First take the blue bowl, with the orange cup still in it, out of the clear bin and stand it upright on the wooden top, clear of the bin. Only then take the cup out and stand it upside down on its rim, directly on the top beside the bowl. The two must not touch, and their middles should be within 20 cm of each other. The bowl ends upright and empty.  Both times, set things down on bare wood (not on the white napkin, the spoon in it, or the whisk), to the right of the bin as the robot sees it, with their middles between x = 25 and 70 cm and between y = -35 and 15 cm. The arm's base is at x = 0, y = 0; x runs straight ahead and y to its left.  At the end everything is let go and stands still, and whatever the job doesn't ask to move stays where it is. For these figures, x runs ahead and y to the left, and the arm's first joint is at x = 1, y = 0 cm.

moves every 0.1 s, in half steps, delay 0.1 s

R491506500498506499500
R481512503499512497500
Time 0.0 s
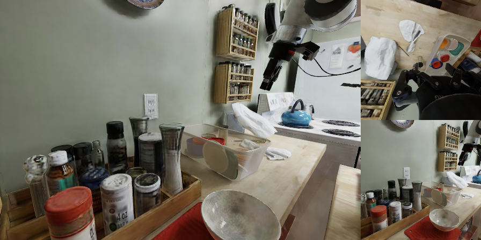C512 R580505406474596514439495421087e678419313

R456530504494532493489
R432544509494548489489
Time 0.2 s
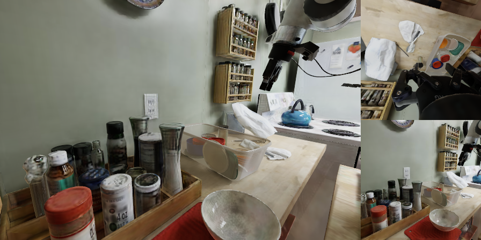C512 R580506406475596514437495423086e677418313

R408558518489562486481
R394566526488572483490
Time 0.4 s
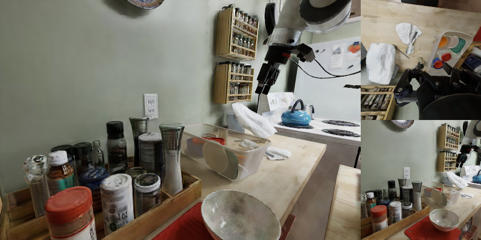C512 R576509405479597515428495431075e672416315

R382572532483576484481
R379576535482578485490
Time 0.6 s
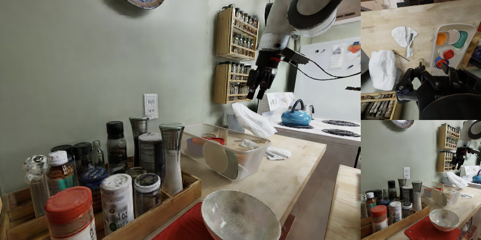C512 R569514405485598516416496445065e663413319

R373576537479578488481
R374576535478580490490
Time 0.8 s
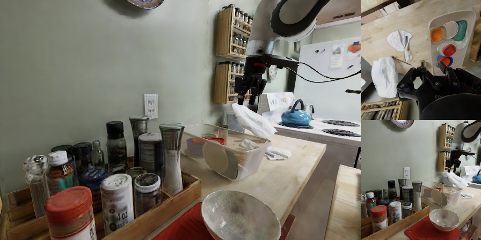C512 R561519406491599514407497463055e653411327

R375578533477580492482
R376580532475580491491
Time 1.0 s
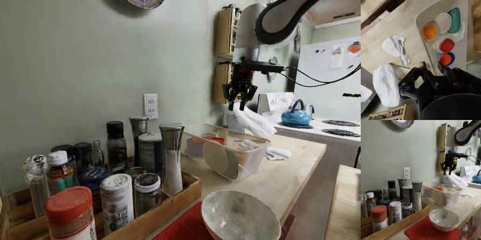C512 R552525407495599511402497482044e643410336

R386580528479566493488
R396582525483552494500
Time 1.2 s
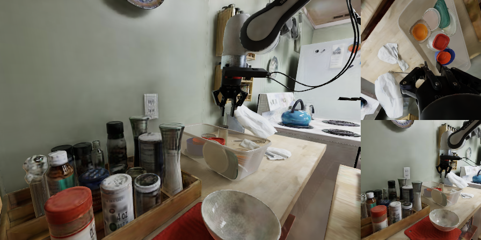C512 R544531408497600506400497501035e635412346

R420570521487532494500
R440556517493518497500
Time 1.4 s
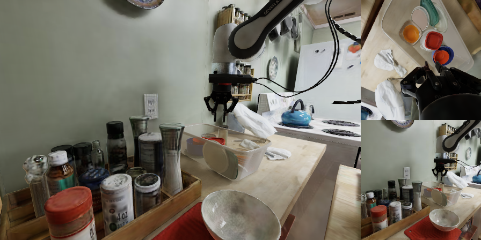C512 R538537410498600502401498514031e629415355

R459532512497510497500
R473512507
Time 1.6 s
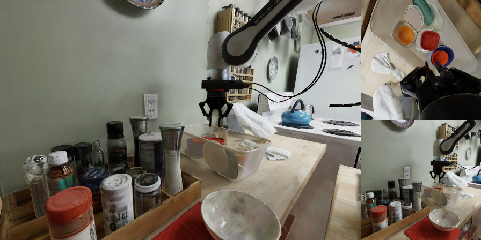C512 R534542411499600500402499518031e625417360

R481500507
R487496505
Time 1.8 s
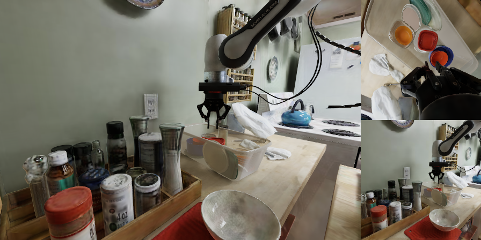C512 R533543411500600500402500519031e624418361

R491496505
R493496506
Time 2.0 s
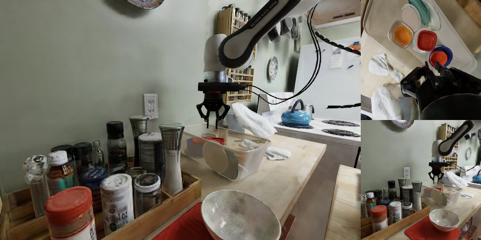C512 R532543411499600500402499519031e623418362

R494498504
hold
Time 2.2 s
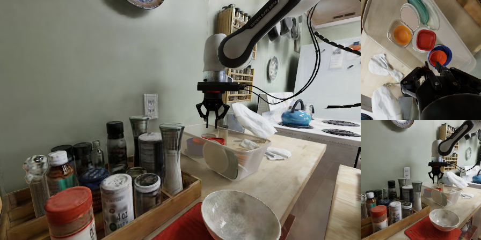C512 R532542412499600501402499519031e623419362

hold
hold
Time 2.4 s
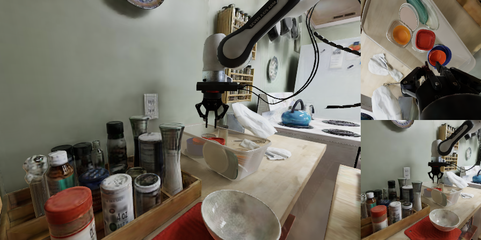C512 R531542412500600501402499520031e623419362

hold
hold
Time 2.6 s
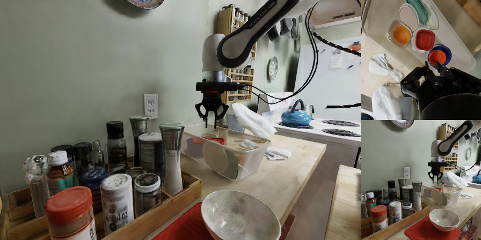C512 R531542412500600500402500520031e623419362

hold
R503512499500498500500
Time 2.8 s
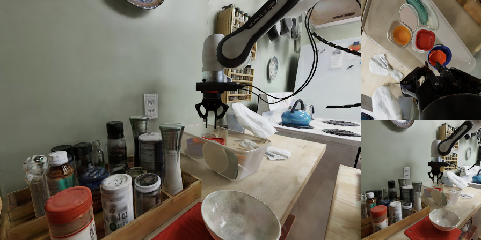C512 R531543412500600500402500520031e623419362

R500526500
R500560500499496502500
R498590499
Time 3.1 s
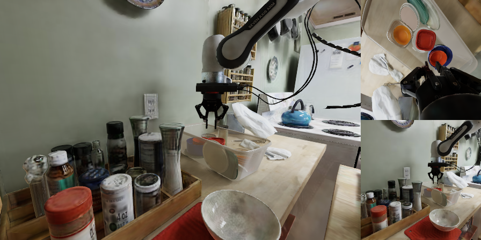C512 R531544412501600500402501519031e622420363

R496600500
R497598501
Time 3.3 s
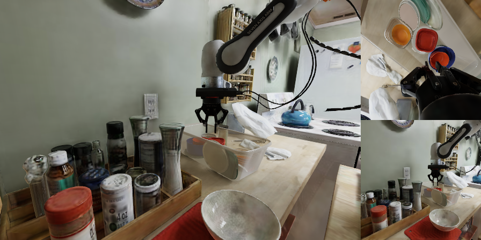C512 R531550411501600499402502518031e620421366

R498578504
R499560506
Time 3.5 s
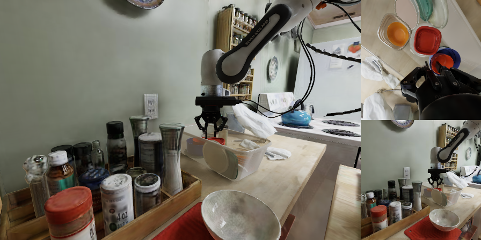C512 R531557411502600499402502518031e618424369

R499534506
R499516506
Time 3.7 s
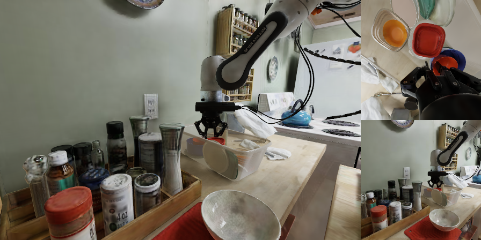C512 R531562411502600498402502518031e616426371

R498504505
R498500505
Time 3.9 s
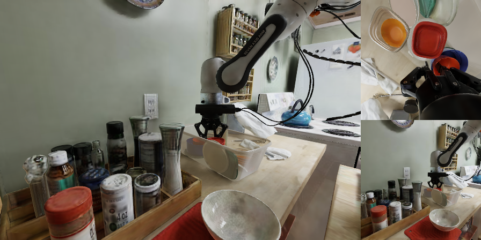C512 R531563411501600498402502518031e615426372

hold
R504502500
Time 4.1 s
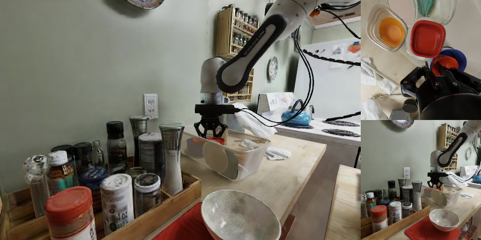C512 R530563412500600499402500518031e615426371

R507500499
R507498499
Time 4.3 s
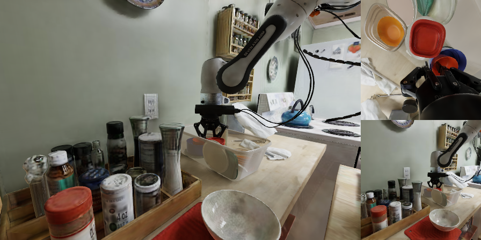C512 R530563412500600500402500518031e615426371

R507496499
R504494500
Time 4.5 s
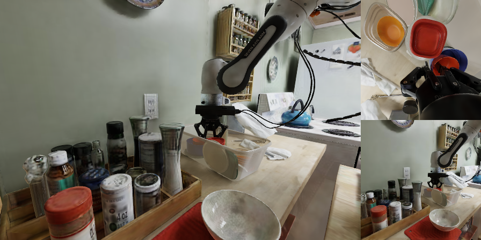C512 R531564412499600500402500518031e615426371

R503494499
R503496499
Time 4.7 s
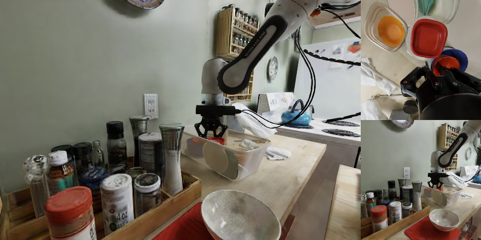C512 R531563412499600500402500518031e615426371

hold
hold
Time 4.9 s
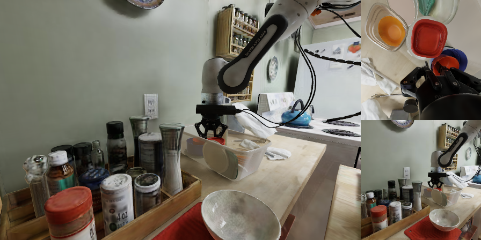C512 R531563412499600500402499518031e615426371

hold
hold
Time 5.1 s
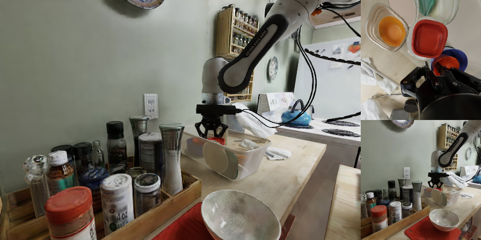C512 R531563412500600500402499518031e616426371

hold
R497500501498500499468
R497500501498500499468
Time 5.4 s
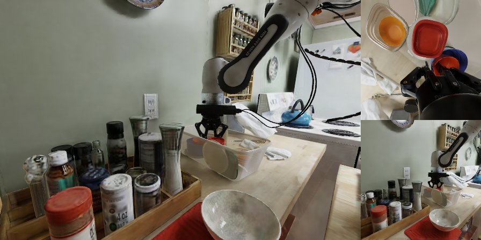C512 R531563412500600500402500518030e616426371

R499500502498500499471
R499500502498500499481
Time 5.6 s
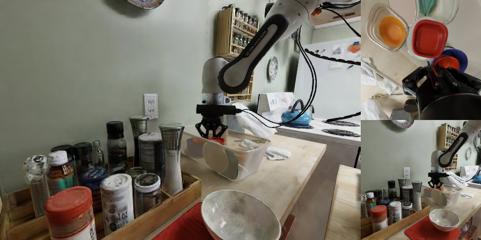C512 R531563412500600500402499518014e616426371

R497484501498500499490
R500472500498500499490
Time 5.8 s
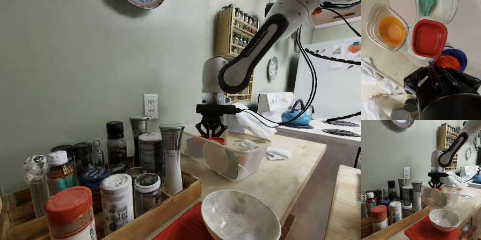C512 R531562412499600500402499518010e616426370

R500428500499500497491
R501388498
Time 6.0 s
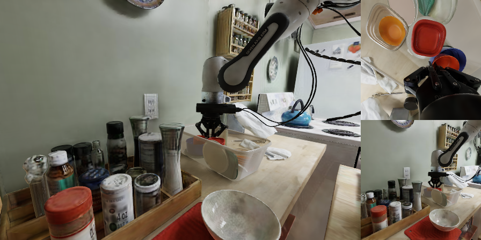C512 R531561412499600501402499518009e616425370

R501344498
R502318496
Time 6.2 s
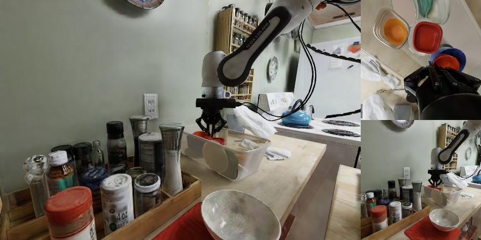C512 R531554413500600501402500520009e618423367

R535338496497492501492
R568368500497490503492
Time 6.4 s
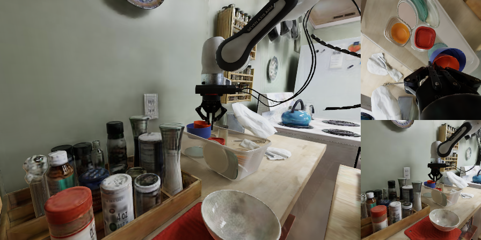C512 R531541413500600502402500520009e623419362

R621424504497486503492
R661464507497484503492
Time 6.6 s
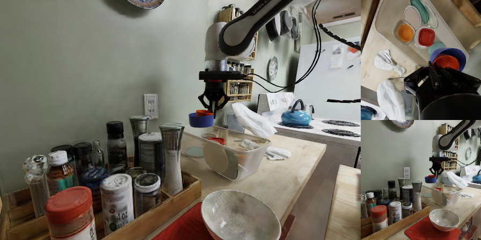C512 R535531414500600502402499518009e628416356

R690492507497482503492
R699502507498482504492
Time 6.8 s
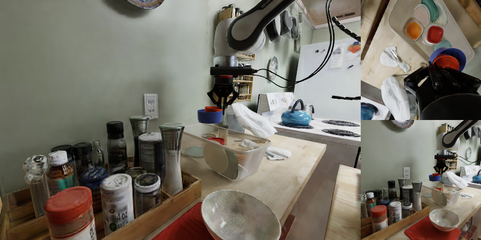C512 R546529416500600501401500515009e634413351

R696508508499482506492
R690512507503482508492
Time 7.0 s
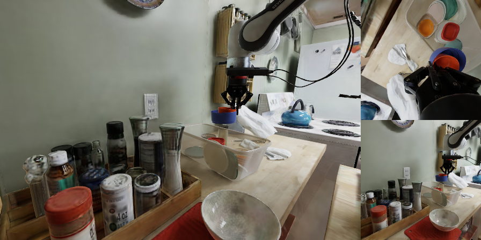C512 R561529417501600499401501512009e639411345

R686520507503482508492
R683526508504482511492
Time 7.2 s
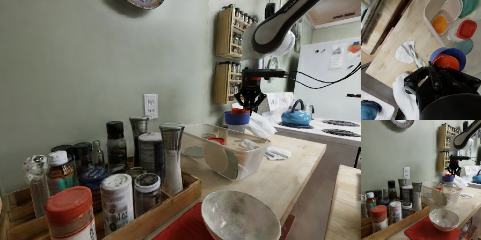C512 R576531419500600499400500508009e645410340

R678534508504482511492
R677540512504482511492
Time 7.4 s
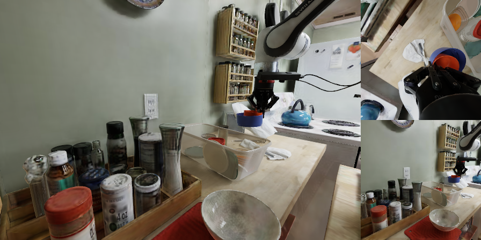C512 R590533420499600499400499505009e649410335

R674542513503482508492
R672544517503480508492
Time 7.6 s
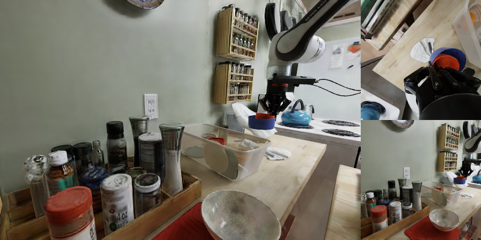C512 R604537421497600498400497502009e653410332

R673546519504480506492
R676546523506480505492
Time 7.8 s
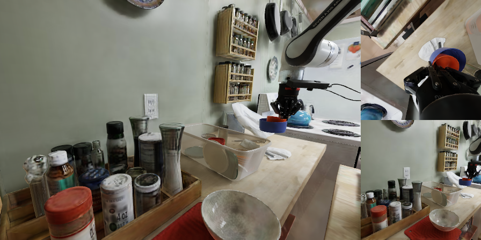C512 R617541422496600497400496499009e655410331

R672548523505480504492
R668552526505480502492
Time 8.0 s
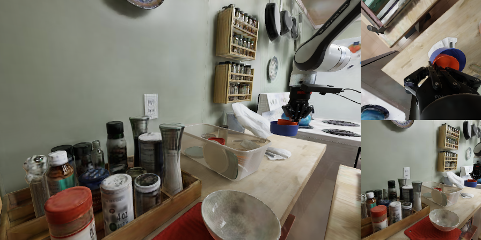C512 R631544423494600498400494495009e657410331

R636566524504484502492
R608582523503486499492
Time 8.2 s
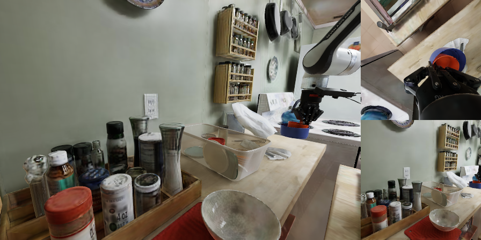C512 R643548424492600498401492492009e658410333

R569590518502488496492
R542592515502490496492
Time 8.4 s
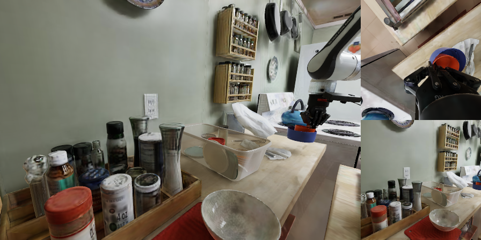C512 R651553425492600499401492490009e658410337

R522576514501494498492
R511560514
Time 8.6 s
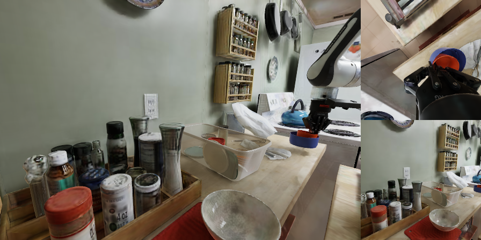C512 R653559425492600499401492489009e656410344

R509542515
R507528519
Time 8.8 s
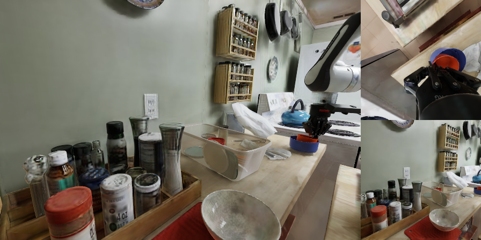C512 R654563424492600498401492489009e655411350

R509516519
R509508519
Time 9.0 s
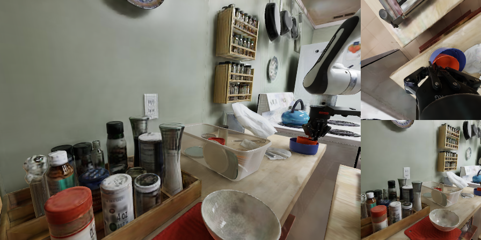C512 R653565424493600498401492488009e654411352

R509504519
R507504519
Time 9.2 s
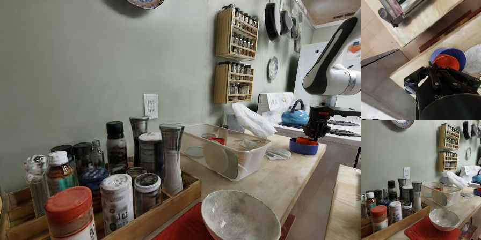C512 R654565424493600498401492488009e654411353

R507504519
R507504519
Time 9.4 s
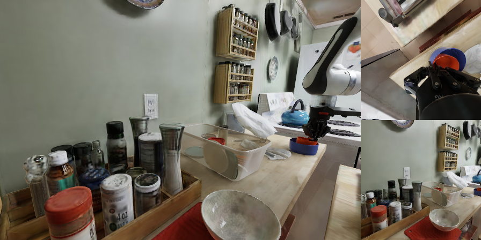C512 R654565424493600498401492488009e654411353

R507504514
R506504511
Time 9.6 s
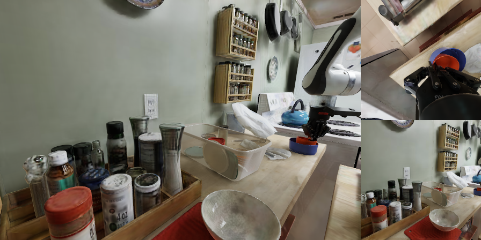C512 R654565425493600499401492487009e653411354

R504504506
R504504502
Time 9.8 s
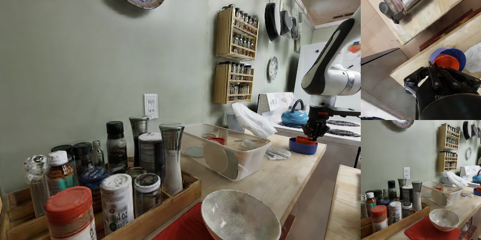C512 R654566426493600499401493487009e653412354

R502504501
R503504499
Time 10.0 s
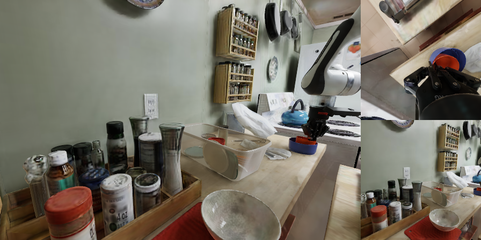C512 R654566426493600499401493487009e653412354

R503504499
R503504499500500500523
R503502499500500500523
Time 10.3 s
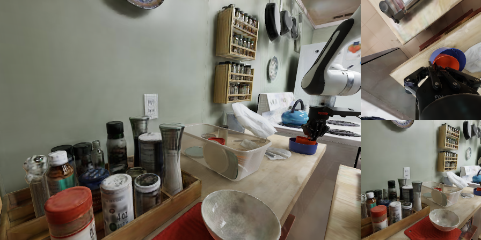C512 R654566426493600499401493487009e653412354

R503488499498500499522
R500470500498500499513
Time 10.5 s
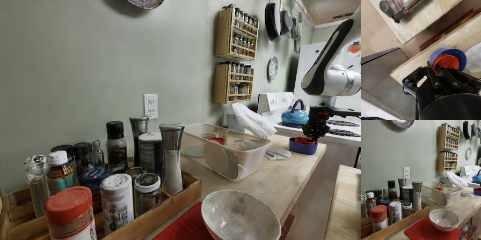C512 R655566426493600499401493487023e653412355

R498440499498496499500
R494414493496494500500
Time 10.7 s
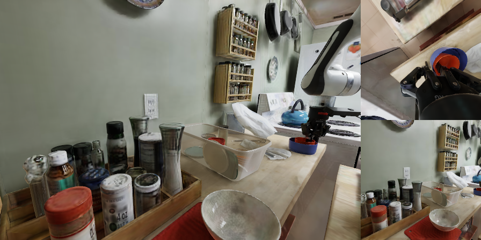C512 R655565427494600499401493485031e653412354

R488418488486478498507
R483432484478464495507
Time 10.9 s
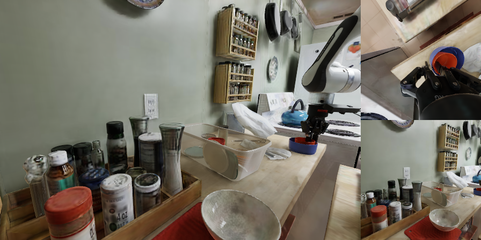C512 R654562428494600497402494482032e654411351

R480456482471448487511
R477474483466438482506
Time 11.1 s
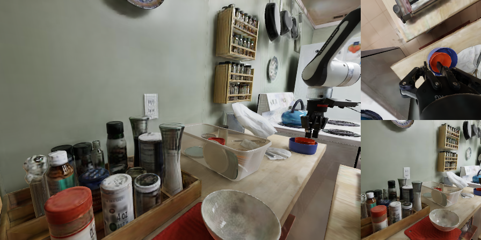C512 R653557427495600492404493473039e655411348

R475486487464432477511
R480494491464428473506
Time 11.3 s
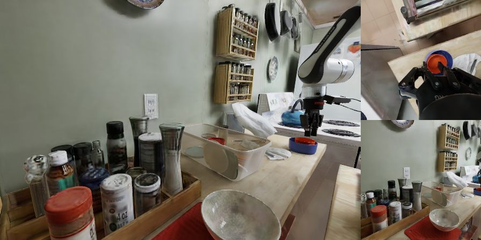C512 R651555426500599484409494458045e654411349

R485496493466428469511
R487496494469428466506
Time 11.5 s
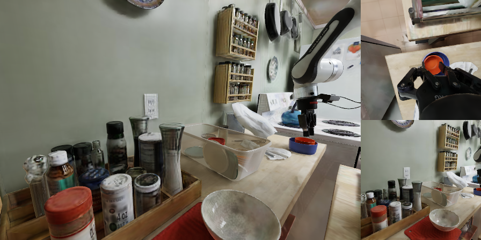C512 R649556425510597477418495443051e651411353

R488494497473428463513
R490492498476426461507
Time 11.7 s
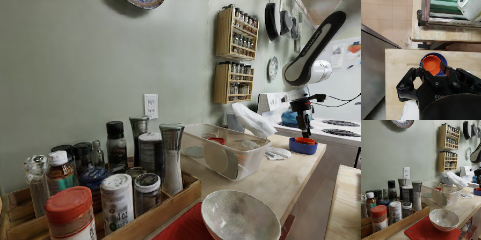C512 R647556424521594473430495429057e648412357

R491488500480426458513
R491486500482428457507
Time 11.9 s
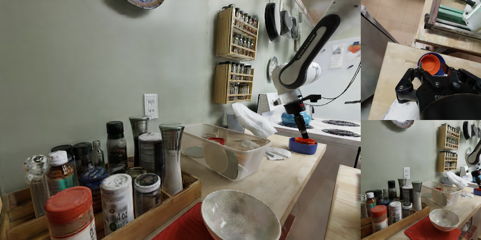C512 R645557424535590473445496417065e645413360

R492484503488428455512
R491482505492428455506
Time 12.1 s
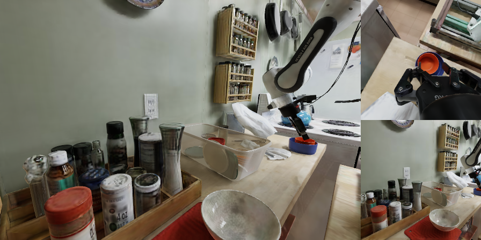C512 R643557423548585477462497408072e641414362

R490480507496428454511
R490480508501430454506
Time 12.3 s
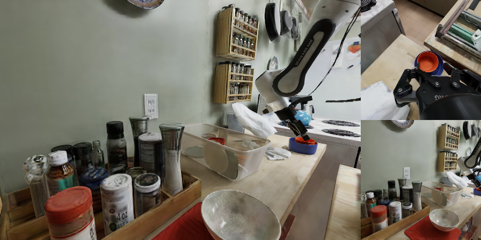C512 R642558423560579486480497402078e638415363

R495480506507444461508
R498480504510458469500
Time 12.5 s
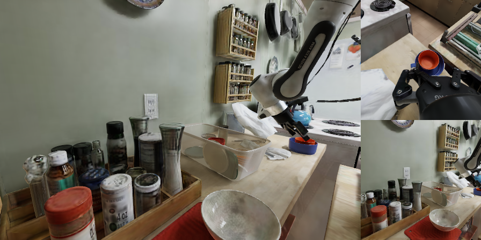C512 R640558424569572496499496400084e635416363

R506478505512476479500
R513474506512488488500
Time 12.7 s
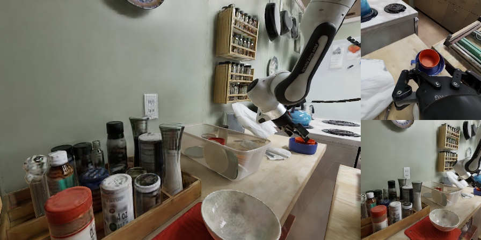C512 R639558423573568504510495401086e632416364

R515474507512496492500
R515472507511500494500
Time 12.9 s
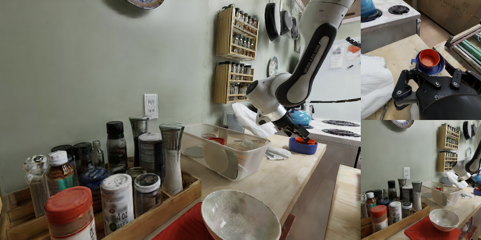C512 R639558423574567507514495401086e632417364

R513474506511500494500
R513474506511500494500
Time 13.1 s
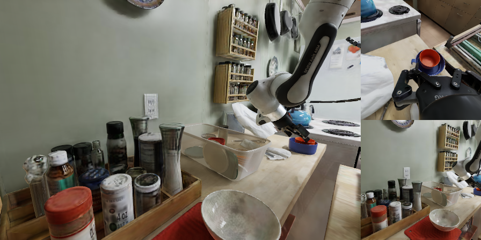C512 R639558424574566507514495401086e632417364

R509476504511500496500
R506480501507500499500
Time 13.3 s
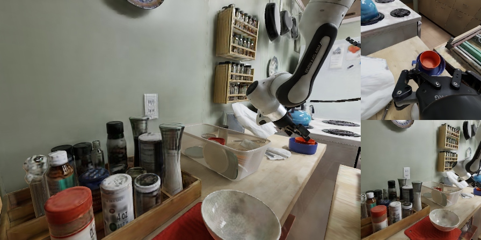C512 R640557424576565509514497401086e632416363

R505486498
R505492498
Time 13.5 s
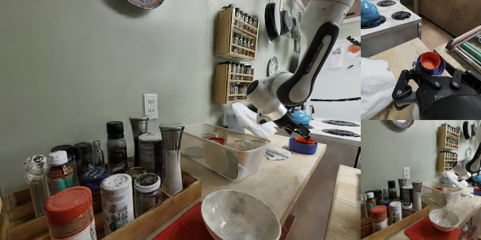C512 R640556424576564510514499401086e633416363

R503498499
hold
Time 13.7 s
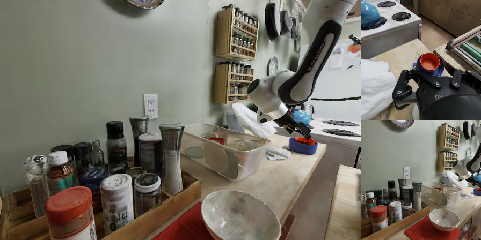C512 R640555424576564511514500401086e633415362

hold
R497504501
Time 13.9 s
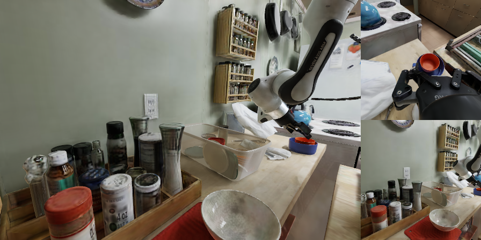C512 R641555424576564511514500401086e634415361

R497504501
R499504502
R499504502
R499504502
R499504502
R499504502
R499504502
R499504502
R499504502
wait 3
R497502503
R505508504
R514516504
R522522505
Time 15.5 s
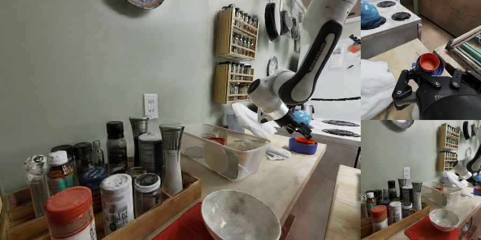C512 R641555424576564511514500401086e633416362

R529524504
R530526502
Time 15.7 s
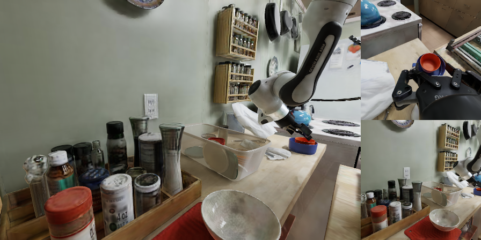C512 R642557425576564511515499401086e633416363

R530526501
R529524498
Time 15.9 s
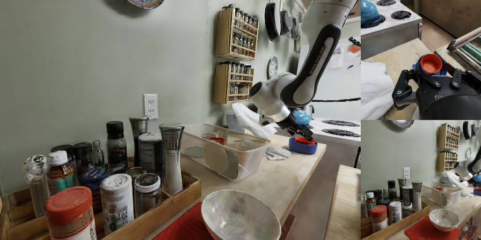C512 R644558425576564510515499401086e633417364

R528522497
R520516496
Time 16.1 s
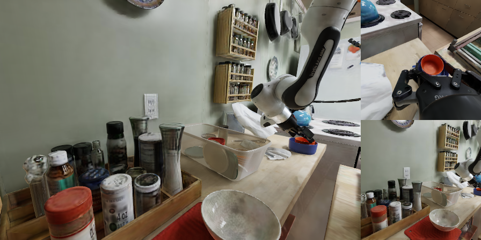C512 R646560426576564510515498401086e633417366

R511510494
R507504494
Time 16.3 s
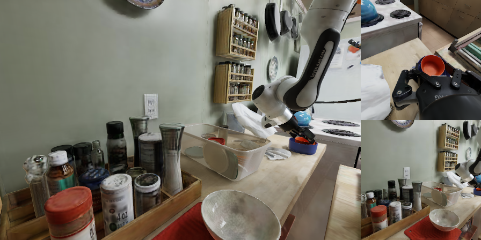C512 R647561426576564510515498401086e632417367

R506504492
R506504492
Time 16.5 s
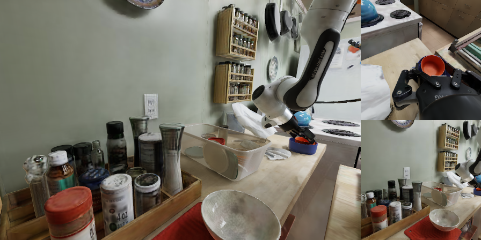C512 R647561426576564510515499401086e632417367

R506504492
R506504492
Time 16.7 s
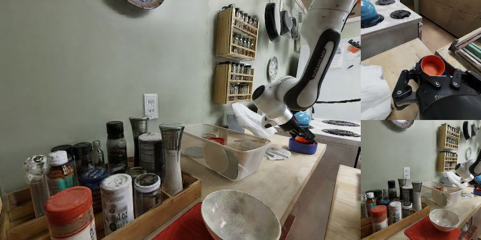C512 R647561426576564511514499401086e632417367

R504502491
R504502491
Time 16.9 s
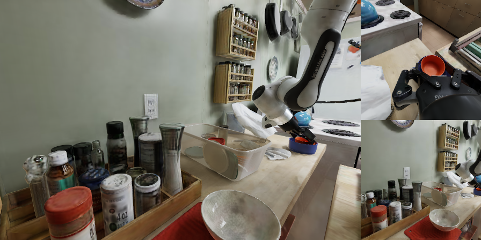C512 R647561426576564511514500401086e632417367

R504502491
R504502491500502500460
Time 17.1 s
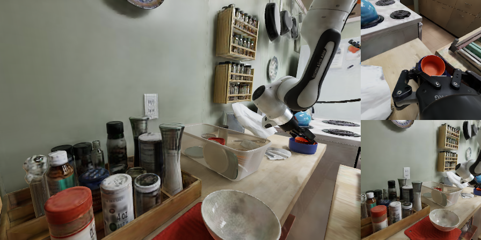C512 R647561426576564511514500401086e632417367

R504502491500502500460
R504488491497502501460
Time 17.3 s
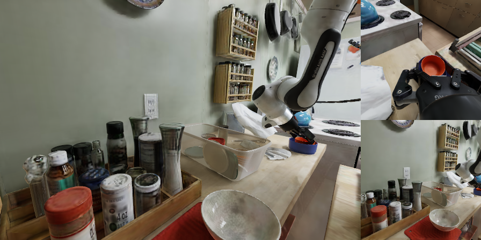C512 R647561427576564512514501401079e633417367

R507476485496502500460
R506436487496502500460
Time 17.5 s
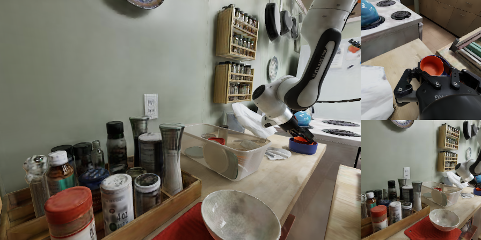C512 R647561427576564512514501401075e633417366

R505398489497502503460
R508392501494500517490
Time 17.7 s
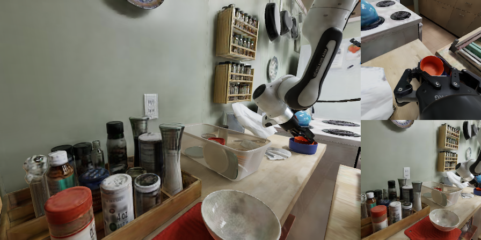C512 R648559427576564511514501401075e634416365

R512402512491500533490
R521430521488500551490
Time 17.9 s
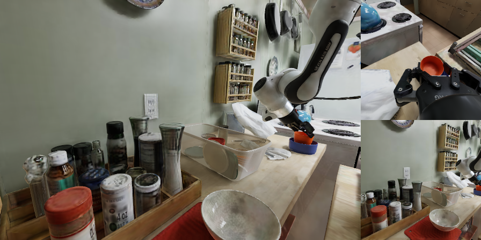C512 R648552428574567511513502401075e638414359

R524458529487498567490
R525474533487498573490
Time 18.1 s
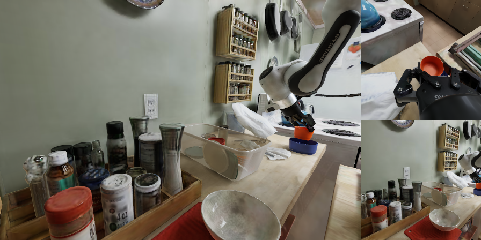C512 R649548431565576509513501401075e645412353

R521482536488496576490
R516486538489496574490
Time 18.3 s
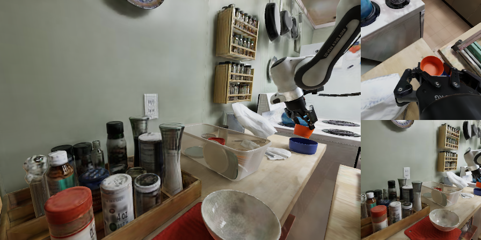C512 R652547435549587506511500401075e651411349

R511488543490494575490
R508488545490494575490
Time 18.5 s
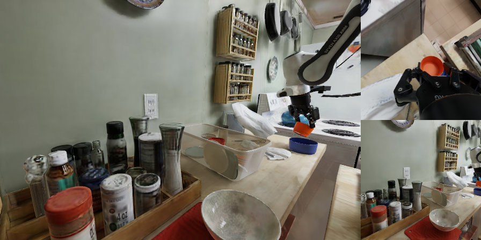C512 R654547438532595503511500401075e655410347

R509488552491492573490
R506490560494492572490
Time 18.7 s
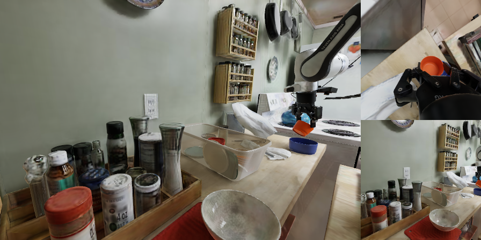C512 R656547440512599500510499400075e657411347

R504496568495490570490
R504512568493490565490
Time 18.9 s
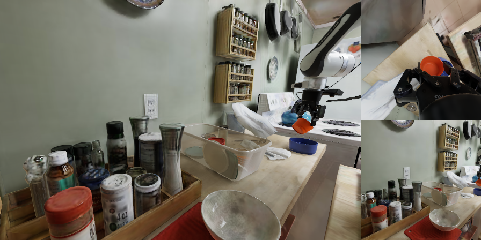C512 R658547443492600500509500400075e659411349

R504524570491488559490
R502538573492488556490
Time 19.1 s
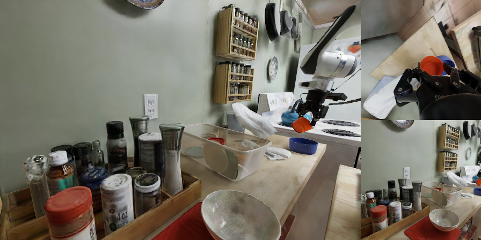C512 R659547446474597498508501400075e656412355

R500550577492486556490
R499564565495486544490
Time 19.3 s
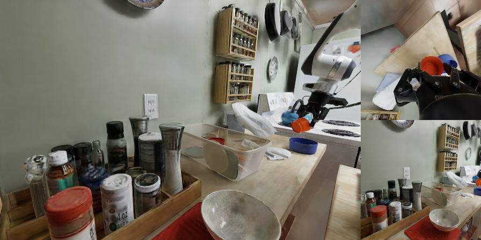C512 R660549450461592497508500400075e652415365

R496572557498486534490
R483566543499488522490
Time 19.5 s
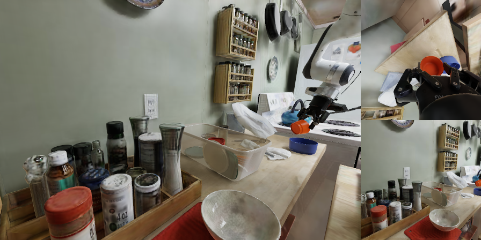C512 R663554453452588495508499400075e648419376

R471552535502488516490
R466532531502490514490
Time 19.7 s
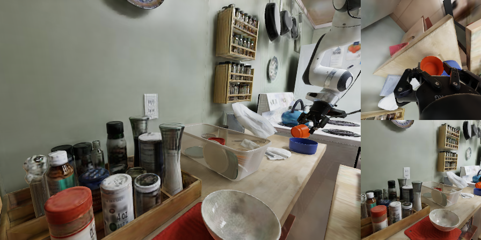C512 R665561454450586493509497400075e646424384

R465518528505490513490e509522528
R466508526507492514490e516512518
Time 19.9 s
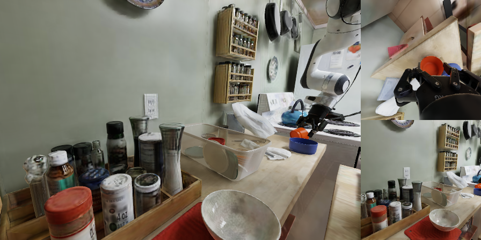C512 R664564454450586491510496401075e645427387

R469502525507494514490
R472500523508494512490
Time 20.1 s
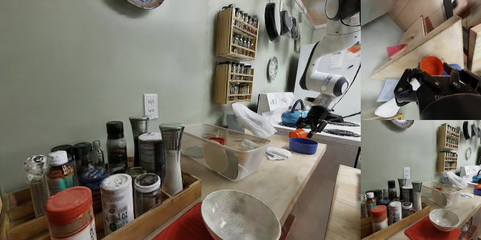C512 R664565455449586491511496401075e646427388

R470498522507494510490
R470498522507492508490
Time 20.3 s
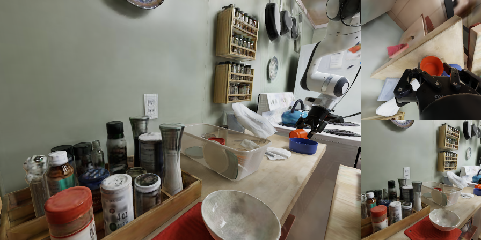C512 R664566455448585491511496401075e647428388

R470498522507492508490
R470498522507494508490
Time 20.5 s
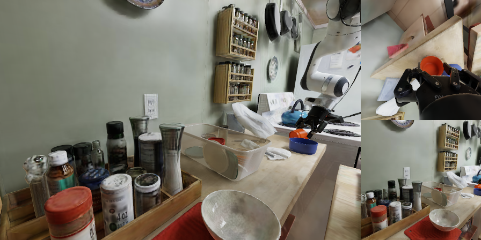C512 R664566455448585491511496401075e647428388

R470498522507494508490
R477498518506494507490
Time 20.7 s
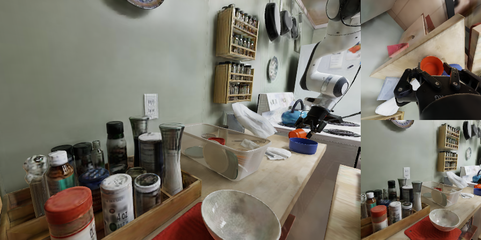C512 R663566456447585492512498401075e647428389

R485498513504496506490
R495498506
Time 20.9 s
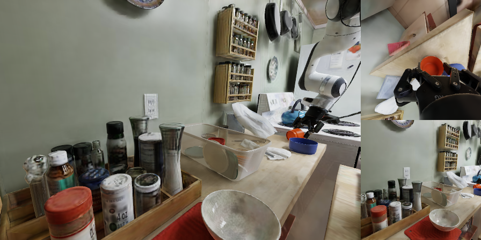C512 R661566457447584492513499401075e647428389

hold
hold
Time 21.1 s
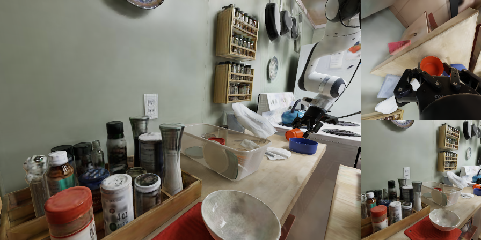C512 R660566458446584493514500401075e647428389

R499496497
R499496497
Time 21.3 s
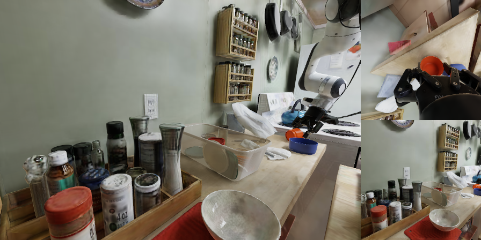C512 R660566458445583493514500401075e647429390

R498496499
hold
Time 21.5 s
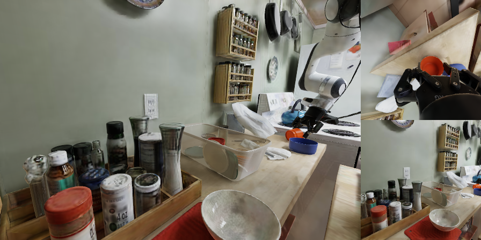C512 R660566458445583492514500401075e647429390

hold
hold
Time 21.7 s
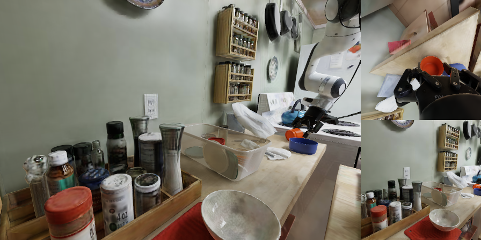C512 R660566458445583492514500401075e647429390

R501498498498500499514
R501498498498500499513
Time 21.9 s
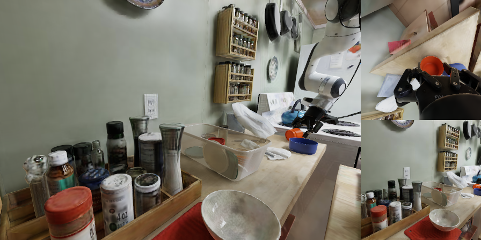C512 R660566458445583492514500401075e647429390

R501486498500500496513
R503474499500500491507
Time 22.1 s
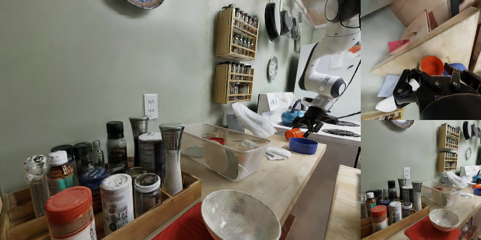C512 R660565458445583492514500401084e647429390

R502446496502500477500
R500420496503502464500e504432399
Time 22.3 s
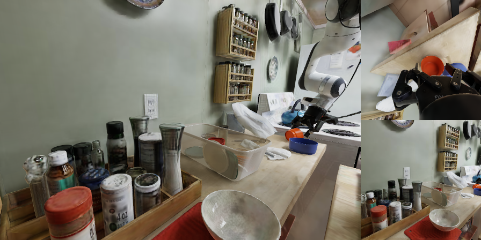C512 R660565458446584492515500401087e647428389

R487428494509504447500e498424378
R473444488511504437500
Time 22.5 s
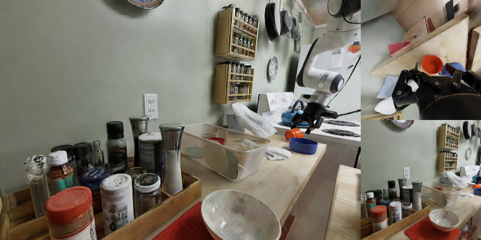C512 R662560459455589491516498401087e646425385

R464468477513504431500
R460488473514504430500
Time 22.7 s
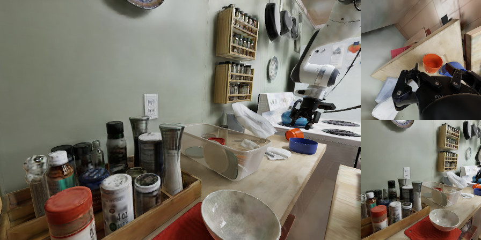C512 R662556460471595493516497401087e645421377

R463500475516504430500
R466504478518502431500
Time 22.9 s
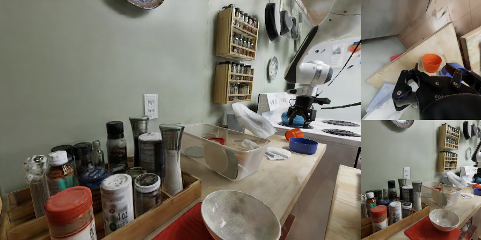C512 R659556459491599495515496401087e643418372

R466504482520502432500
R466502487519502434500
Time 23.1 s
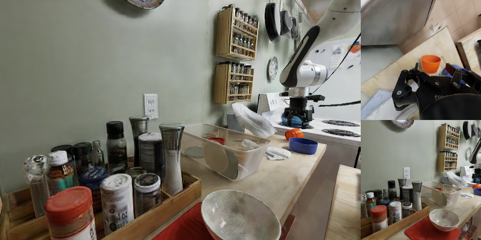C512 R658556458511599497515495401087e641417369

R463502490519502434500
R466504493519500434500
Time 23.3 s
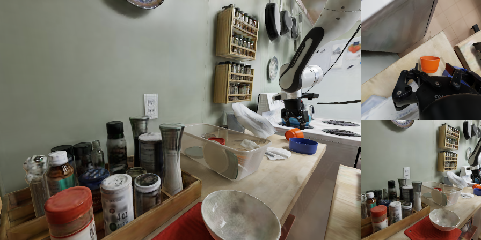C512 R656556457529596500514496401087e637417368

R471508496516500430500e396532508
R476508500518500427500
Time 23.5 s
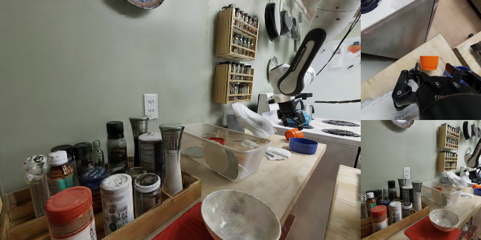C512 R653556456544590504514497401087e632418367

R481504509515500437500
R483504514514500449500
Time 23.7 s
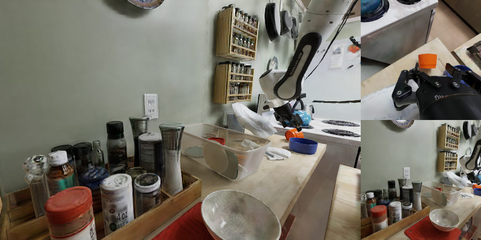C512 R652556454559580505513497401087e625420368

R486504516510498467500
R493500515508498482500
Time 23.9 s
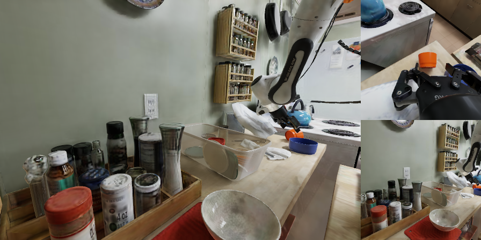C512 R651557455569572507513497401087e618424368

R497498512506498492500
R495496506506498496500
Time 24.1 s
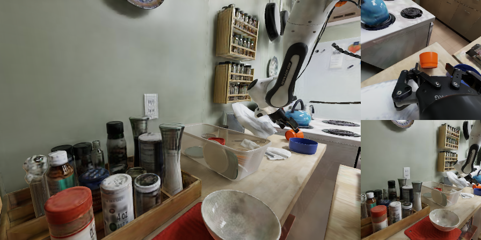C512 R651557455572569508513498401087e614426369

R494496504
R492496503
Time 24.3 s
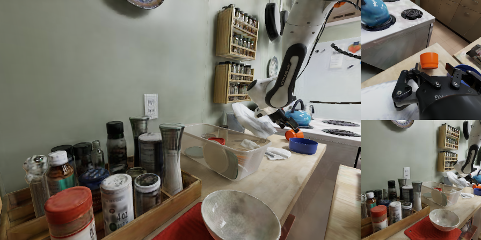C512 R651557456573568508513498401087e613426369

R491498500
R492500499
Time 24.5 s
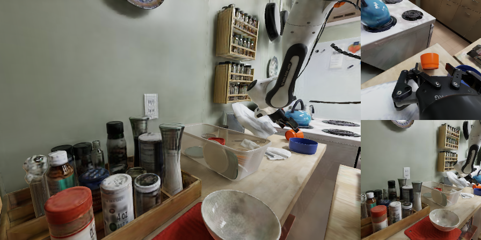C512 R651557456573568509513499401087e613426369

R493500497
R495500496
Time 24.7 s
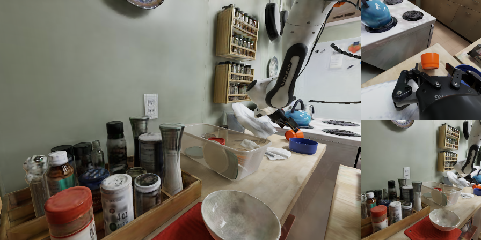C512 R651557457573567510514500401087e613426369

R497500497
R500500496
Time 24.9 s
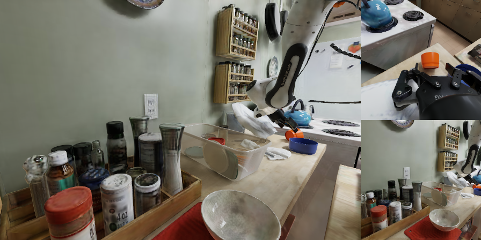C512 R650557457573567510514500401087e613426369

R500500496
R500500496
R500500496
R500502496
R500502496
hold
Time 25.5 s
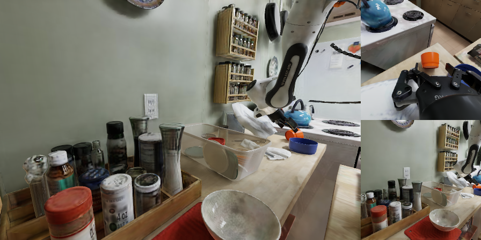C512 R650557456573568510514500401087e613426369

hold
R508508501
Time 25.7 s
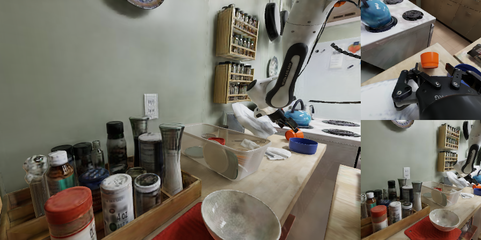C512 R650557456573568510514500401087e614426368

R516514503
R526524505
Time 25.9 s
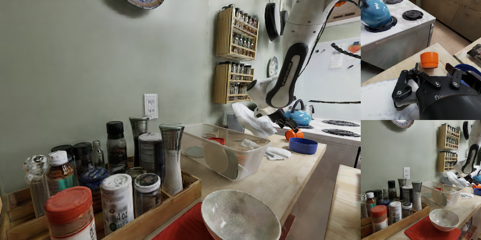C512 R650557456573568510514500401087e614426368

R533532509499498502500
R538536513
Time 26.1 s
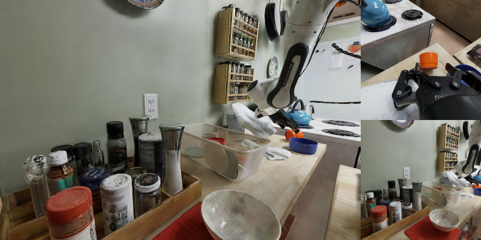C512 R652558455573568510514499401087e614426369

R539540516
R535538516
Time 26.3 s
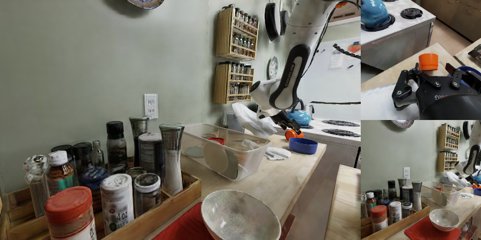C512 R654560455572569509513499401087e614426370

R530536516
R521528516
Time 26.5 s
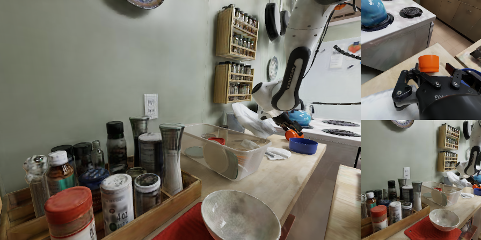C512 R656562455572569509513499401087e614427371

R513522515
R509516515
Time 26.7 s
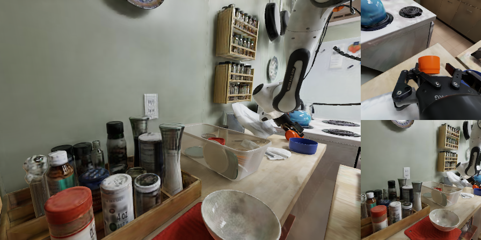C512 R658563455572569509513499401087e613428372

R505514513
R505512513
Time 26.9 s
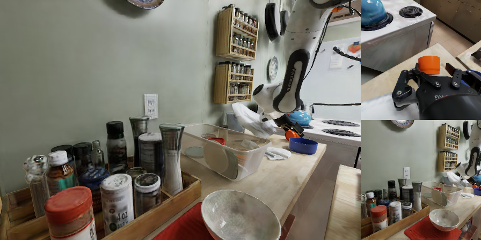C512 R658563455572569509514499401087e612428372

R505512513
R505510513
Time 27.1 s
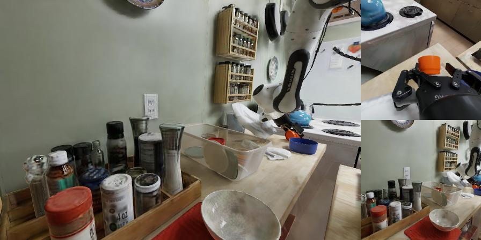C512 R658564456572569510514499401087e612429373

R505508513
R501504512
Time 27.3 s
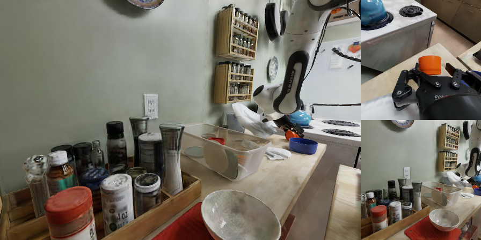C512 R658564456572569510514499401087e611430373

R499500508
R498498504
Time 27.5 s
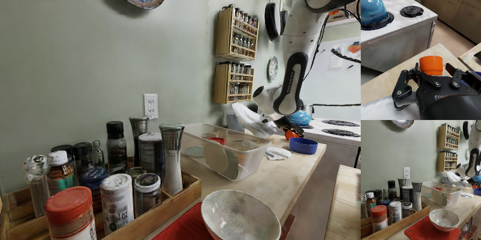C512 R659565457572568510515499401087e611430374

hold
hold
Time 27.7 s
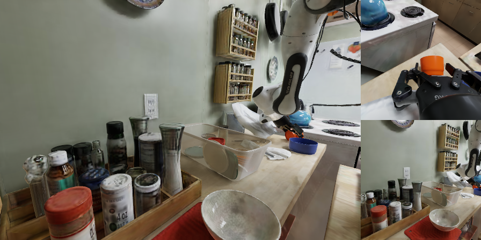C512 R659565457573568511515500401087e610431374

hold
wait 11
R499498497500500500460
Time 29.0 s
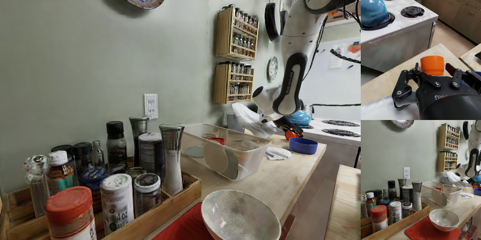C512 R659565458572568511515500401087e610431374

R499498497500500500460
R500488496499500508460
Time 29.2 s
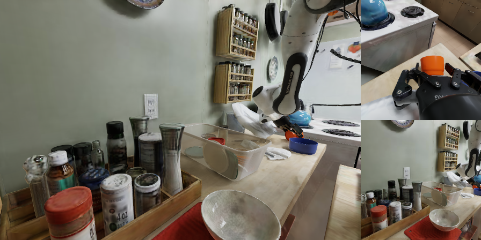C512 R659565458572568511515500401080e611431374

R500478496497500516460
R500470496494502537460
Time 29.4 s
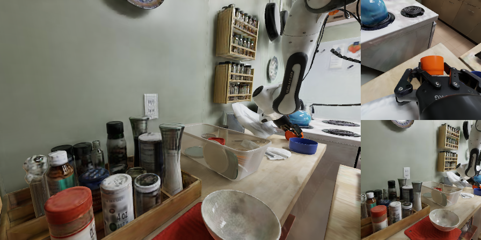C512 R658564458572569511515500401072e612430374

R498464495492506556460
R498472495492508571460
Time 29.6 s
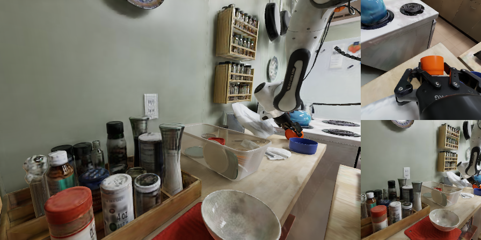C512 R658563458569572510514499401072e614428373

R494482493493510578490
R488492492496510582490
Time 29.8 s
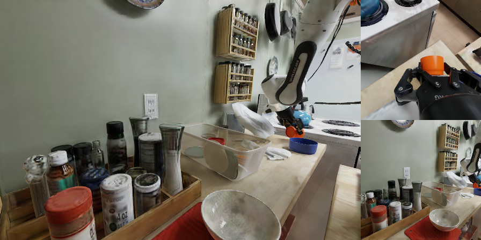C512 R659560458554584504510499401072e626422372

R483498494497510580490
R482502496500508577490
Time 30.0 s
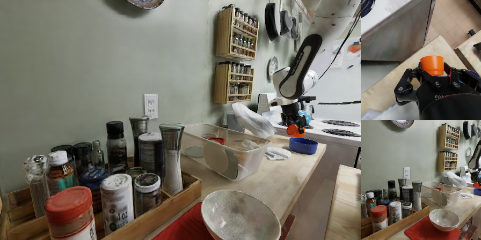C512 R659560457534594500506498400072e635419371

R483504499502508573490
R487506501503510572490
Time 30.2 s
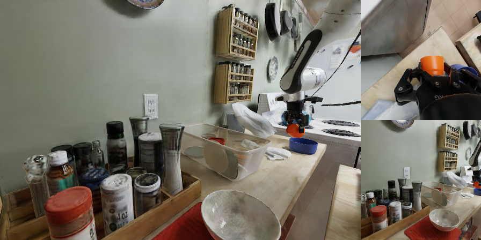C512 R658559457513599498503498400072e641417370

R491506500504510570490
R494506499502510569490
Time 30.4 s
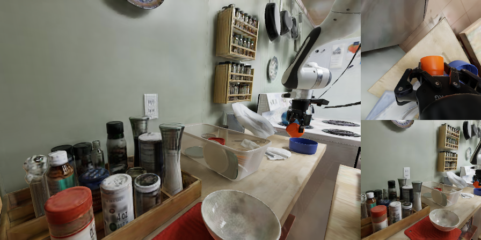C512 R657559457493600499500499400072e645417370

R493504506504510570490
R493506510504510570490
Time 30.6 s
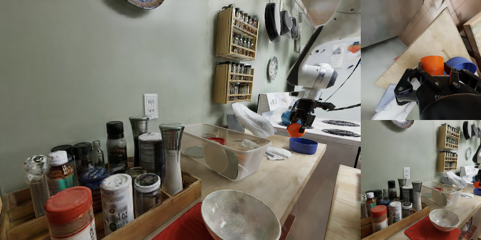C512 R656559456474597501497500400072e648417371

R497512512504510570490
R501528513503510565490
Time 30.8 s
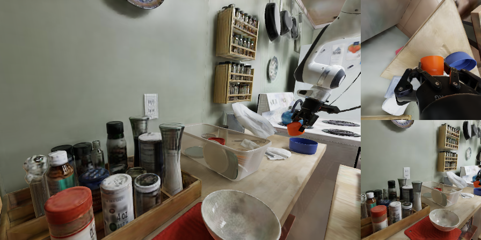C512 R654556456456590504494501400072e651417372

R505540513501508560490
R505558513501506551490
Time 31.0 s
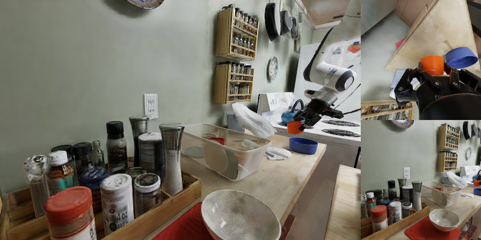C512 R654555456440580507491502400072e654419375

R503570512500504544490
R504578511497502527490
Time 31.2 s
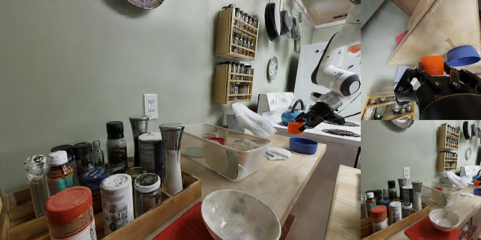C512 R654556456429570510488502401072e656422380

R503580508496500514490e525558575
R503574508494500504490e518546557
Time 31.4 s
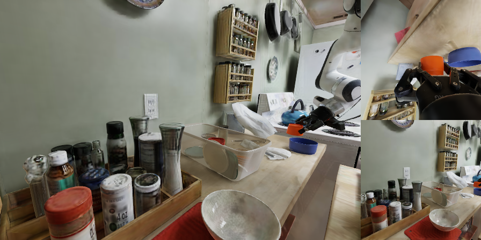C512 R654559456424564511487502401072e658425385

R499564506
R505556504
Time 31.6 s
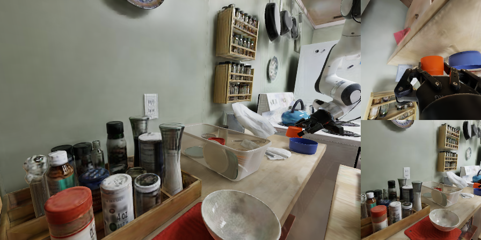C512 R654562457423563511488502401072e659428388

R507554503
R509550500
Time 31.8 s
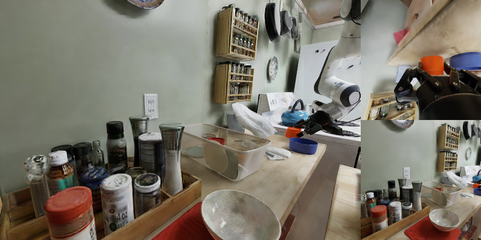C512 R653563457422562510488502401072e660429389

R509546500
R509544500
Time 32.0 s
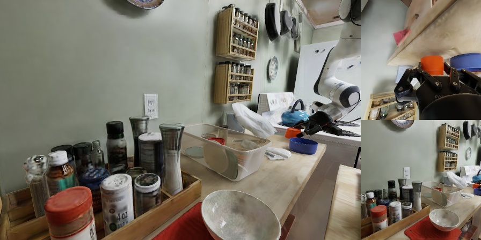C512 R653564457422562510488502401072e660429390

R509542500
R510540498
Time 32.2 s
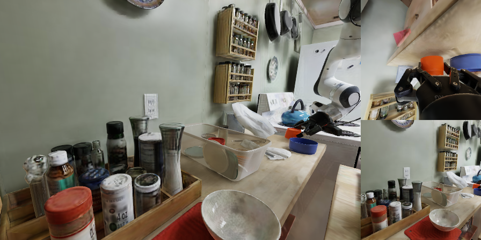C512 R653564457422562510488502401072e660429390

R510540498
R508538497
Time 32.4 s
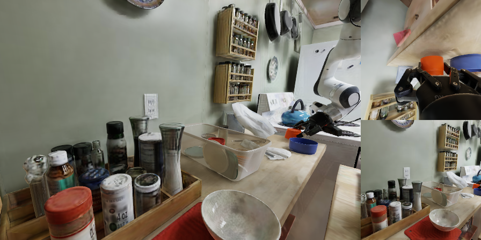C512 R653565457422562510488501401072e660430391

R506528501
R504516502
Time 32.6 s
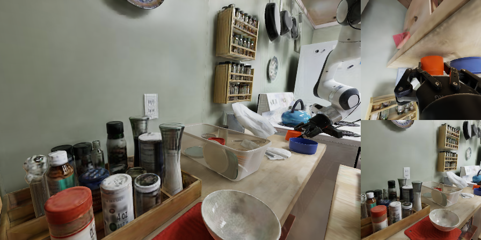C512 R654568457423563510487500401072e660431392

R503504503
hold
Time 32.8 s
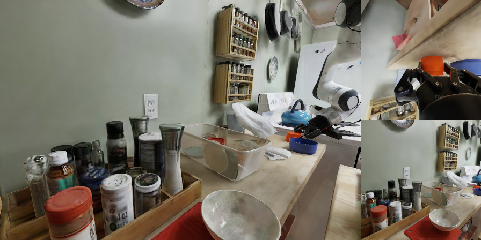C512 R654570457423563509487499401072e660432393

hold
hold
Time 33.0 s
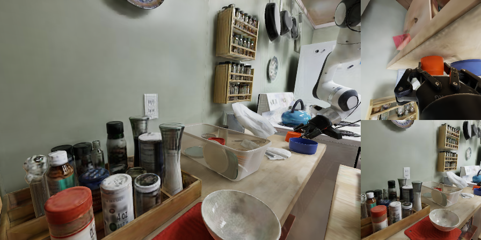C512 R654570457423563509488500401072e660432393

hold
R501500498501500498516
R501500498501500498516
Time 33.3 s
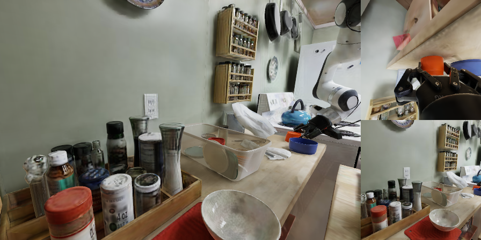C512 R654570457423563509488500401072e660432393

R501488498501500498516
R502474496500500500510
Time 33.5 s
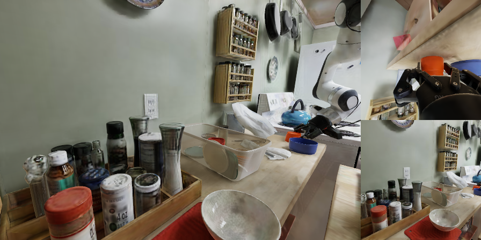C512 R655570458424564510487500401082e660432393

R504442495
R511410494
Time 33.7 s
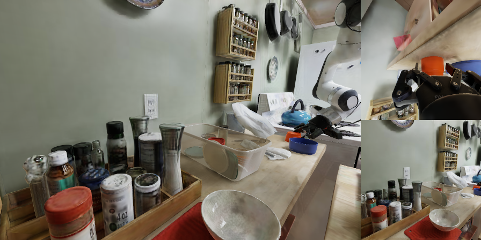C512 R655570458424564510487500401087e660432393

R523384488
R531368481e514436412
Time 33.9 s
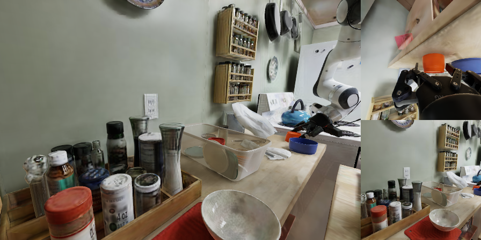C512 R656566459424565511487502401087e660430391

R524382476496500505500e515444419
R516404470495500506500
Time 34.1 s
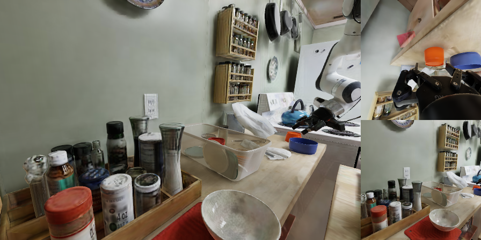C512 R660558460425565511488503401087e661427386

R501438468493500506500
R488464468493498506500
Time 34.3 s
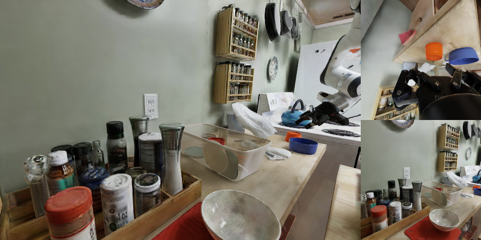C512 R662552460425565512487504401087e662424382

R483478470491498505500
R482482472491496505500
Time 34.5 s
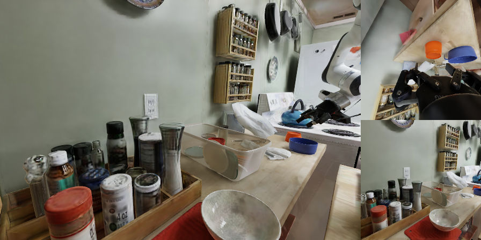C512 R663550460425565513486504401087e662423381

R484482473491498505500
R487482475493498506500
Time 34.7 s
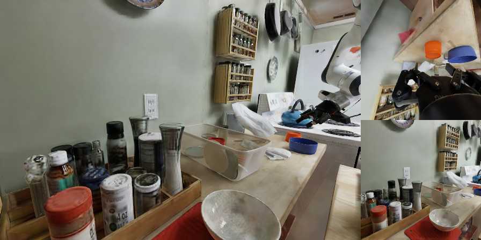C512 R662551459425565512487503401087e662423381

R489482480496498505500
R493484486
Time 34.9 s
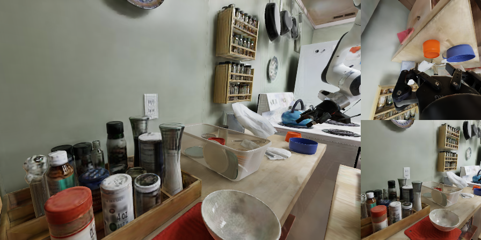C512 R661550458424564510488501401087e662423380

R497488492
R497494497
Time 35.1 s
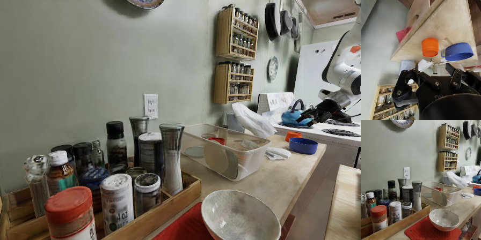C512 R661549457424564509488500401087e662422379

hold
hold
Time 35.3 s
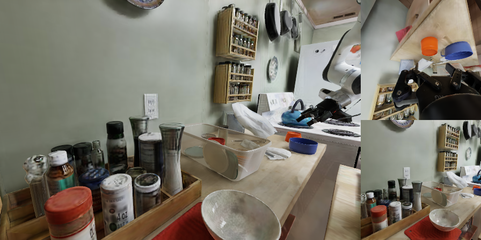C512 R661548456423564510488500401087e662422379

R502504501
R501504503
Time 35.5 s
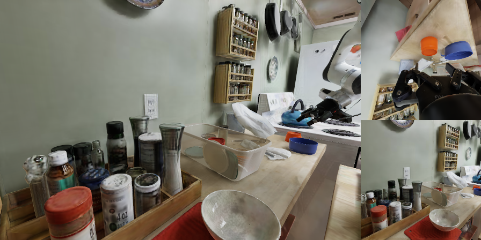C512 R660548456423563509488500401087e662422379

R501504503
R501504503
R501504503
R501504503
R501504503
R501504503
R501504503
R501504503
R501504503
R501504503
R501502503
R503500503
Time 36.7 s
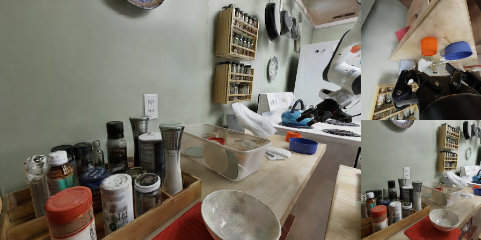C512 R660548456423563509488500401087e662422379

R503500503
R502500505
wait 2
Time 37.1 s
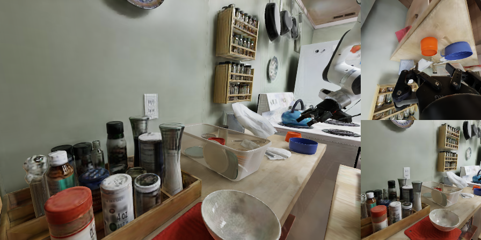C512 R660548456423564509488500401087e662422379

hold
hold
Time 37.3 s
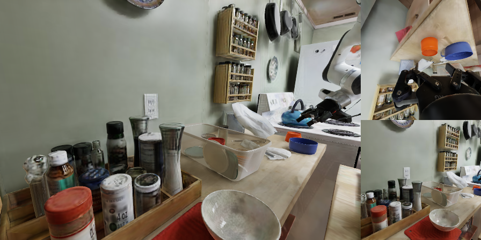C512 R661548457423564509488500401087e662422379

hold
hold
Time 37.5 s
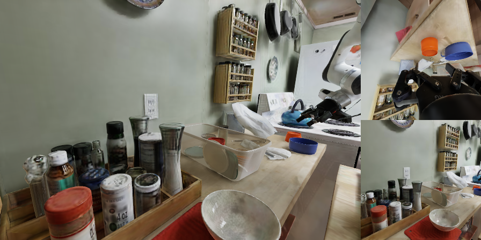C512 R661548457423564509488500401087e662422379

hold
hold
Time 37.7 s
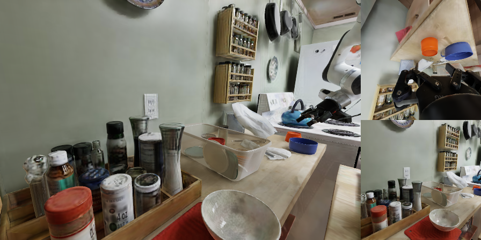C512 R661548457423564509488500401087e662422379

hold
hold
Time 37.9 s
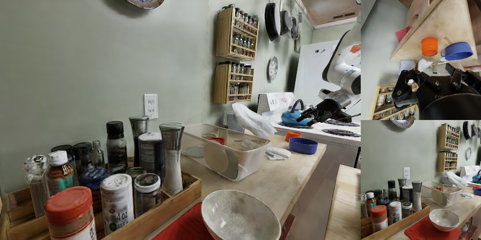C512 R661548457423564509488500401087e662422379

hold
hold
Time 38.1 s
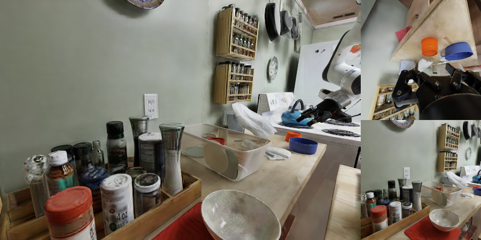C512 R661548457423564509488500401087e662422379

hold
hold
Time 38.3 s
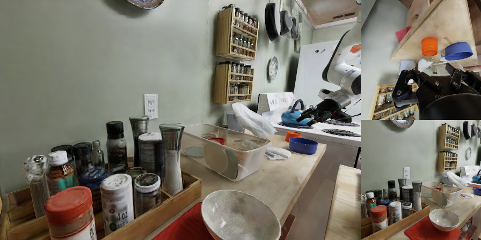C512 R661548457423564509488500401087e662422379

done
